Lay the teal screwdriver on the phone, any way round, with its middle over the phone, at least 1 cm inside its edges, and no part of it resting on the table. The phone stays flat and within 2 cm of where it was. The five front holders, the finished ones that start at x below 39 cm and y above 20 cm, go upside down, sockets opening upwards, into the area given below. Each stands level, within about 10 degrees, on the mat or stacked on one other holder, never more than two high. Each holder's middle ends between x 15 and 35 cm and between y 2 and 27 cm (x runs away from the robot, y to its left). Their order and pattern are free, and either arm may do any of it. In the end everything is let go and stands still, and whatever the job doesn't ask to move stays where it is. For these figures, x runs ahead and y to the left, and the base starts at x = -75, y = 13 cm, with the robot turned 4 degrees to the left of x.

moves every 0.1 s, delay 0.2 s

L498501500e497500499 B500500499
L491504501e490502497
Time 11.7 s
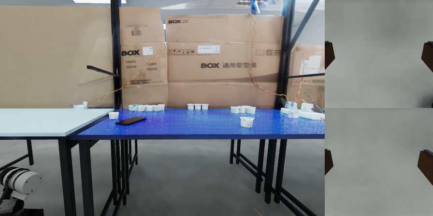C508 R617652341499597523577486562074e653648290 L382646362500600499600500498074e379640316 E500508

L482507501e480503494
L474510500501499501500e469504489
L466512499e460504485
L460513497501499501500e453502481
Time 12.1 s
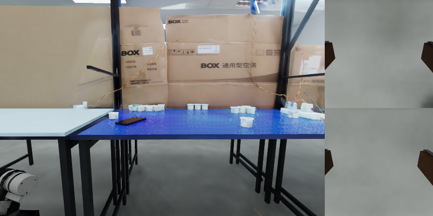C508 R617652341499597523577486562074e653648290 L376648363500600500600500498074e373641314 E500508

L453512495502498502500e445499476
L449510492e440495472
L446507489501499501500e436489468
L446503486501498501500e435483464
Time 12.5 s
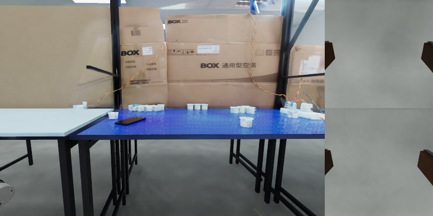C508 R617652341499597523577486562074e653648290 L359653362499600503600501500074e352641305 E500508

L446499483e435475461
L448493480501499502500e436466459
L451487478e439458457
L455481477e443448457
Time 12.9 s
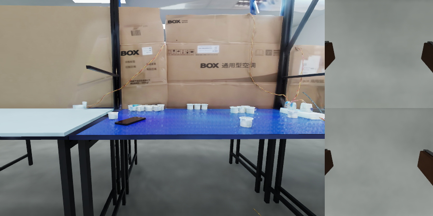C509 R617652341499597523577486562074e653648290 L336654356499600505600501501074e324631290 E500508

L463477477500498501500e451441460
L470472477e458435461
L477468478e466429466
L484466481498499500500e474425471
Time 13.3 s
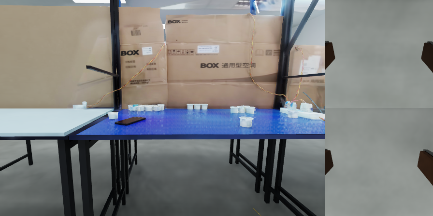C509 R617652341499597523577486562074e653648290 L319645347498600506600502502074e300608272 E500508

L492466483e483423477
L500466485498498501500e491423481
L506467488498498501500e499425487
L510468491498498500500e505427490
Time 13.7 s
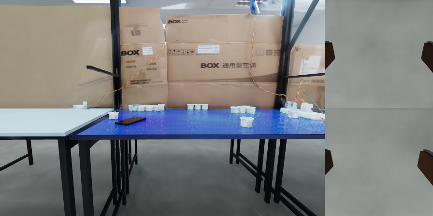C509 R617652341499597523577486562074e653648290 L315630339499600505600501504074e290576260 E500508

L515475492497498500500e511433497
L517473496e514439498
L518479497498498500500e517446501
L518484497498498500500e518454505
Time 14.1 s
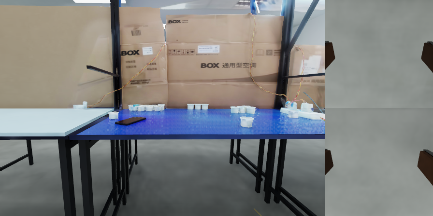C509 R617652341499597523577486562074e653648290 L321617336500600503600500506074e293546256 E500508

L516487499498498501500e517462505
L513490499e515471505
L510494500e511479503
L505497500e506489502
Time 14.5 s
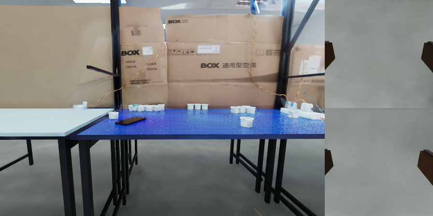C509 R617652341499597523577486562074e653648290 L329610335500600500600500509074e300528257 E500508

Le502496501
hold
hold
hold
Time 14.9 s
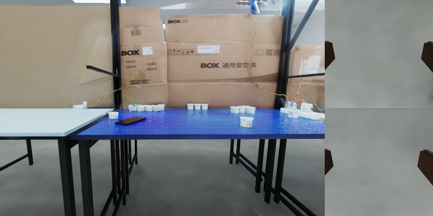C509 R617652341499597523577486562074e653648290 L331609335499600500600501509074e302523258 E500508

hold
R503501498500501500500e502500497
R511505493499503501500e510502488
R521510487497507503500e519502477
R532513480496511504500e528502465
R542514472496513504500e536499453
R549512466495515504500e541494445
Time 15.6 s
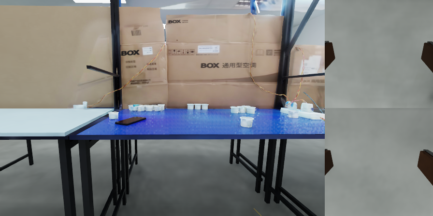C509 R624655337498598520582490556074e659648282 L331609335499600500600501509074e302523258 E500508

R554507461495517503500e545485439
R558500457496518502500e548474433
R558491456496518501500e548463433
R556480457497517499500e547450437
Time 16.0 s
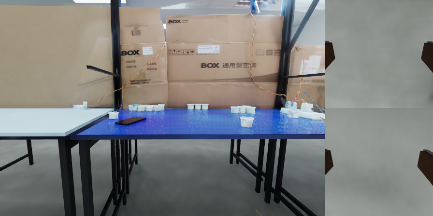C509 R645659322496599515593498536075e677643258 L331609335499600500600501509074e302523258 E500508

R550470462498516497500e544437443
R541460468498514497500e540425453
R529454477498510497500e534419467
R516450486498507496500e527414481
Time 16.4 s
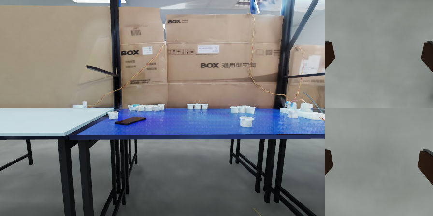C509 R667648304500599513599498511075e696620233 L331609335499600500600501509074e302523258 E500508

R503449495498505496500e521412496
R489454504498502498500e513417509
R476459510498499499500e506423521
R467467511496498500500e501432532
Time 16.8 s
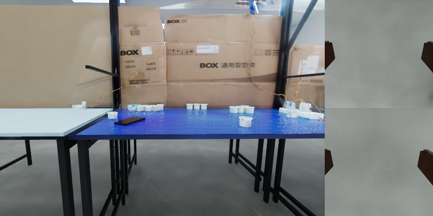C509 R671627300505599511600495501075e707584227 L331609335499600500600501509074e302523258 E500508

R461474512495497501500e496442537
R459482511495496502500e493454539
R460488508495496503500e492465537
R466492505496497503500e492475531
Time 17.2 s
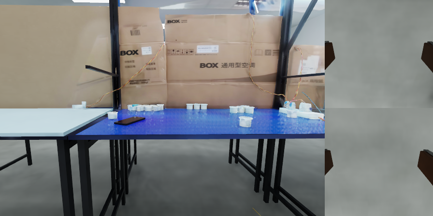C509 R656613306503600506600497505075e707556239 L331609335499600500600501509074e302523258 E500508

R473495503497497502500e493482525
R485497501e495490515
R495499500e498497506
hold
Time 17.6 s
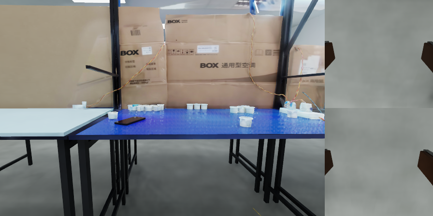C509 R643610308499600500600501509075e704546251 L331609335499600500600501509074e302523258 E500508

hold
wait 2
R500493500e500492501 L500492500e500493500
R500486500e500485501 L500485500e500486500
R500484501e501483502 L500484500e498482501
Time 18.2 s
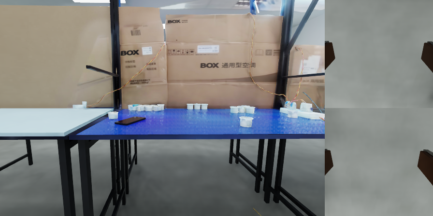C509 R642609308499600500600501509075e704544252 L331608335499600500600501509074e302522258 E500508

R500484501e502482504 L500484500e495481502
R500481500e502480503 L500482500e495479502
R500481500e502480503 L500482500e497479502
R500483500e503481503 L500483500e495480502
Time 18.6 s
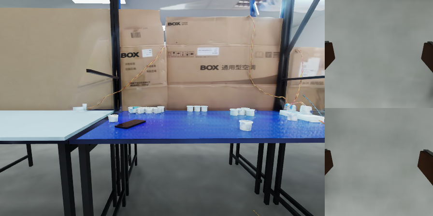C508 R643607311499600500599501510075e705543255 L332606335499600500599501510074e305521257 E500508

R500482500e503479503 L500482500e495479502
R500482500e502480503 L500482500e496480502
R500483500e503481504 L500483500e494480503
R500482500e503479504 L500482500e494478503
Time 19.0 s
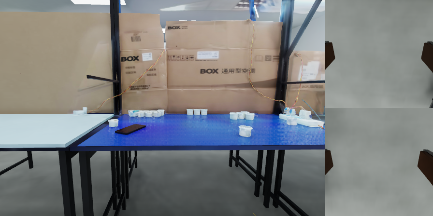C507 R640606307499600500600501509075e702541250 L329605334499600500600501509074e302519256 E500508

R500482500e502480503 L500482500e496479502
R500482500e501480503 L500482500e497480502
R500483500e502481503 L500483500e495481502
R500481500e502480503 L500481500e495479502
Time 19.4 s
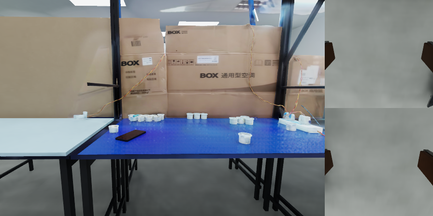C508 R647601309499600500600501510075e709536253 L335600334499600500599501510074e309514256 E500508

R500482500e502480503 L500482500e497479502
R500483500e503481504 L500484500e495480502
R500482500e503480504 L500482500e495479502
R500482500e502480503 L500482500e496479502
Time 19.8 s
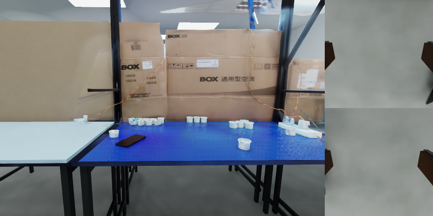C508 R644608306499600500600501510075e706544250 L333608332499600500600501510074e306522254 E500508

R500483500e503481504 L500483500e494480502
R500482500e503479504 L500482500e494478502
R500482500e502479503 L500482500e496479502
R500481500e501480503 L500482499e497480501
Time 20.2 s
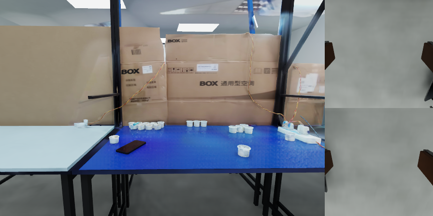C509 R644605313499600500599501511075e707541258 L333604336499600500599501511074e307519257 E500508

R500483500e502482504 L500483500e495481502
R500482500e502480503 L500481500e495479502
R500482500e502480503 L500482500e496479502
R500483500e503481504 L500484500e495480502
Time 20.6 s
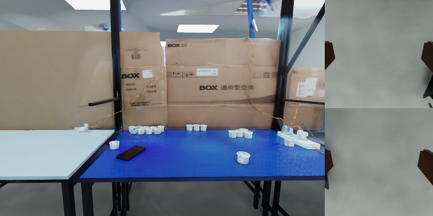C508 R642606308499600500600501510075e704542252 L331605332499600500599501510074e304520255 E500508

R500482500e502479504 L500482500e495479502
R500482500e502480503 L500482500e496480502
R500483500e503481504 L500483500e494480502
R500481500e503479504 L500481500e494478502
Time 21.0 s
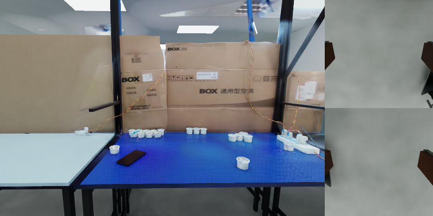C507 R643604311499600500599501511075e705540256 L331603332499600500599501511074e306517254 E500508

R500482500e502479503 L500482500e496479502
R500482500e501480503 L500482500e497480501
R500483500e502482504 L500484500e495481502
R499482500e502480504 L500482500e495479502
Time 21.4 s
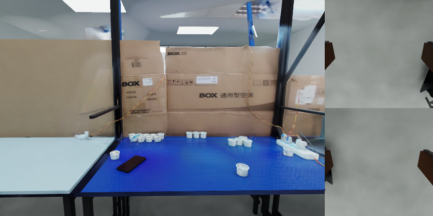C508 R644605314499600500599501511075e706541259 L332604336499600500599501511074e306519258 E500508

R500482500e502480503 L500482500e496479502
R500483500e503481503 L500483500e495480502
R500481500e502479503 L500481500e495478502
R500482500e502480503 L500482500e496479502
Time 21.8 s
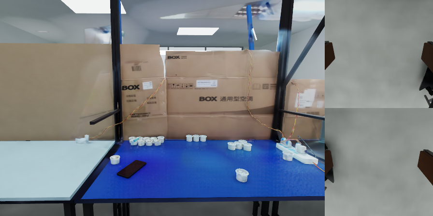C508 R643607310499600500599501511075e706543255 L332606332499600500599501511074e306521254 E500508

R500482500e501481502 L500482500e497480501
R500483500e502481503 L499483500e495481502
R500482500e502480503 L500482500e495479502
R500482500e502481503 L500482500e497480502
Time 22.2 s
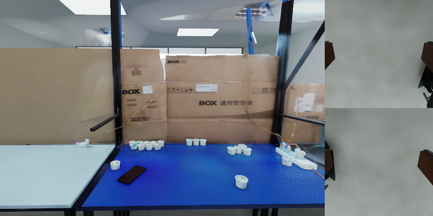C508 R644608310499600500599501510075e707544255 L333607334499600500599501511074e307522256 E500508

R500483500e502481503 L500484500e495481502
R500482500e502479503 L500482500e495479502
R500482500e502480503 L500482500e496479502
R500483500e503481504 L500483500e495480502
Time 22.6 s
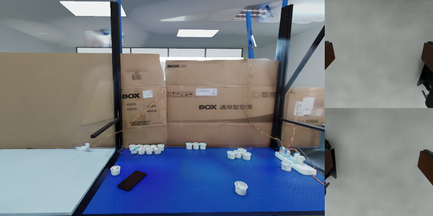C507 R645606310499600500600501510075e707541255 L334605335499600500599501510074e307519257 E500508

R500481500e503480504 L500481499e495478502
R500482500e502480503 L500482500e496479502
R500483500e503481504 L500483501e494480503
R500481500e503479504 L500482500e494479503
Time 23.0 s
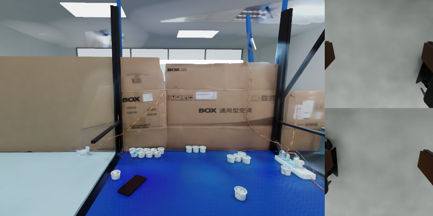C507 R646601312499600500600501510075e708537256 L335600337499600500599501510074e309514259 E500508

R500482500e502479503 L500482500e495479502
R500482500e501480502 L500482500e497480501
R500483500e502482504 L500483500e495480502
R500482500e502480503 L500482499e495479502
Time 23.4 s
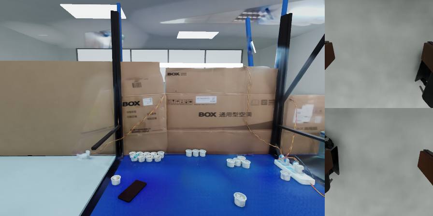C508 R644605310499600500599501510075e706541255 L333604334499600500599501510074e306518256 E500508

R500482500e502480503 L500482500e496480502
R500483500e503481504 L500483500e495480502
R500488500e502485504 L500488500e495484502
R500495500e502493503 L500495500e496492502
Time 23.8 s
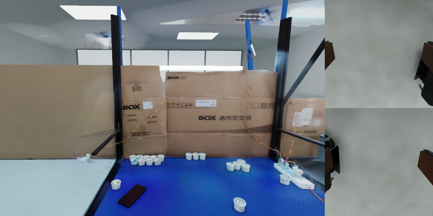C508 R646606312499600500599501510075e708542256 L334605336499600500599501510074e308520259 E500508

Re502497503 Le496497502
Re502498503 Le496497502
Re502498503 Le496497502
Re502497503 Le496497502
Le496497502
Le496497502
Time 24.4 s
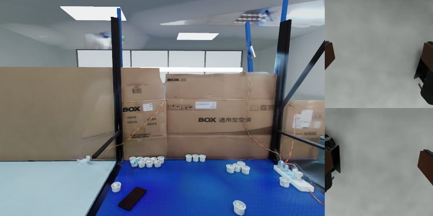C508 R646607311499600500599501510075e708543255 L334607334499600500599501511074e308521257 E500508

Le496497502
Le496497502
E572667
E572667
E527622
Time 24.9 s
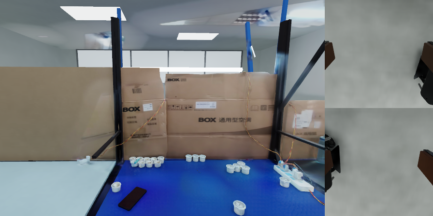C508 R646607311499600500599501510075e708543255 L334607334499600500599501510074e308521257 E502512

E502552
E500511
hold
hold
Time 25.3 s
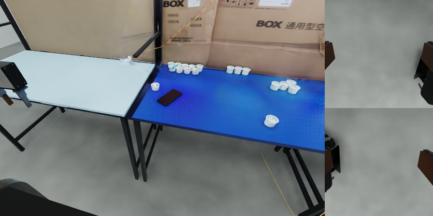C541 R655599263499600500599501484075e701535193 L361598365499600500599501485074e315512297 E514541

R500492500e500492501 L500492500e500493500
R500485500e500485501 L500485500e500486500
R500484500e501482502 L500484501e498482501
R500484500e503481503 L500484501e496480503
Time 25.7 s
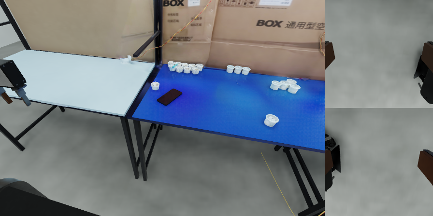C542 R655597263499600500599501484075e701533193 L361596365499600500599501484074e316511297 E514541

R500481500e503479503 L500482500e496478503
R500481500e502480503 L500482499e496480502
R500484501e504481503 L500483500e495480503
R500482500e504479503 L500481500e495478503
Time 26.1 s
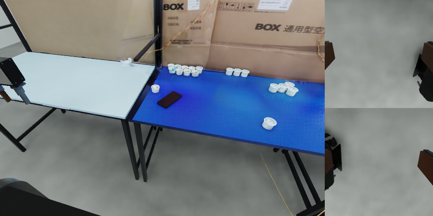C541 R656595267499600500599501486075e702531197 L360594366499600500599501486074e317509296 E514541

R500482499e503480502 L499482500e496479503
R500482500e502480502 L500482500e497480502
R500483501e503481503 L500483500e496481503
R500481500e503480503 L500482500e496479503
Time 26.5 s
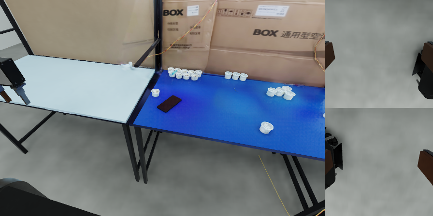C541 R652595268499600500599501485075e698531198 L357594369499600500599501485074e313509300 E514541

R500482499e502481502 L500482500e497479502
R500484500e503481502 L500483500e496480503
R500486500e503484503 L500486500e496483503
R500493500e502492502 L500494500e497491503
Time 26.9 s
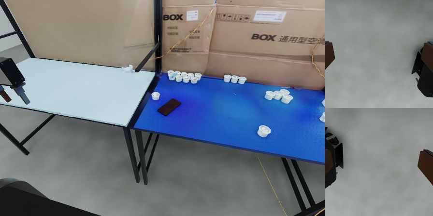C541 R652594266499600500599501486075e698530196 L357593366499600500599501485074e313508296 E514541

Re503497502 Le496497503
Re503498502 Le496497503
Re503497502 Le496497503
Re503497502 Le496497503
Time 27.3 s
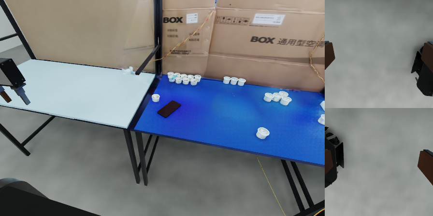C541 R659595266499600500599501486075e705531197 L363594366499600500599501486074e319509296 E514541

Le496497503
Le496497503
Le496496503
Le496496503
B505499500
B510499500
B515498501
B518497501
B520496501
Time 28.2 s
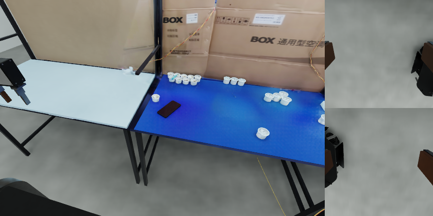C541 R659595267499600500599501486075e705531197 L363594366499600500599501486074e319509296 E514541

B520496501
B520496501
B520496501
B520496501
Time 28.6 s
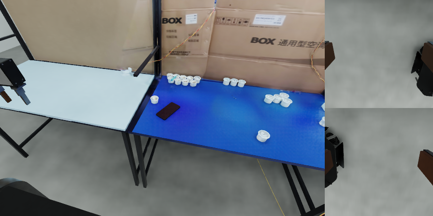C541 R656597269499600500599501485075e702533199 L361596369499600500599501485074e316511299 E514541

B520496501
B520496501
B520496501
B520496501
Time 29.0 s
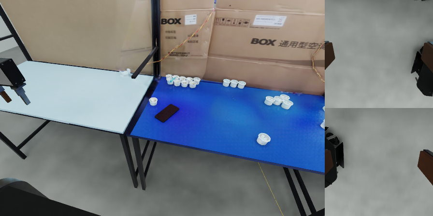C541 R654597268499600500599501485075e700533198 L358596368499600500599501485074e314511298 E514541

B520496501
B520496501
B520496501
B520496501
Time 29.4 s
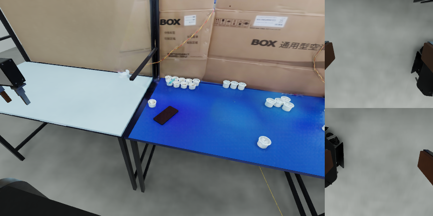C541 R654595267499600500599501485075e700531197 L360594370499600500599501485074e315509300 E514541

B520496501
B520496502
B520496502
B520496502
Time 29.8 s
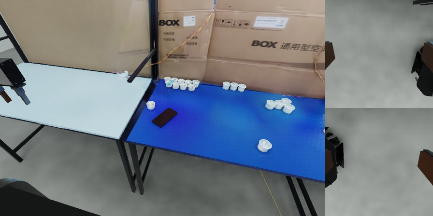C541 R653598272499600500599501485075e699534202 L357597372499600500599501485074e313512302 E514541

B520496501
B520496501
B520496501
B520496501
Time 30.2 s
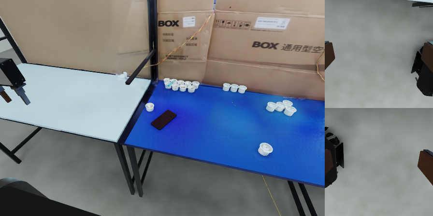C540 R656596270499600500599501486075e703532201 L360595368499600500599501486074e316510298 E514541

B520496501
B520496501
B520496501
B520496502
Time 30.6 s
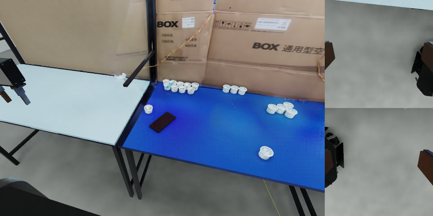C541 R654596267499600500599501485075e700532197 L359595369499600500599501485074e315510300 E514541

B520496502
B520496502
B520496501
B520496501
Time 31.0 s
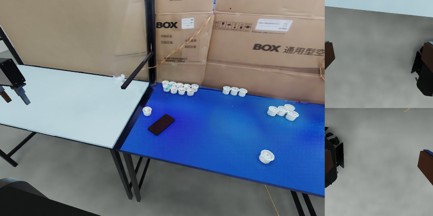C541 R656596267499600500599501485075e702532197 L360596367499600500599501485074e316510297 E514541

B520497501
B520497501
B520496501
B520496502
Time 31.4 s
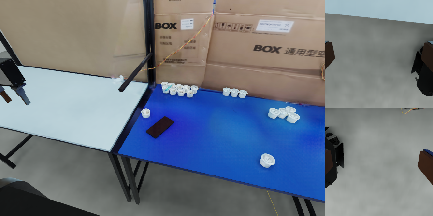C541 R655598268499600500599501486075e701534198 L359597367499600500599501486074e315512297 E514541

B520496502
B520496501
B520496501
B520496501
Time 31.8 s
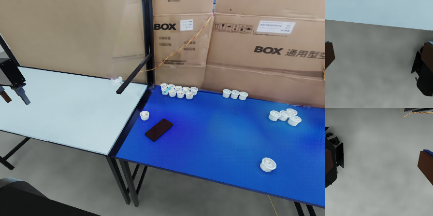C541 R659595270499600500599501487075e706531202 L361594365499600500599501487074e318509294 E514541

B520496501
B520496502
B520496501
B520496501
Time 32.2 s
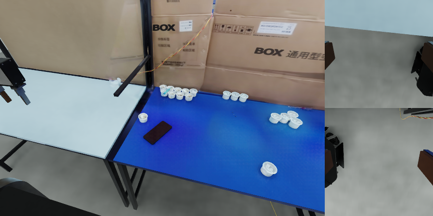C541 R656595270499600500599501485075e701531200 L360594371499600500599501485074e316509301 E514541

B520496501
B519496502
B519496502
B519496501
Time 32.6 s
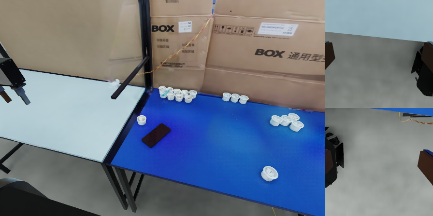C541 R655599266499600500599501485075e700535196 L360598368499600500599501485074e315513299 E514541

B520496501
B520496501
B520496501
B520496502
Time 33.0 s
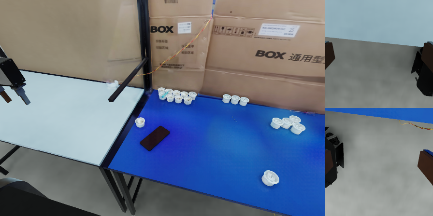C541 R654597269499600500599501485075e700533199 L360596371499600500599501485074e315511302 E514541

B520496502
B520496501
B520496501
B520496501
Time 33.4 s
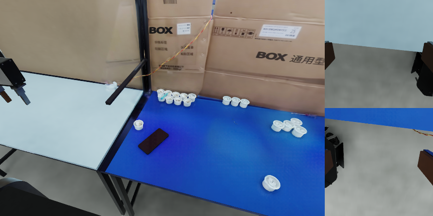C542 R655601264499600500599501485075e700537194 L360600365499600500599501485074e315515296 E514541

B520496501
B520496501
B520496502
B520496502
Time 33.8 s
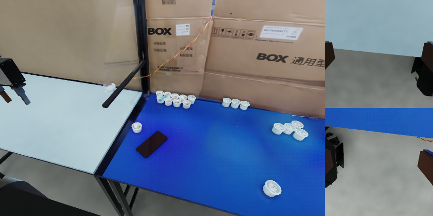C541 R660598268499600500599501485075e706534198 L365597370499600500599501485074e321512300 E514541

B520496501
B520496501
B520496501
B520496501
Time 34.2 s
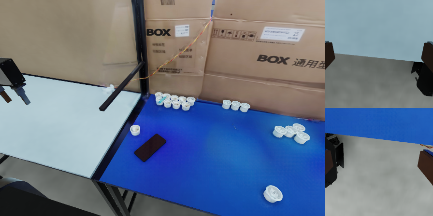C542 R658597266499600500599501485075e704533196 L363597368499600500599501485074e319512299 E514541

B520496501
B520496502
B520496502
B520496501
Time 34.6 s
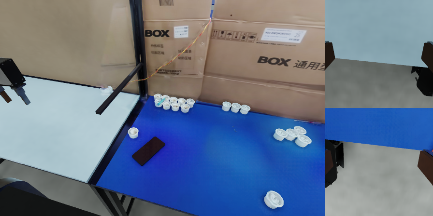C542 R655596263499600500599501484075e701532192 L361596365499600500599501484074e316511296 E514541

B520496501
B520496501
B520496501
B520496502
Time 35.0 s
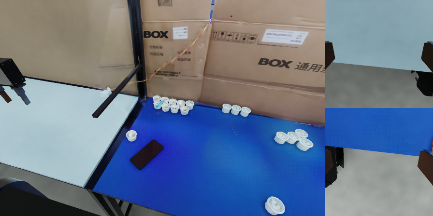C541 R652594266499600500599501486075e698530196 L356594365499600500599501486074e312508295 E514541

B520496502
B520496501
B520496501
B520496501
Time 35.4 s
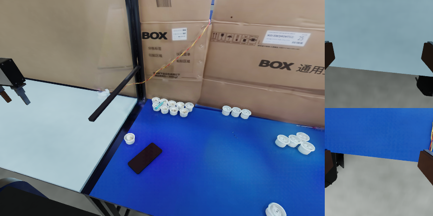C541 R657597266499600500599501486075e704533196 L361596365499600500599501486074e317511295 E514541

B520496501
B520496501
B520496502
B520496502
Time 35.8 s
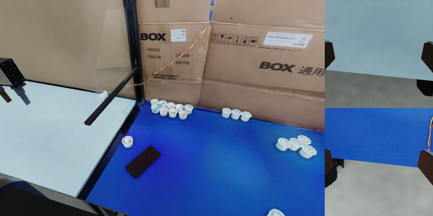C541 R655599269499600500599501485075e701535199 L360598370499600500599501485074e316513301 E514541

B520496501
B519496501
B519496501
B520496501
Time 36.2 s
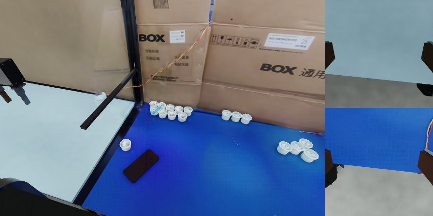C541 R655600273499600500599501486075e701536203 L359599372499600500599501486074e315514302 E514541

B520496501
B520496501
B520496502
B520496502
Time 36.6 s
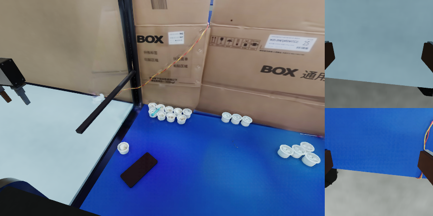C541 R656595268499600500599501485075e701531198 L360594369499600500599501485074e316509300 E514541

B520496501
B520496501
B520496501
B520496501
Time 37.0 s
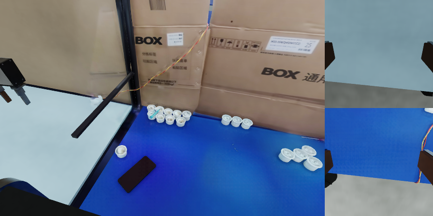C541 R660598264499600500599501485075e706534195 L365597365499600500599501485074e321512295 E514541

B520496502
B520496502
B520496502
B520496501
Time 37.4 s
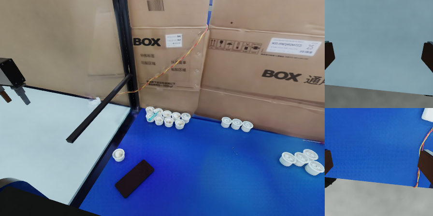C541 R659600266499600500599501485075e704536196 L364599368499600500599501485074e319514299 E514541

B520496501
B520496501
B520496501
B520496502
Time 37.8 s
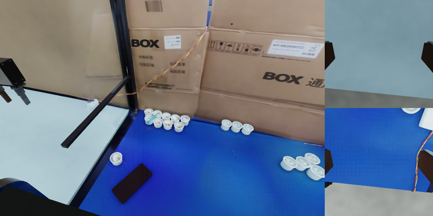C541 R654594266499600500599501485075e699530196 L359594368499600500599501485074e314509299 E514541

B520496501
B520496501
B520496501
B515497501
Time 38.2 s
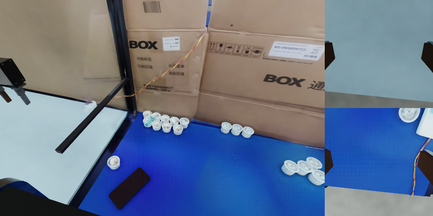C541 R656597268499600500599501485075e701533198 L360596369499600500599501485074e316511300 E514541

B510498501
B505498501
hold
hold
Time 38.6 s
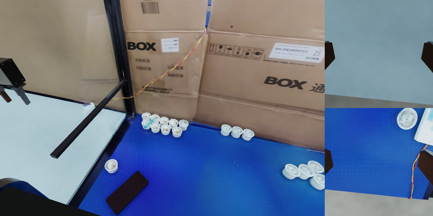C541 R656596269499600500599501487075e702532200 L359595366499600500599501487074e316510296 E514541

hold
hold
R495501503499500500480 L506494498500500500460
R491502506499500500481 L512488496500501500460
R487502508500500500493 L522482496500502500480
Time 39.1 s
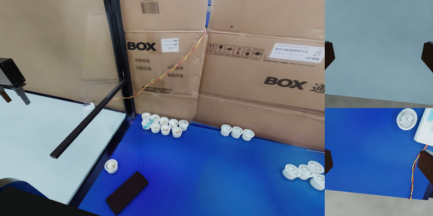C541 R655596269499600500599501486068e702531201 L360595365499600500599501487063e316509296 E514541

R483503510 L532478495500503500493
R479504512 L544480498500504500500
R476504514499499500500 L554482502500504500500
R473505516 L558489505500505501500
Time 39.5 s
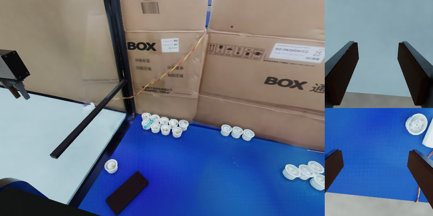C541 R649597273499600500599501486056e701526208 L372587364500600500599500483033e324501297 E514541

R470506518500499500500e485474535 L559494507500505501500
R469507518e483474536 L559498509499505500500
R470506518499499499500 L559501511499505500500
R469506518 L559502511500505501500
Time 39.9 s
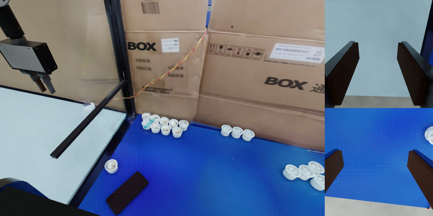C541 R636600281498600500599502487056e695517222 L398582367500600500597500476032e344489306 E514541

R468507518 L561501511500505501500
R469507518500498499500 L559501511500505500500
R469506519 L561501512500505500500
R469506519 L560501511499505500500
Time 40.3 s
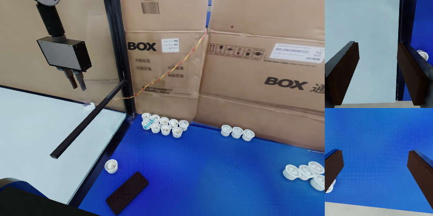C541 R622603289499600500599501488056e687510239 L424582372500600500595500469032e366485317 E514541

R469506518 L560502510500505500500
R469507518 L560503511500505500500
R469507519500499500500 L559503511500505500500e548519522
R468506519 L555511509500505500500e543523522
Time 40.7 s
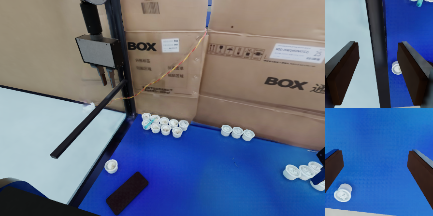C541 R608606297500600500599500489056e676506255 L451582378500600500592500462032e389487325 E514541

R468506518499499500500 L550518508499505500500
R469506518 L540526507500504500500
R471506517500499500500e471498525 L531532505500504500500
R473506516e473499522 L520540503499504501500
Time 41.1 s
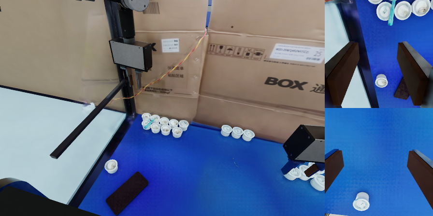C541 R594609306500600499600500490056e665506269 L474588383500600500589500455032e408496334 E514541

R475505515 L513548501500504500500
R477505513 L505553500500504500500e505524517
R480504511500499500500 L500555499499504501500e503526518
R482503510 L499550498499504500500
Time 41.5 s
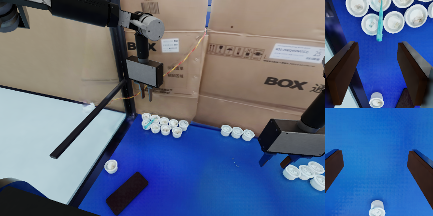C541 R583611313499600500600500491056e654507278 L482607384501600501586500450032e416505339 E514541

R484503509 L499544499500504500500
R487503508 L499534499
R488502507 L499528499499502501500
R491501505 L499520500
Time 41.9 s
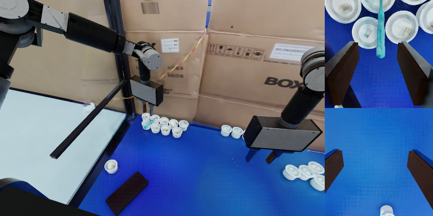C541 R575613317500600500600500492056e647508283 L482627384501600500584500445032e418514345 E514541

R493501504 L500514499
R496501502 L500507499
hold
hold
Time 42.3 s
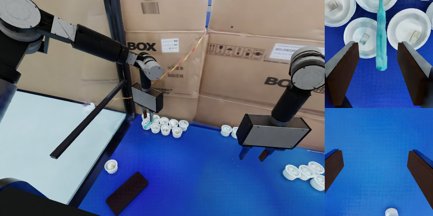C541 R572613319499600500600500492056e643509286 L482635384500600500583500444032e420519347 E514541

hold
L499504497
L499509494500499499500
L499510495
L498510497500499500500
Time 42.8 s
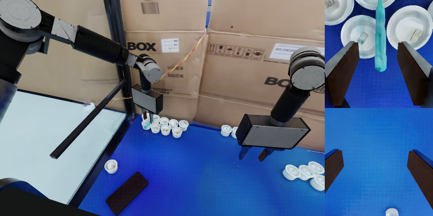C541 R571613319499600500600501492056e643509286 L482637383500600500583499444032e420519347 E514541

L499510498
L500509499
L500507500
L500505500
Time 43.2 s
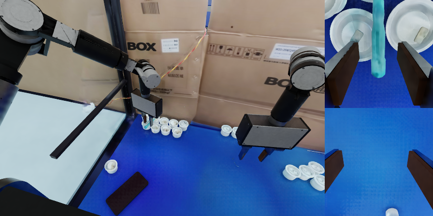C541 R571613319499600500600501492056e643509286 L482641382501600500584499445032e420520348 E514541

L500503500500500500474
L500501500500500500474
L500499500500500500493
L500499500500500500495
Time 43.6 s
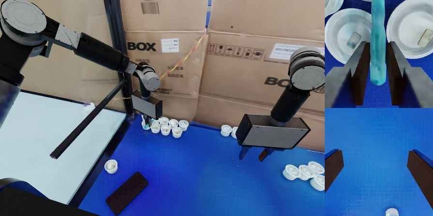C541 R571613319499600500600500492056e643509286 L482643382501600500584499445012e421521348 E514541

L500500500500500500495
L500500500500500500495
hold
hold
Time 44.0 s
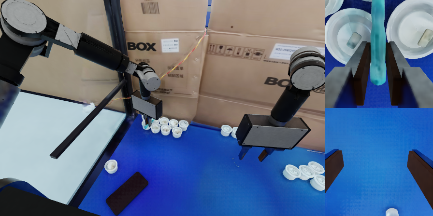C541 R571613319499600500600500492056e643509286 L482644382501600500584499445012e421521348 E514541

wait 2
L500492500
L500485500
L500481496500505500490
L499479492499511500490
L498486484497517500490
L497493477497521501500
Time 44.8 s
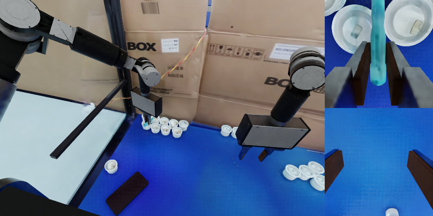C541 R571613319499600500600500492056e643509286 L481637380500600499580499440010e419518347 E514541

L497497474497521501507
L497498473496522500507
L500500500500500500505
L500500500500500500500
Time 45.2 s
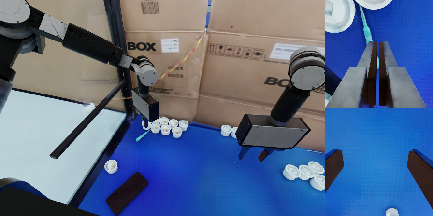C541 R571613319499600500600500492056e643509286 L480635370498600494558496418002e415517347 E514541

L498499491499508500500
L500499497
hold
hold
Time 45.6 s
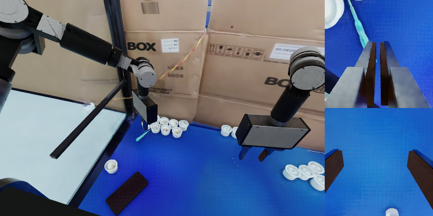C541 R571613319499600500600500492056e643509286 L480635369498600494554496416003e414517348 E514541

hold
L495503500501495500528
L490508501502489500528
L486511501503486499508
L485513500504484499500
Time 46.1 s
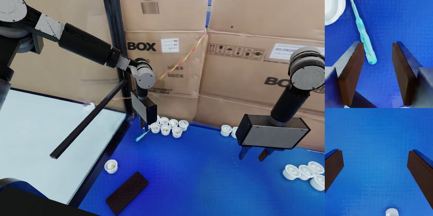C541 R571613319499600500600500492056e643509286 L478636369499600495559497419027e414516347 E514541

L489511500503488500500
L494510500502493500500
L497506500501496500500
hold
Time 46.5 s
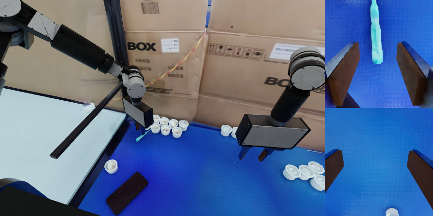C541 R571613319499600500600500492056e643509286 L473641369500600499574499432031e413513346 E514541

hold
hold
L499505499
L499511499500499500500
L499513499
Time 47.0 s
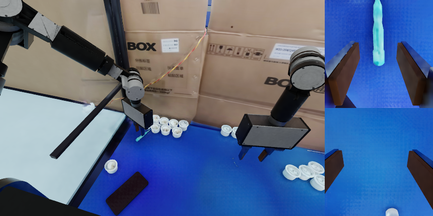C541 R571613319499600500600500492056e643509286 L473643369500600500575500434031e414513346 E514541

L499513499500498501500
L499511499
L500509499
L500508500
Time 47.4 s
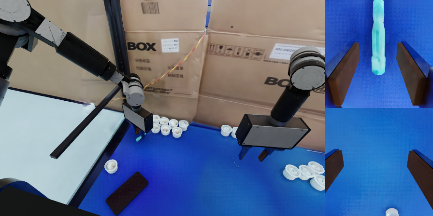C541 R571613319499600500600500492056e643509286 L473648368500600500577500436031e416515346 E514541

L499506500
L500503500500500500475
L500501500500500500475
L500500500500500500493
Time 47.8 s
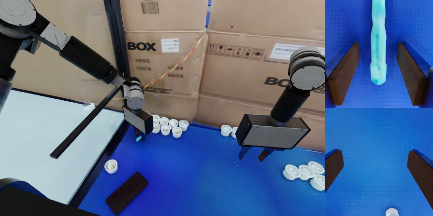C541 R571613319499600500600500492056e643509286 L473651368500600500577500436022e417517347 E514541

L500500500500500500495
L500500499500500500495
L500500500500500500495
L500500500
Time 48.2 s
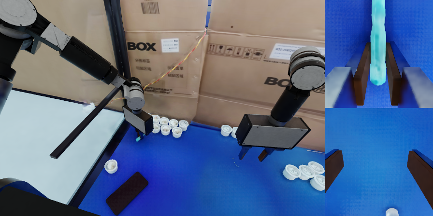C541 R571613319499600500600500492056e643509286 L473651368500600500577500436012e417517347 E514541

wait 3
L497493496
L494486493
L492478491500503500490
L490473489499505500490
L491476489498512500490
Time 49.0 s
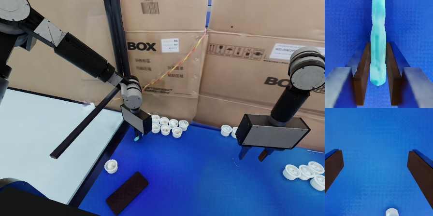C541 R571613319499600500600500492056e643509286 L471647366499600500576500435012e415514346 E514541

L493481490497519500490
L495484486496522500490
L497486481496523500490
L499491478496523501490
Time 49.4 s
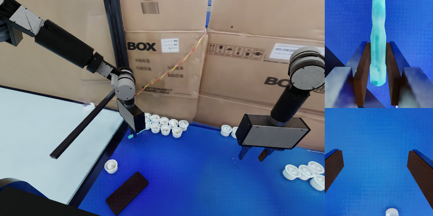C541 R571613319499600500600500492056e643509286 L467638361498600496560498420012e407510345 E514541

L501495477496524501490
L502498476496524500490
L503500475496524500490
L503500475496524501490
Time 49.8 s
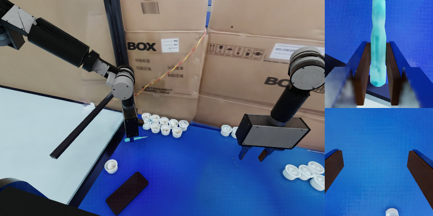C541 R571613319499600500600500492056e643509286 L467634351495599491526493404012e404511346 E514541

L502500475496524501490
L502500475496524501490
L503500476496524501490
L503500476496524501490
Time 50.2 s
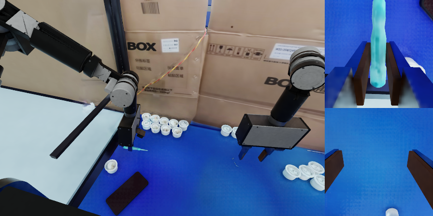C541 R571613319499600500600500492056e643509286 L468635340490599488489487401012e406514347 E514541

L503500475496524501490
L503500475496524501490
L502500475496524501490
L502500475496524500490e512510502
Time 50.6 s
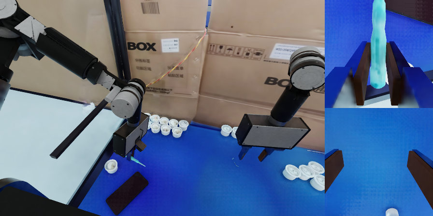C541 R571613319499600500600500492056e643509286 L469635329483598487454481413012e411517348 E514541

L503500476495524501490e513511502
L503500475495524501490
L503500475496524500490
L500505478496523501490
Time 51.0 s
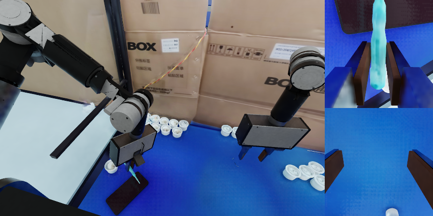C541 R571613319499600500600500492056e643509286 L470635318477597488426475438012e417521348 E514541

L499510480496522501490
L498511488498515500490
L496512494499510500490
L498507498499505501490
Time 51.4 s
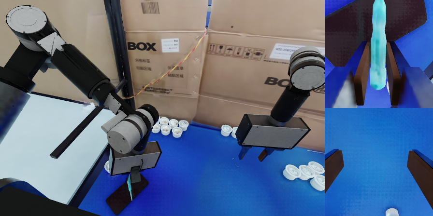C541 R571613319499600500600500492056e643509286 L470637310473596491410472467012e424525348 E514541

Le500506502
hold
hold
hold
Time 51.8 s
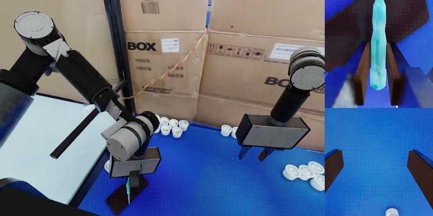C541 R571613319499600500600500492056e643509286 L469640309472596492408470473012e426528349 E514541

hold
L499506499
L498513497
L497513497
L496512499
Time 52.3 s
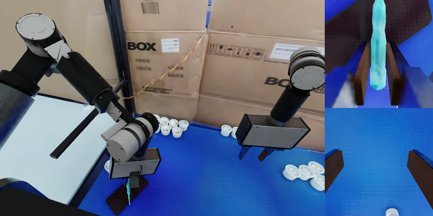C541 R571613319499600500600500492056e643509286 L469642308472596492408471473012e426529349 E514541

L497509499
L498507499
L499504500500500499514e497507504
L499500500500500500513e496506504
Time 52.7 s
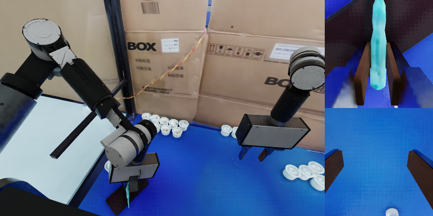C541 R571613319499600500600500492056e643509286 L468647308472596492408471473012e427531350 E514541

L500500499500500500505
L500500499
hold
hold
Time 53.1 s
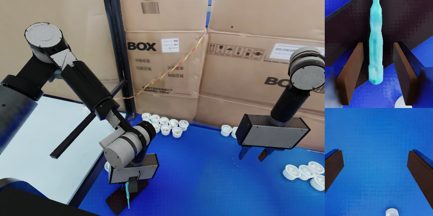C541 R571613319499600500600500492056e643509286 L468647308472596492408471473025e427533351 E514541

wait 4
L503491501500499500500
L505482502500498500500
L505482502501492501500
L505485501503486502500
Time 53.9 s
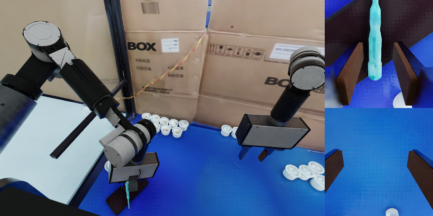C541 R571613319499600500600500492056e643509286 L469645308472596492408471472025e426532350 E514541

L502485504504481503536
L500484507505478503536
L495488511505477503514
L490492514505477503500
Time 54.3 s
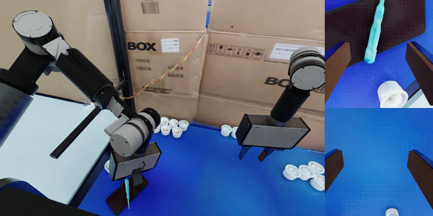C541 R571613319499600500600500492056e643509286 L470638309471595489419470450053e425526349 E514541

L489496514505478503500
L488499514505477503500e484496503
L487499515505477503500e483497504
L487499514504478503500
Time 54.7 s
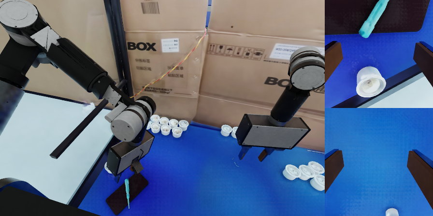C541 R571613319499600500600500492056e643509286 L466635315471595486444471422060e420521348 E514541

L487500514504477503500
L487500514505477504500
L487499514505477504500
L487499515505477503500
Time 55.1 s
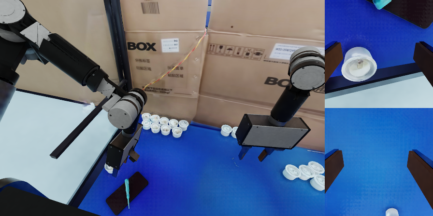C541 R571613319499600500600500492056e643509286 L460635321472594482477475406060e412519349 E514541

L487500514505477503500
L487501513505477503500
L488505511504479503500
L489508508504479503500
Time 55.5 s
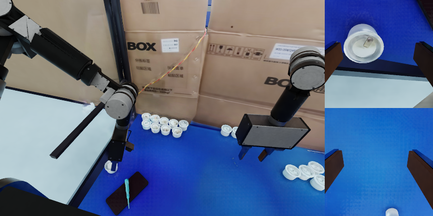C541 R571613319499600500600500492056e643509286 L454635327474594480513483402060e407515348 E514541

L491510503503485502500
L494510500502491502500
L497505499501495501500
Le497503502
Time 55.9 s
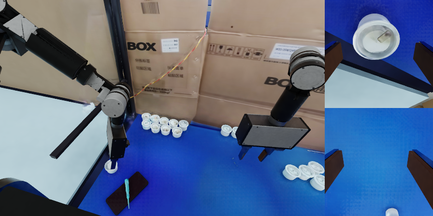C541 R571613319499600500600500492056e643509286 L450639329476595478539489409060e404514347 E514541

hold
hold
hold
hold
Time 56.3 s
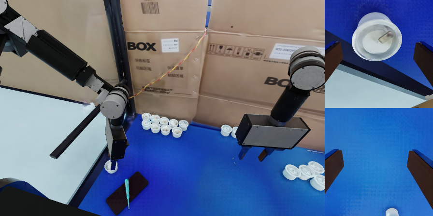C541 R571613319499600500600500492056e643509286 L449640329476595478542489410060e404515348 E514541

L500505500
L500510500
L498511498
L497511497
L497510498
L497509498
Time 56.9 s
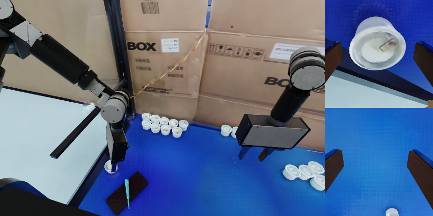C541 R571613319499600500600500492056e643509286 L449644329476595478542489410060e405517349 E514541

L498505498500500500479
L500501499500501500479
L500499500500500500492
L500499500500500500493
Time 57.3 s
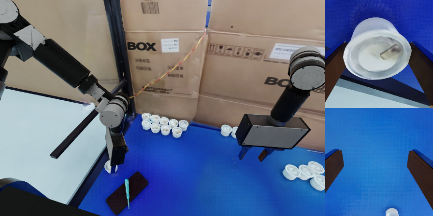C541 R571613319499600500600500492056e643509286 L448647328476595478542489410048e406518350 E514541

L500500500500500500493
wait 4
R500491500 L502493502
R500483500 L504486504
R499476501501499505500 L507474506
R498471501502499510500 L510465507
R492472504502501513500 L518464502
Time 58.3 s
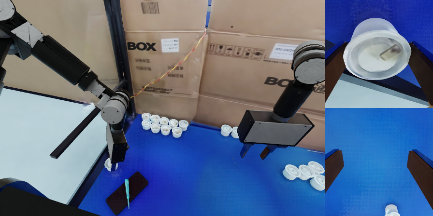C541 R571609319498600500600502493056e644508284 L449643329476594478542489410047e405516349 E514541

R486475508503501515500 L523464497
R478480513504501518500 L525470494502504494490
R470484516503501520500 L525474492503507489490
R468486516503501521500 L525472492504509485490
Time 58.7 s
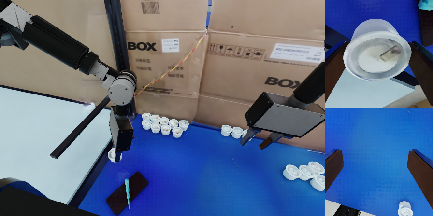C541 R566597322477597504597524492056e655510279 L457627329478595478540489409047e405509344 E514541

R466486518504501522500 L527470492505510482490
R466487518504501521500 L525467497505511481490
R465487517503501521500 L523464503505512480490e459498498
R465487517503500522500 L520462508505511480490e454505501
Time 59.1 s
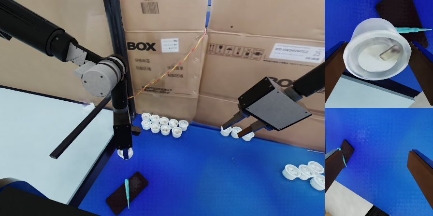C541 R551591330446584510584554494056e663521281 L469615326499599487524487404047e395503340 E514541

R466487518503500522500 L518462511505511480490
R465487518503501522500 L515462515505512479490
R465488517503501522500 L513463518504511479490
R466487516503501522500 L511463520504511480490
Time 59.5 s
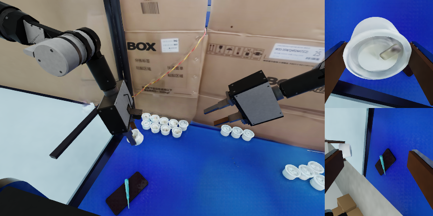C541 R535584338421560514560580497056e667539286 L478599330528596492502491400047e377506340 E514541

R466485516503501522500 L509464521505511480490
R465482515504501522500 L509463522505511479490
R466480513504501522500 L508463523504511480490
R468478511503500522500 L508465522504511480490
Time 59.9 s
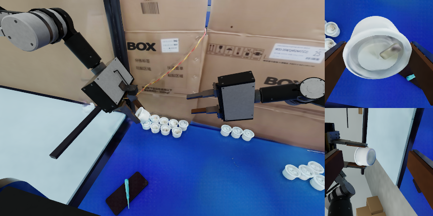C541 R519577345406529518530596501055e663564292 L483582339556583492483502401047e358517342 E514541

R469476510503500522500 L508464523505511480490
R473477507502500519500 L507468520504510482490
R478479505502500516500 L506473517503508484490
R484484503501501511500 L505479513502506489490
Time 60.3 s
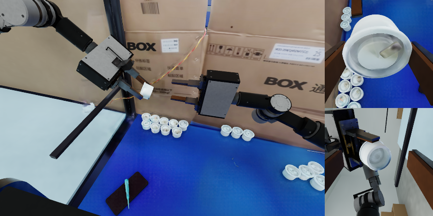C541 R505566350402496520497600507055e650592296 L487566348576563486468517407047e349532344 E514541

R488487502500500507500 L504484510501504492490
R494493501501500503500 L502492505501502496490
R498498501
hold
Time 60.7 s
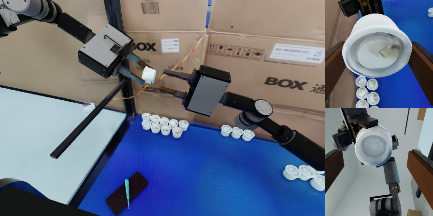C541 R499560351404481520482598509055e638605296 L488558354584551481464525410047e348541346 E514541

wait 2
R492498502500499501500
R484496504500499502500
R483495503
R484495503501500501500
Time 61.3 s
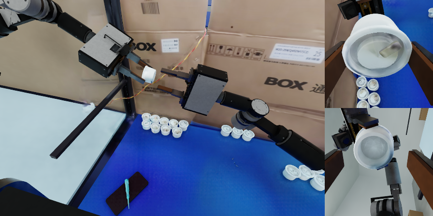C541 R496559352404480520481598509055e635606296 L489558354584551481464525410047e348541346 E514541

R487496503
R490497502
R494498501500500500482
R498500500500500500482
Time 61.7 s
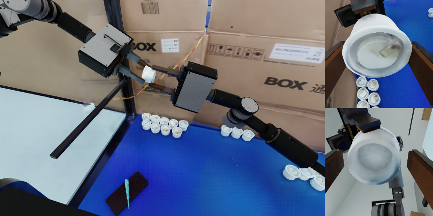C541 R490557354404478519480597509055e628606298 L489558354584551481464525410047e348541346 E514541

R500500500500500500493
R500500500500500500494
R500500500500500500494
R500500500500500500504
L500500500500500500514
L500500500500500500513
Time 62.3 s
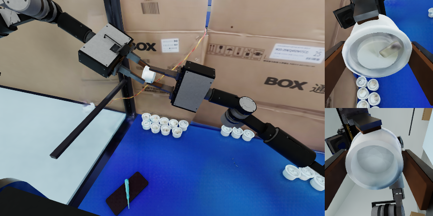C541 R489557354404478519480597510043e627606298 L488558354584551481464525410047e348541346 E514541

hold
hold
hold
hold
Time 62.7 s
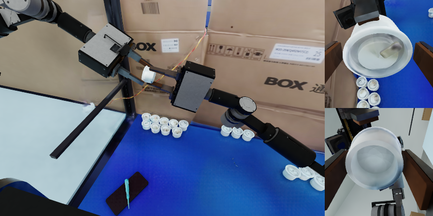C541 R489557354404478519480597510043e628605298 L489558354584551481464525410060e347541346 E514541

R508502498499500499500 L495497501500500500506
R516504496499500498500 L490494503500501500506
R524511494498500490500 L492498504501501501500
R530518492496500483500 L496504504502501502500
R532527491496500479500 L503511503503503504500
R531536489496500476500 L510517502504505506500
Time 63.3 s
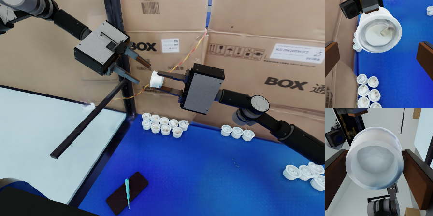C541 R497561351403489520490599506043e639596298 L485557355583552480462526411066e347541346 E514541

R530539489496501475500 L517527502506507509493
R529538489496501476500 L522535502507508511493
R529538489495500476500 L527541502509510512500
R529539489495500475500 L530547503510512514500
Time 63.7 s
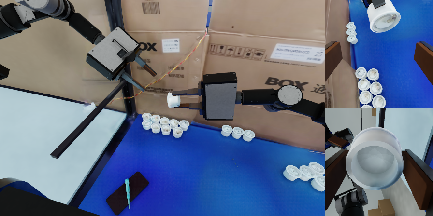C541 R510578346405526519526597499043e656565296 L491567356574563478452528417061e357539350 E514541

R529538489496500476500 L530549503510512516500
R528537489496500476500 L530548504511512515500
R528538489495500476500 L529548505511513515500
R529538489495500476500 L528551506510513515500
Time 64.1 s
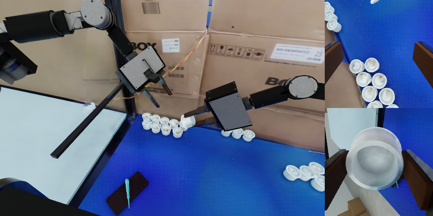C541 R523595341422560516560580492043e657540293 L503587358554581478432526432059e381535355 E514541

R528538489495501476500 L524550510510512514500
R527538488495500476500 L520550513511512515500e564503491
R527538488495500476500 L515548516510511514500e559507489
R528538489495500476500 L511545519510510513500
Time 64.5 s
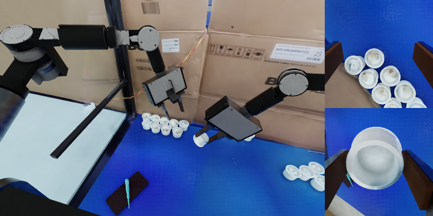C541 R536613336450586510585551486043e646524293 L514609363530594484415518450059e409536356 E514541

R523539491495500477500 L508541515508509512500
R517541492496500478500 L505537511507509511500
R509536495497499483500 L503532506506507508500
R502531498497500488500 L501527502504505506500
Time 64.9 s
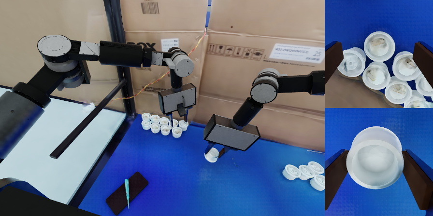C541 R548631331485599503597516483043e628519297 L518628370509599494406506466059e431541351 E514541

R500524499498500494500 L500519501502503504500
R499518500 L500514499
R500509500e502511504 L500507500
Re504506502
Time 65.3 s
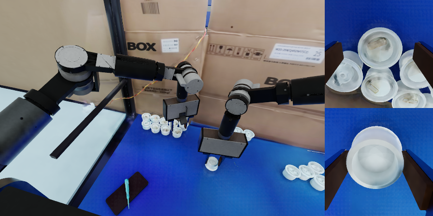C541 R549643331500600500599500483043e615524301 L519639371501600499404500472059e439546349 E514541

hold
hold
hold
R499503500 L499505499501500500500
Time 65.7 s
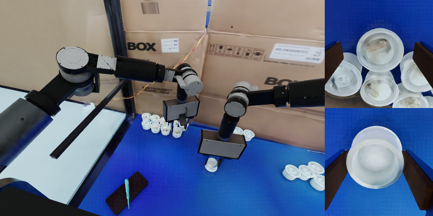C541 R549644331500600500599500483043e615526302 L519640371500600499404500472059e440547349 E514541

R499506500 L498511499
R500506500 L498512500
R500506500 L499512500
R500505500 L500512500
R500503499e506510503 L500511500
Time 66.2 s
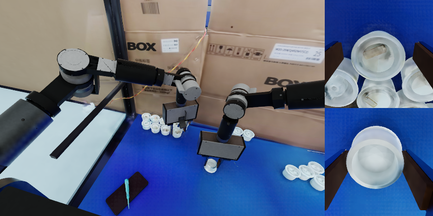C541 R549647331500600500599500483043e615528303 L518644371500600500404500473059e439548349 E514541

R500501500500500500514e506508502 L499506500500499501481
R499500500500500500512 L499501500500499501481
L500500500500500500492
L500500500500500500493
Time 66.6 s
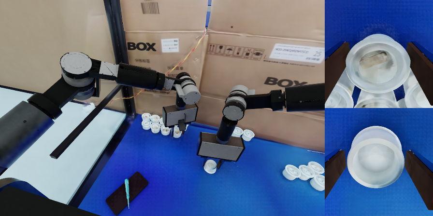C541 R549648331500600500599500483054e616530304 L518647371500600500404500472047e440551349 E514541

L500500500500500500493
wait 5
R500492500 L500493500
R500483500 L500487500
R499474501502500506500 L501476500500499498490
R498468501503500512500 L501468500499499497490
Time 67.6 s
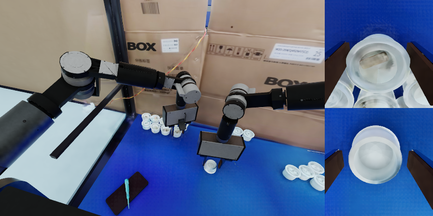C541 R549645331500600500599500483055e618529303 L518646371500600500404500472047e439549349 E514541

R493463504504500517500e549494487 L500466498495496493504
R487460508505500522500e554501486 L500465495492493488500
R483460511505500523500 L496462489490492485490
R480461512505501523500 L493459483488491484490
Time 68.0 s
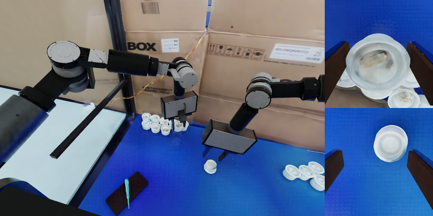C541 R546631332479598505596522484055e632525298 L518632370508600495406506467047e432543351 E514541

R478462512505501523500 L490458484488490484504
R478462512505500523500 L488459485489490483490
R477461513506500523500 L485458487488491483493
R478463512505500523500 L483458490488491484493
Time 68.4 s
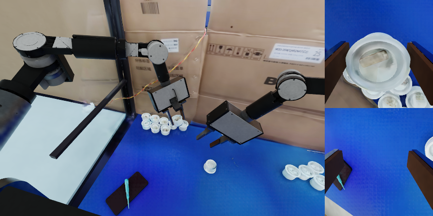C541 R536613337445583512582556487055e651531294 L515615363535592481415522452047e408540357 E514541

R479463512505500523500 L482459493489490484493
R478462512505500523500 L481459494489490484490
R478462511505500523500 L479459495488491483490
R478463512505500523500 L478460496488491483490
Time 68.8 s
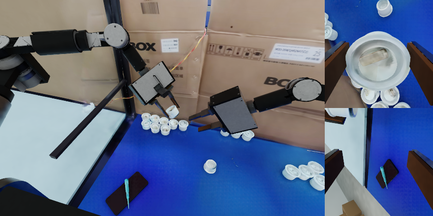C541 R526596343420557518557582493055e661547292 L509596358560575473430533436047e382544358 E514541

R476464511505500523500 L479460497488490484490
R475465510505500524500 L479460497488491484490
R474465508505500524500 L479461498489491484504
R473466508504500523500 L479463498489491485490
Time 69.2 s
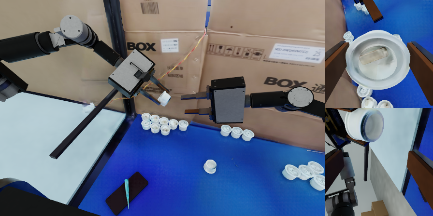C541 R515579348405523521524597501055e660571294 L500578356581551472450535421047e360552353 E514541

R475470507504499520500 L482469498490493487493
R478474506504500518500 L485474498492494489493
R482481504502500512500 L488479498494495492493e481507489
R487487502500500507500 L491485499496497495490
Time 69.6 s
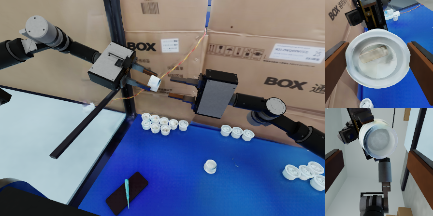C541 R504564351403489521491599508055e646598295 L492562354593528476468532411047e344560347 E514541

R494492501501500503500 L495492500498498497490
R499498500 L499498500
hold
hold
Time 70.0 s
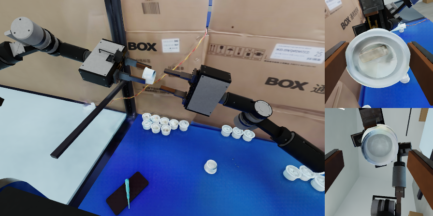C541 R500559352404480521482598509055e637607295 L489557354596519479474529408047e339562344 E514541

hold
R491500503500499500500
R482500505500498500500
R480497504
R481496504500498500500
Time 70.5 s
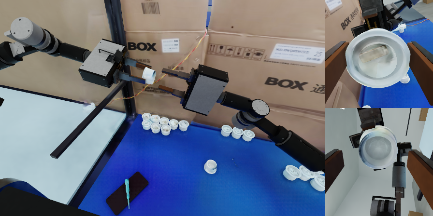C541 R497560353404480520482598509055e634607296 L489557354596519479474529408047e339562344 E514541

R485497502
R490497502
R495499501501500500482 Le502505501
R498500500501500500482 Le502505501
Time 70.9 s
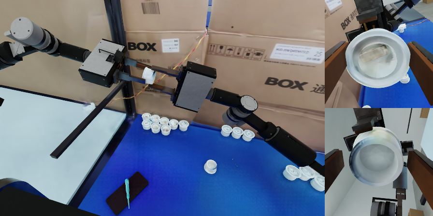C541 R490558354404480518481598509055e627606298 L489557354596519479474529408047e339562344 E514541

R500500500500500500493
R500500500500500500494
R500500500500500500494
R500500500500500500494
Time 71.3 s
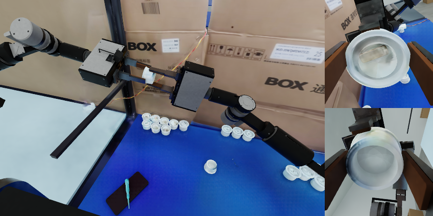C541 R489558354404480518481598509043e626606298 L488557354596519480474529408047e339563344 E514541

R500500500500500500504 L500501500500501500514
L500501500500501501513
L500500500500500500505
hold
hold
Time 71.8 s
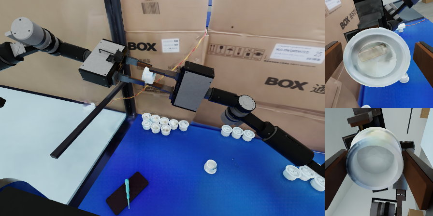C541 R489558354404480518481598509043e626606298 L489557354596520479474529408060e339563344 E514541

hold
R508502498500500498500 L493499502501500501506
R515504497500500497500 L486498504501501502506
R522511495499499490500 L489503505502502503500
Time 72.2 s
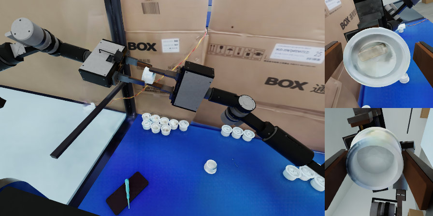C541 R490558354404480518482598509043e628605298 L488557354596520479474529408062e339563344 E514541

R527518493498498483500 L494510505504502504500
R527527493499498479500 L502520504506504508500
R524535491499498476500 L509527504508506511500
R522538491499498475500 L514534505510508514490
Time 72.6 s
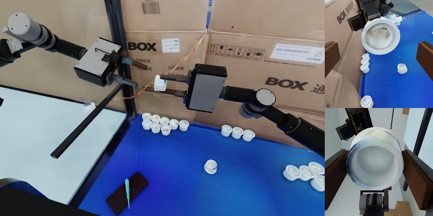C541 R499565351401499516500600507043e642591299 L484561356593527477468531411065e339562344 E514541

R520538492500498476500 L516540506511509516490
R520539492499498476500 L516541506512510516500
R520538492499498475500 L516542506512510517500
R520538492499497476500 L517542507512509517500
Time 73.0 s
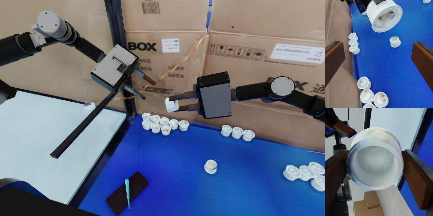C541 R509583347407536512537593506043e651566299 L490577358581552472450535421056e352555351 E514541

R520538491499497476500 L516541507512510516500
R519538491499498476500 L515541508512510517500
R519538491499498476500 L514542509512509517500
R520538491499497476500 L513542511512510517500
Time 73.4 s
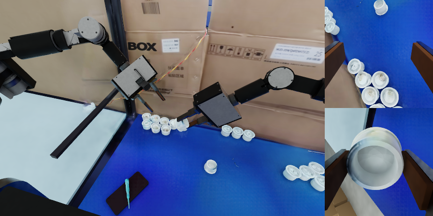C541 R518601343427568507569573507043e647547300 L496596362559576473430532437056e372548357 E514541

R519538491499497476500 L512541513511510517500
R519538491498498476500 L510541515512510517500
R519538491498498476500 L508541517512510517500
R515539493499497477500 L507539515511509516500
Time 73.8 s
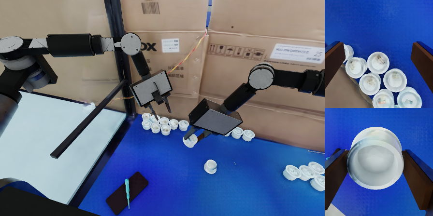C541 R527618339457590503590542509043e633536302 L501615368533593481414521453056e396543358 E514541

R511539495499497477500 L506538513511509515500
R505534497499498482500 L503533508509507512500
R500530499499498488500 L501529502506505510500
R500523499500499494500 L500521500503503506500e519502495
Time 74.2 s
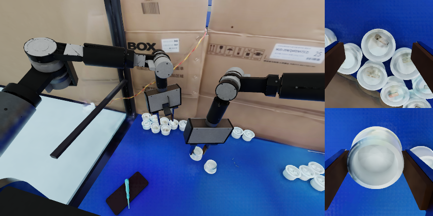C541 R533635336491600500599509512043e614533305 L504632375508600495405506468056e417543356 E514541

R499517499 L501515499502502502500e508501498
R500509500e502515504 L500507500
R500502500e503511503 L500502499
hold
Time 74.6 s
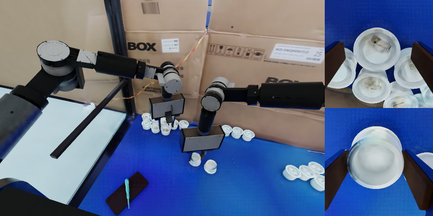C541 R533644336499600500599501513043e606537306 L504640375500600500404500473056e425545354 E514541

hold
hold
hold
hold
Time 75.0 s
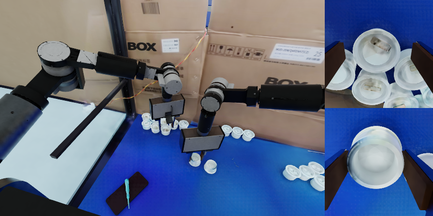C541 R533644336499600500599501513043e607540307 L504640375500600500404500473056e425545354 E514541

R501503500 L501504500
R501506500 L502508500499499500500
R501506500 L501509500
R501505500 L500508500
R500504500e503512503 L500508500
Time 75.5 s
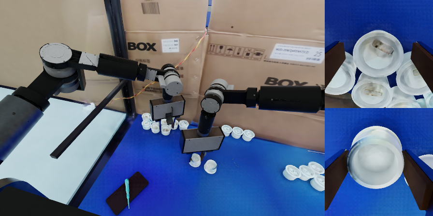C541 R534646336499600500599501513043e607541307 L504642375500600500404500472056e426547354 E514541

R500504500e503514503 L500509500
R500503500 L500509500
R500502500 L500509500
R500502500500500500514 L500505500500500500484
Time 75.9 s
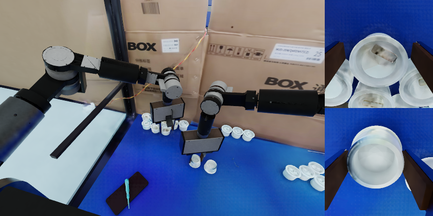C541 R534648336499600500599501513043e608544308 L505646375500600499404499472056e426549355 E514541

R500501500500500499512 L500501500500500500484
L500500500500500500493
Re502504501 L500500500500500500494
Re503504501 L500500500500500500494
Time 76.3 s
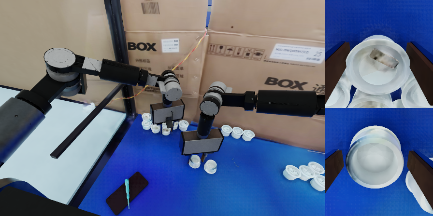C541 R534648336500600500599500513056e608545308 L505648375500600499404499472046e427550355 E514541

L500500500500500500504
hold
hold
hold
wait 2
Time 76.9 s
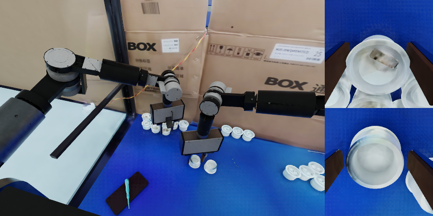C541 R534648336500600500599500513055e608545308 L505648375500600499404499472046e427550355 E514541

hold
R500491500 L500493500
R500482500 L500487500
R499475501500501507500 L500477500499499498500
R499470501501502513500e537494496 L500469500498499497500
R498465503502502517500 L499466499495496493500
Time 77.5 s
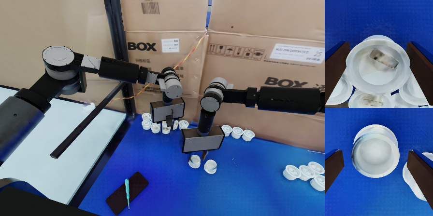C541 R533643336498600500599502513055e611543307 L504643375500600499404500471046e425548355 E514541

R494462505502503521500 L499467497492494488500
R491461508501503523500 L495464494490492485500
R489461509502503523500 L492460491489491484490
R489461509502503523500 L490459491489491484490
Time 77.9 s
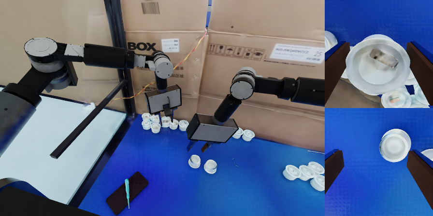C541 R531627337469595503595530509055e630542304 L504629373514598490407510464047e414543357 E514541

R488461509502503523500 L490459490489490484504
R488462509501503523500 L490459490488490484500
R488461509501503524500 L490458490488491483490
R488462509502503524500 L490460490489491483490e450506495
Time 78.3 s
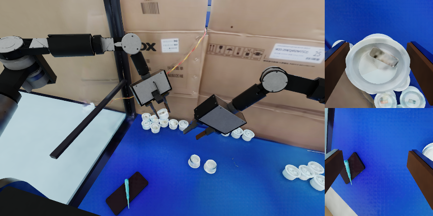C541 R525609341438578507578562507055e647550300 L500611368541589478418525448047e390543358 E514541

R489462509502503523500 L489460490489490484504e452507493
R488462509501503523500 L489459490488490484500
R486463508502503523500 L490460489488491483490
R484464508502503523500 L489460490489491484490
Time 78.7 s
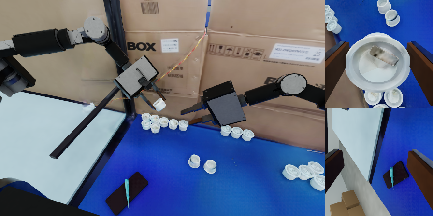C541 R519591345414550512550586506055e656565297 L496592363566570471435533432047e369547356 E514541

R483464508501502523500 L489460490489491484490
R480466507501502524500 L490461490489491484490
R477467506502503524500 L489462490489491485504
R478471505501503521500 L490467491490493487490
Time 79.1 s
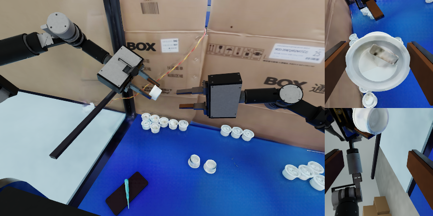C541 R511574349403515517517598507055e653585295 L492574359585545472455535418047e352555350 E514541

R478475504501502519500 L492472493492494488493
R483482503501501513500 L494478495494495492493
R487486502500500508500 L495485495496497495493
R493492502500500504500 L498492497498499497490
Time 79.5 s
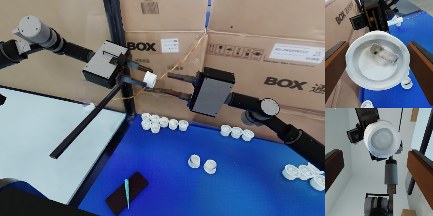C541 R502562352403485521486599509055e640606294 L489560355595523478471530409047e341561345 E514541

hold
hold
hold
R491501502500499500500
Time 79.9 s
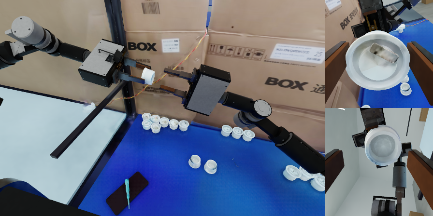C541 R499559352404480521481598509055e634610294 L488557354596519478474529408047e339562344 E514541

R482503504500498500500
R480500504
R480498504501499500500
R484498503
R489497502 Le501508501
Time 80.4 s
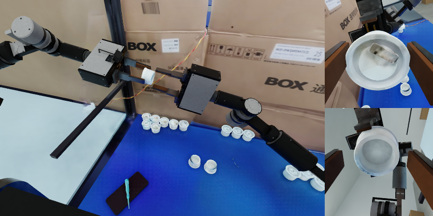C541 R492560354404480519481598509055e628610296 L488557354596519478474529408047e339562344 E514541

R494498501500500499482 Le501508501
R498499500500500499482
R500500500500500500493
R500500500500500500494
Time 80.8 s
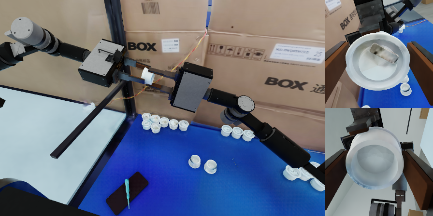C541 R488559355404480519482598509044e623609297 L488557354596519478474529408047e339563344 E514541

R500500500500500500494
R500500500500500500494
R500500500500500500504 L500500500500500500514
L500499500500500500513
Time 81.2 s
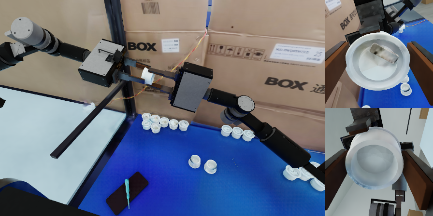C541 R488559355404480519482598509043e624609297 L488557354596519478474529408047e339563344 E514541

L500499500500500500505
hold
hold
hold
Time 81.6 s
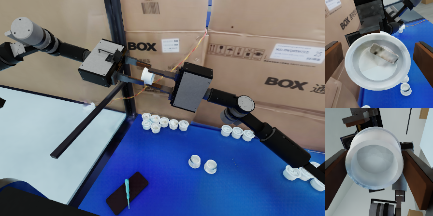C541 R488559355404480519482598509043e625608297 L488557354596519478473529408060e339563344 E514541

R508502498500500499500 L493499502501500501500
R516504496499499497500 L486499504
R522512493499499490500 L488504505503502503500
R526518490499499483500 L491511506504503505500
R524527487499498479500 L500520506506505508500
R521535484499497476500 L506529505509507512500
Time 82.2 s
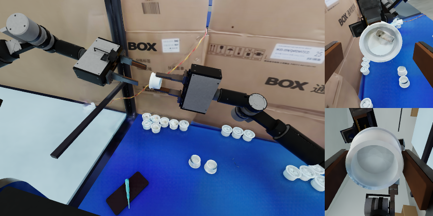C541 R496563352402491517492599507043e635601298 L483559356594524477470530409060e338563343 E514541

R519537483499497476500 L510536506511508514500
R518538483500498475500 L512541507512510516500
R518539482499498475500 L512542507512510516500
R518538483499497476500 L511541507512510516500
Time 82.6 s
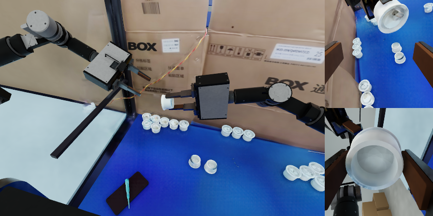C541 R505579345405527513528596506043e650576299 L486573358584545472454535419060e347558348 E514541

R517538482499497476500 L510542508513510517500
R516537482499498476500e488451502 L510541509513510516500
R517537482499497475500e481453502 L509542510512510516500
R517538483499497476500 L508541511512510516500
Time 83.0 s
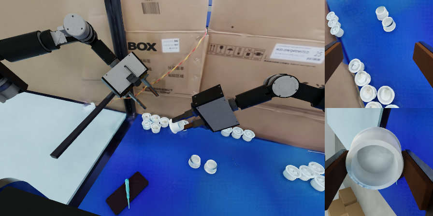C541 R512596336421561508561579506043e649555300 L490592362565571471433534434060e364551355 E514541

R516537483499498476500 L506540514512510516500
R516537482499497476500 L504540516512510517500
R517537482499497476500 L501540518513510517500
R517538482499497476500 L499538520513510516500
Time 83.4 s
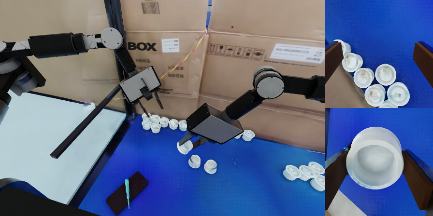C541 R520614328449586504586550508043e638538301 L493611368540589478416525451060e383546358 E514541

R513540485499497476500 L498538519512510516500
R509540489498498477500 L498537516511509515500
R505535494499498483500 L499532509509508513500
R501530498499498488500 L500528503507506510500
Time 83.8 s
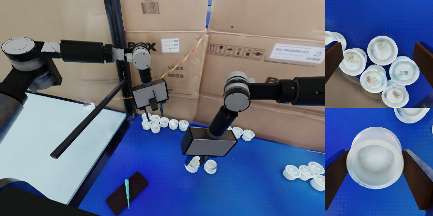C541 R528631322484599501598516511043e619532304 L492628377513599492406510468059e401544359 E514541

R500524499499499493500 L500521501504504506500
R498518499e496520505 L500515500e508501499
R500509499e502515504 L500508500e503498499
R499502499
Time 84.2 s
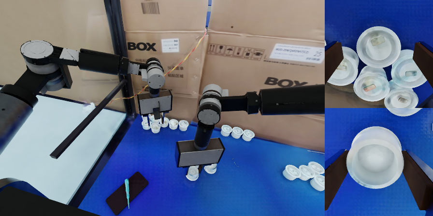C541 R528643321500600500599500513043e605536306 L492639379501600500403500476059e412546358 E514541

hold
hold
R500503500 L500505499
R501506500 L500510498
R501507501 L499512499
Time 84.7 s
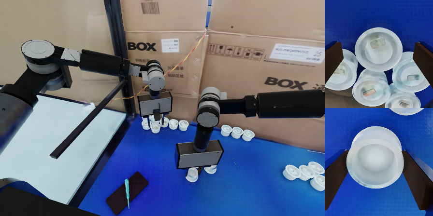C541 R528645320500600500599500513043e606539307 L492640378500600500403500476059e412545358 E514541

R500506501 L499513500
R500504500e503513503 L500512500
R501503500e505515503 L500511499
R499502499500500500514 L500506499500500501480
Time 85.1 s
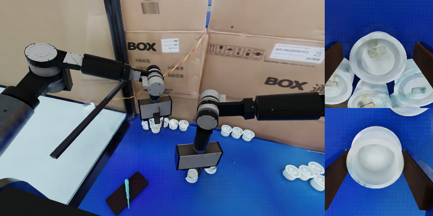C541 R529647321500600500599500512043e606541307 L492645378500600500403500476060e413548358 E514541

R499501500500500500512 L500501500500500501480
L500500500500500500493
L500500500500500500494
L500500500500500500494
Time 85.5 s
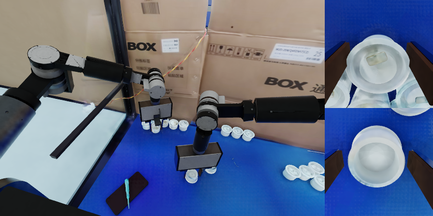C541 R528648321500600500599500512055e607544308 L492647378500600500403500476046e414549358 E514541

L500500500500500500504
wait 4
R500491500 L500493500
R500482500 L500487500
R500475500501501506500 L500477500500500498500
R499470501501501512500 L500469500499499497500
R498464506501502517500e549499495 L500467497495496493500
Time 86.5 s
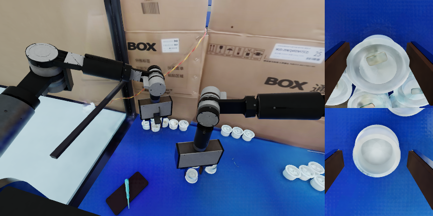C541 R528642321498600500599502512055e609542307 L491643378500600500403500476046e412547358 E514541

R495460511502503522500e557505492 L499467494491493488500
R493461516502504524500 L496465489489491485490
R493462518502503523500 L494463484489490484490
R493462519502503523500 L494462484488490484504
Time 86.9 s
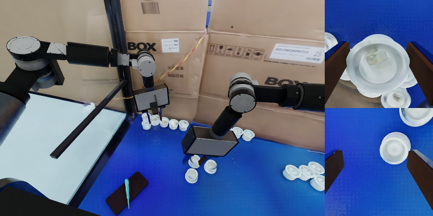C541 R526626324469595503595530510055e629542305 L491629375514599491406510468046e401543358 E514541

R492462519501503524500 L494461484488490484500
R492463519501503523500 L495461485488490484490e454502495
R492463519502504523500 L496461487488490484490
R492463519502503523500 L497460489489490484504
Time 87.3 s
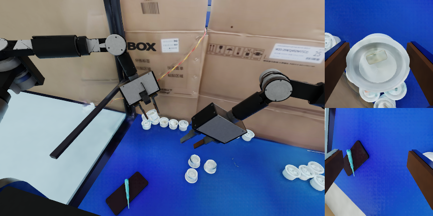C541 R521609332437578507578562507055e648551300 L489612368541589478417526451047e380545358 E514541

R492462519501503524500 L498459489488490484500
R491463518501503523500 L498460489488491484490
R490464517501503523500 L498459489488491484490
R487464516501503524500 L498459490488490484504
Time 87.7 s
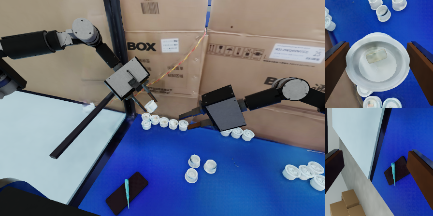C541 R517592341414550512550586506055e656568297 L489594362565570471433535434047e362548354 E514541

R484464515501503524500 L499459491488490484490
R481465512502502523500 L498461491488491484493
R478466511502502523500 L498460491488491484493
R478470508501502521500 L499466492490492487493
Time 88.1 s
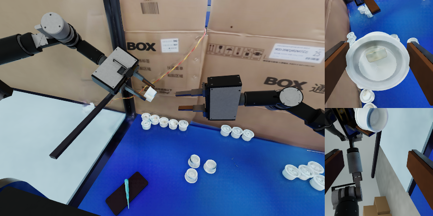C541 R510575348403515517516598507055e653588295 L488575358584545472454536419047e348555349 E514541

R479475505500502519500 L499471493491493489490
R483481504500501513500 L499478494493495492490
R487487502500501508500 L499484496496497495490
R493493501500501504500 L499491498498498497490
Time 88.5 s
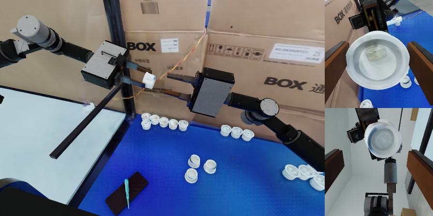C541 R501562351403485520487599509055e638608294 L488560355594524477471531409047e340560344 E514541

R498499499 Le499506500
Le501505501
hold
hold
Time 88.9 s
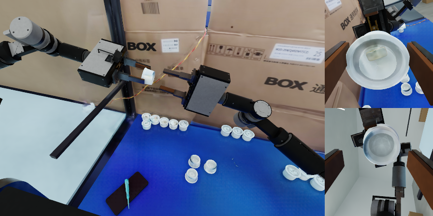C541 R499559352404480521482598509055e633612294 L488557354596519479474529408047e338561343 E514541

hold
R491501503500498499500
R482502505
R481498505500499500500
R481497504500498500500
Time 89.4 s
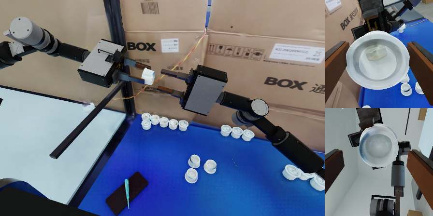C541 R496560353404481520482598509055e631611294 L488557354596519479474529408047e338562343 E514541

R485497503
R489497502 Le502507501
R494499501501500500482 Le502507501
R499500500501500500482
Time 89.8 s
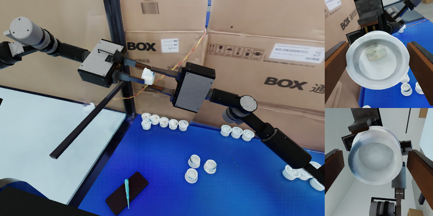C541 R489559354404481518482598508055e624610297 L488557354596519479474529408047e338562343 E514541

R500500500500500500493
R500499500500500500494
R500499500500500500494
R500500500500500500504
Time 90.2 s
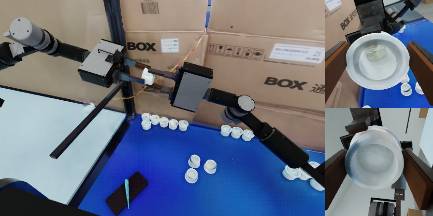C541 R488559354403481518482598509043e622610297 L488557354596519479474529408047e339563344 E514541

L500500500500500500514
L500500500500500500513
L500500500500500500505
hold
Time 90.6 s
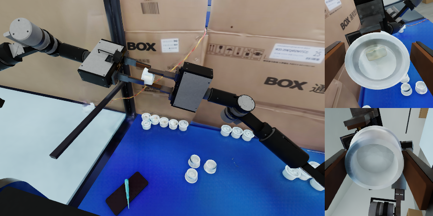C541 R488559354403481518482598509043e622610297 L488557354596519479474529408057e339563344 E514541

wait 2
R506501499500500499500 L493499502500499501500
R511502498 L486499504499498502500
R516507497499500494500 L488504508497495504500
R519510496499499489500 L491510511495493506500
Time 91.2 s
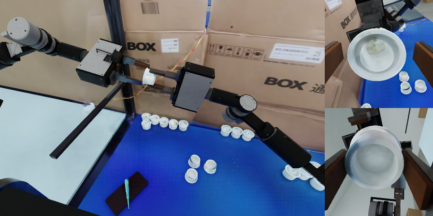C541 R490559354403481518483598509043e625609297 L486557354596520480475529408059e337562343 E514541

R519516495500498485500 L498518513493489510500
R519523495499498482500 L504525515492486513500
R515527495499499481500 L505527515491486513500
R511530496500499481500 L506528516491485513500
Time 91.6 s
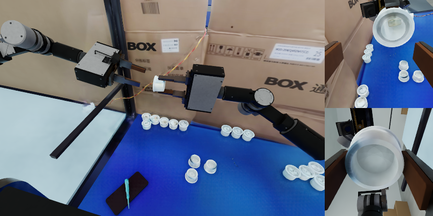C541 R498565352401500515501600507043e637597299 L484564360595531491486516402060e334554340 E514541

R510531496500498480500 L506528515491485514500
R509531496499498480500 L505527515491485514500
R509531495499498481500 L505527516491485514500e529456501
R509531495499498481500 L506528515491485514500e535461503
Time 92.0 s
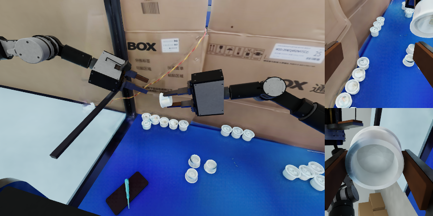C541 R503579349405530513531595506043e645578301 L486577367587549507508500400060e341535340 E514541

R509531496499498481500 L506529515491485514500
R509530496499498481500 L504529515491485514500
R509531495499498480500e484465505 L504530515491485514500
R509531495499498480500 L503530514491485514500
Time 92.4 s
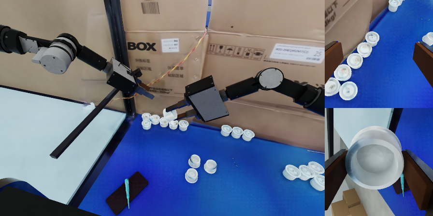C541 R507594347418557509557582506043e643563303 L488590374571568517533489406060e356517341 E514541

R509531495499498481500 L501530513491485514500
R509531495499497481500 L500530513490485514500
R509531495499497481500 L498530511490485513500
R508530495500498481500 L496531510491485513500
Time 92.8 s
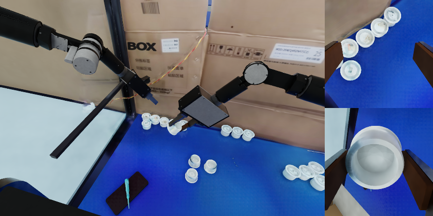C541 R511608345439579505579561507043e633551305 L488603380550584520557485419060e376508342 E514541

R508530495499498481500 L492531509490485514500
R508531495499498481500 L490531507490485514500
R507531496499498481500 L488531505490485513500
R506531496499498481500 L487530504490485513500
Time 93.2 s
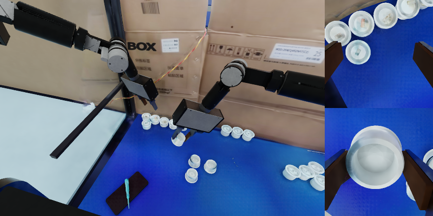C541 R516622343465593502593535509043e619545307 L485616385526595514578488438060e395510345 E514541

R503529497499497483500 L490528504492486512500
R501527498499498484500 L492527503492487511500
R500524499500499489500 L495527501495492507500
R499521500500499494500e484518501 L499527500498497503500
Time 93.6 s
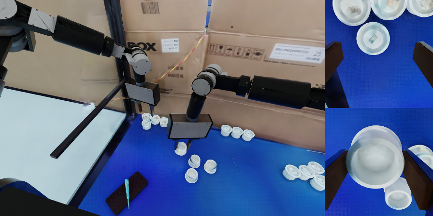C541 R519635341492600500599508512043e601545308 L480629386505600504591497459060e409517348 E514541

R500516500e494519502 L499520500
R499513499 L499515500
R500507500 L499508500
hold
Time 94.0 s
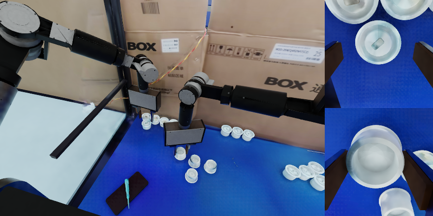C541 R518643341500600500599500513043e593551308 L479639387500600500593500463060e415523350 E514541

hold
hold
R500503500 L500505500
R500507500 L501510500
R500507500 L500512499
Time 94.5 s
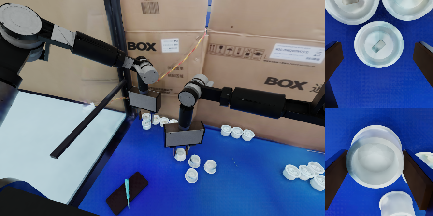C541 R518644341500600500599500513043e593552308 L479640387500600500593500463060e416524351 E514541

R500506500 L500512500
R500505500e502513501 L500511500
R500504500e502514501 L500510499
R498503499499500501514 L499506500500499500480
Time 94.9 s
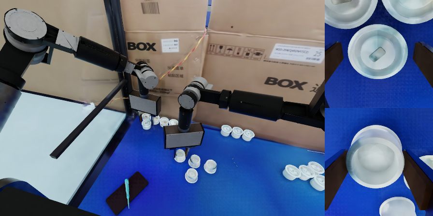C541 R519647341501600500599499513043e593554308 L479645387500600500593500464060e417527352 E514541

R499501499500500500512 L499501500500499500480
L500500500500500500492
L500500500500500500493
L500500500500500500493
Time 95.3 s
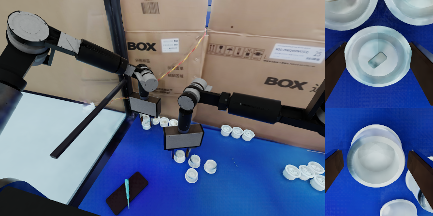C541 R518648341500600500599500513055e594557308 L479647387500600500593500464047e417528352 E514541

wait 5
R500493500 L500492500
R500486500 L500485500
R500480501500500504500 L501472500
R499476501500501508500 L502461500500501499490
R500472501501502512500 L506464500503506495490
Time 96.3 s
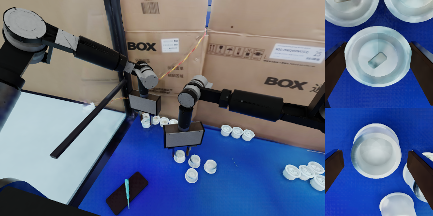C541 R518644341499600500599501513055e596555308 L479642386500600500593500464047e416525351 E514541

R500470502502502516500e547502501 L508470499506510491490
R500469504501502519500e551508499 L510471497509513488490
R498467504501503520500 L513470495510515486490
R500466504501503520500 L513468494510516486490
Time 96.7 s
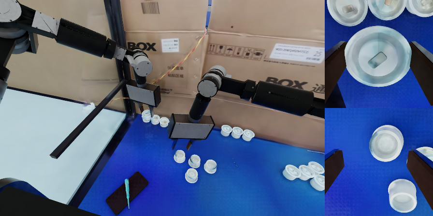C541 R517631342478598502597521511055e611553309 L482628386510599506588494454047e407516348 E514541

R499467505501503520500 L513468493511516486490
R499467505502503520500 L509468491510516486490
R499467504502502520500 L506468489510516487490
R500467505501502520500 L505468488511516486490
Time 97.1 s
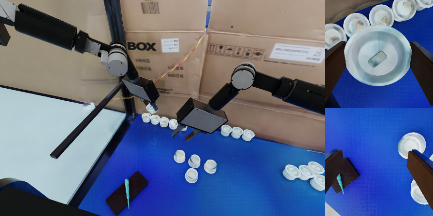C541 R516616344449586505586551508055e631558307 L488614383534592517572486432047e391509345 E514541

R499467505501503520500 L503468487510516486490
R499467504501503520500 L501468486510516486490
R499467504501502520500 L500468486510516485490
R499468505501502519500 L499469486510515486490
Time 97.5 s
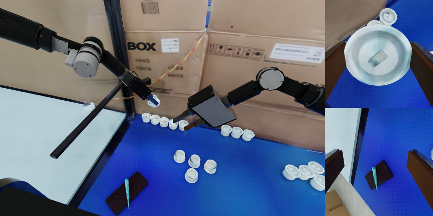C541 R515601346425566509566575506055e645567302 L490600377558579519548485414047e372510342 E514541

R498467505502503520500 L498469485510515486490
R495468505502503520500 L497470484510516486490
R493469505501502520500 L497471484510516485490
R489469505501502520500 L497471484510516485490
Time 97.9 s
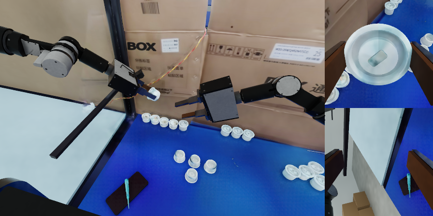C541 R513586348409539514540591506055e651581298 L490586371578562514522493403047e353521341 E514541

R487470505501502520500 L497471484510516486490
R485471504501502520500 L497470484509516485490
R483472504501502520500 L497470483509516485490
R483477504501502517500 L497472484509515486490
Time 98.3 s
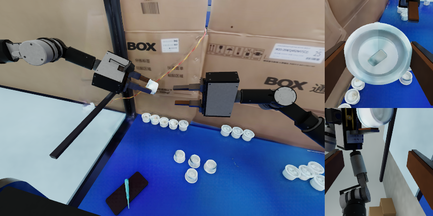C541 R508571350402509517510599507055e647597295 L489573363591541500496508400047e340543342 E514541

R484480504501502516500 L497472485509514486490
R486484502500501511500 L498478488506511489490
R489490502500500506500e484507500 L499484491504508493490
R495494501 L499491496502504497490
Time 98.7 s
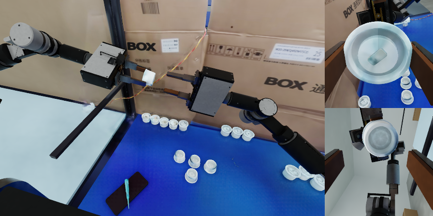C541 R501561352403484520485599509055e634613293 L488560356596523483477525406047e338562343 E514541

hold
hold
hold
R491498502499501499500
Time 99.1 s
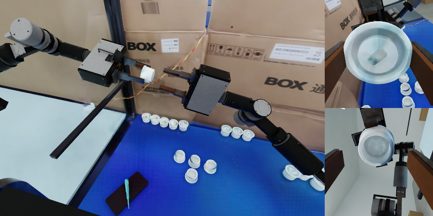C541 R499559352404480520481598509055e630614293 L488557354596520478473529408047e340566344 E514541

R481496503
R479496503
R481496504500501499500
R485497503
R488497502
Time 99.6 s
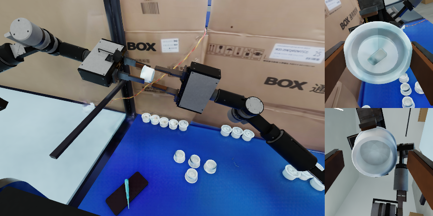C541 R492558354404481522482598508055e626611296 L488557354596519478473529408047e340566344 E514541

R494498501500500500482
R499500500500500500482
R500500500500500500493
R500500500500500500494
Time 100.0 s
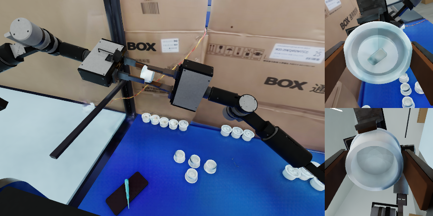C541 R488557354404482522483598508044e623609297 L488557354596519478473529408047e340566344 E514541

R500500500500500500494
R500500500500500500504
L500500500500500500514
L500500500500500500513
L500500500500500500505
hold
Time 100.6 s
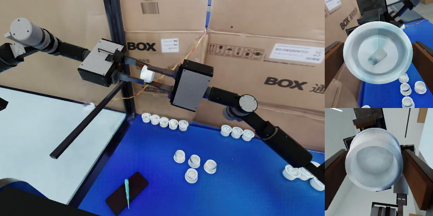C541 R488557354404482522483598508043e623609297 L488557354596519478473529408057e339566344 E514541

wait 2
R508502498 L494499501
R516504496500500498500 L487498503
R524511492498500490500 L482496505
R530518488496500484500 L479495505
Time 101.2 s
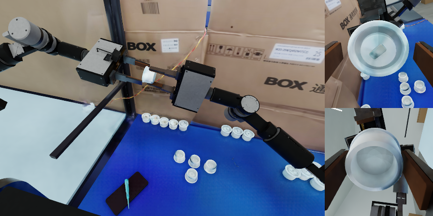C541 R490558354404482522484598508043e627607297 L486557354596520478473529408060e338566343 E514541

R530527485496500479500 L483496504
R528535482495500476500 L487497504
R527538481495500476500 L494499502
R527539480495500477500
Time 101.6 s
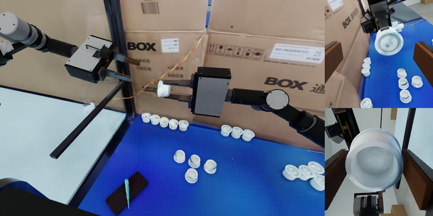C541 R502568347403510522510599501043e647587298 L478555356596520478473529408060e334567340 E514541

R527538480495500477500
R526538480495500476500e508443495 Le501507501
R525538480495500476500e500447496 Le501507501
R526538480496500476500
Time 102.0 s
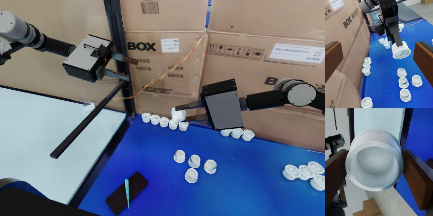C541 R514586338413546519545589493043e657562296 L477555357596519479474529408060e333568340 E514541

R526538479495500476500
R525538479495500477500
R525538480495500477500
R525538479494499476500
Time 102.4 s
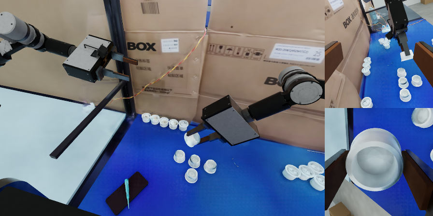C541 R526604329437576514575565487043e654543296 L477555357596519478473529408060e334569340 E514541

R525538479495499477500
R525538479495500477500
R520539483495500477500
R515541486495499478500
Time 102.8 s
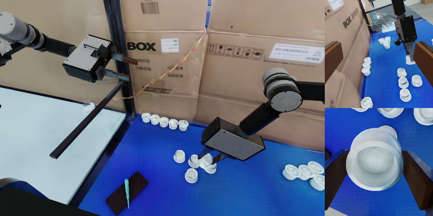C541 R538622320468595507593532483043e642533299 L477555356596519478473529408060e334569340 E514541

R507536492496499484500
R501532497497500489500
R500524499499500494500
R499517499
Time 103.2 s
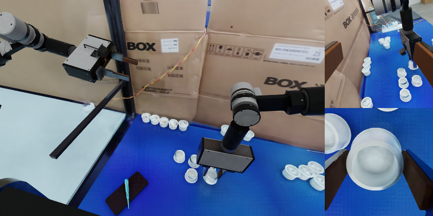C541 R544638315497600500598503483043e625533303 L477555356596519478473529408060e334569340 E514541

R500509500
R501502500
hold
hold
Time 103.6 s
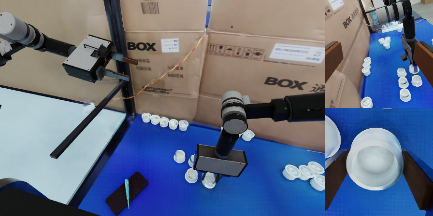C541 R544644315500600500598500483043e620537305 L477555356596519478473529408060e334569340 E514541

hold
R500504500
R500507500
R500507500
R500506501
R500505501
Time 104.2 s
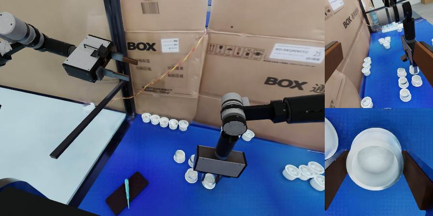C541 R544646315500600500599500483043e620537305 L477555356596519478473529408060e334569340 E514541

R500504500
R500502500500500500514e502507502
R500501500500500500512e502506501
hold
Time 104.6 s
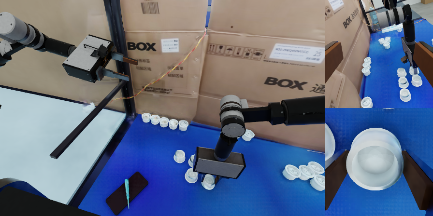C541 R544648315500600500599500483047e620539306 L477555356596519478473529408060e334569340 E514541

hold
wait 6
R500490500
R499481500
R502473500
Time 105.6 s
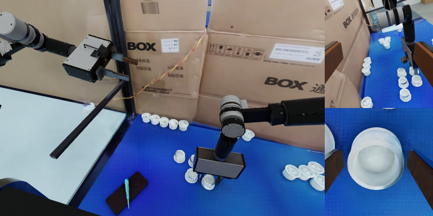C541 R544647315500600500598500483055e621539306 L477555356596519478473529408060e334569340 E514541

R505467499
R512471496
R519477493
R532481488
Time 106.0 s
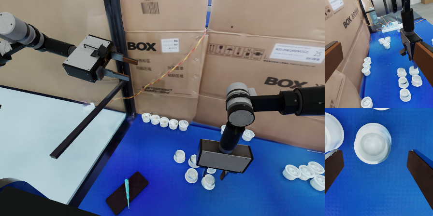C541 R546636314500600500598500483055e624532303 L477555356596519478474529408060e334569340 E514541

R541484485
R545483483
R546483482
R541486485
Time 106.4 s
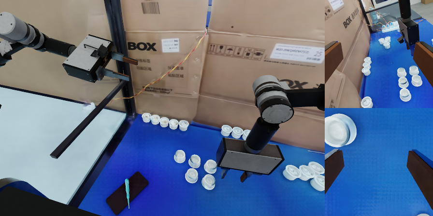C541 R560628308500600500599500483055e638525297 L477555356596519478473529408060e334569340 E514541

R534488488
R526491490
R520493492
R511496496
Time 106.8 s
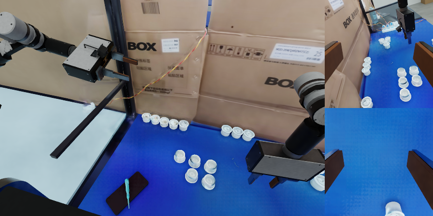C541 R577622302500600500599500483055e654521287 L477555356596519478473529408060e334569340 E514541

R502499500
hold
hold
hold
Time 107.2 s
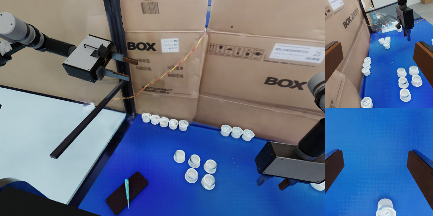C541 R581620301500600500598500483055e659520284 L477555356596519478473529408060e334569340 E514541

hold
hold
hold
hold
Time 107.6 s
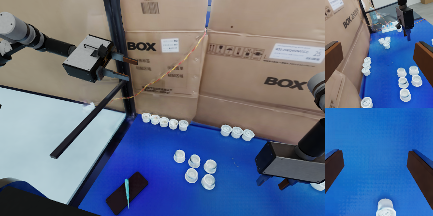C541 R581620301500600500598500483055e659520284 L477555356596519478473529408060e334569340 E514541

hold
hold
hold
hold
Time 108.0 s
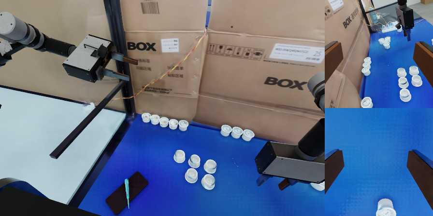C541 R581620301500600500599500483055e659520284 L477555356596519478473529408060e334569340 E514541

hold
hold
hold
hold
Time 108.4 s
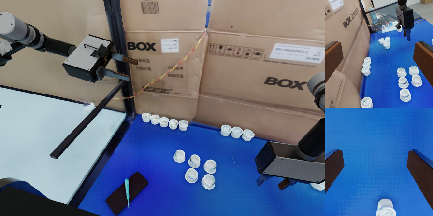C541 R581620301500600500599500483055e659520284 L477555356596519478473529408060e334569340 E514541

done
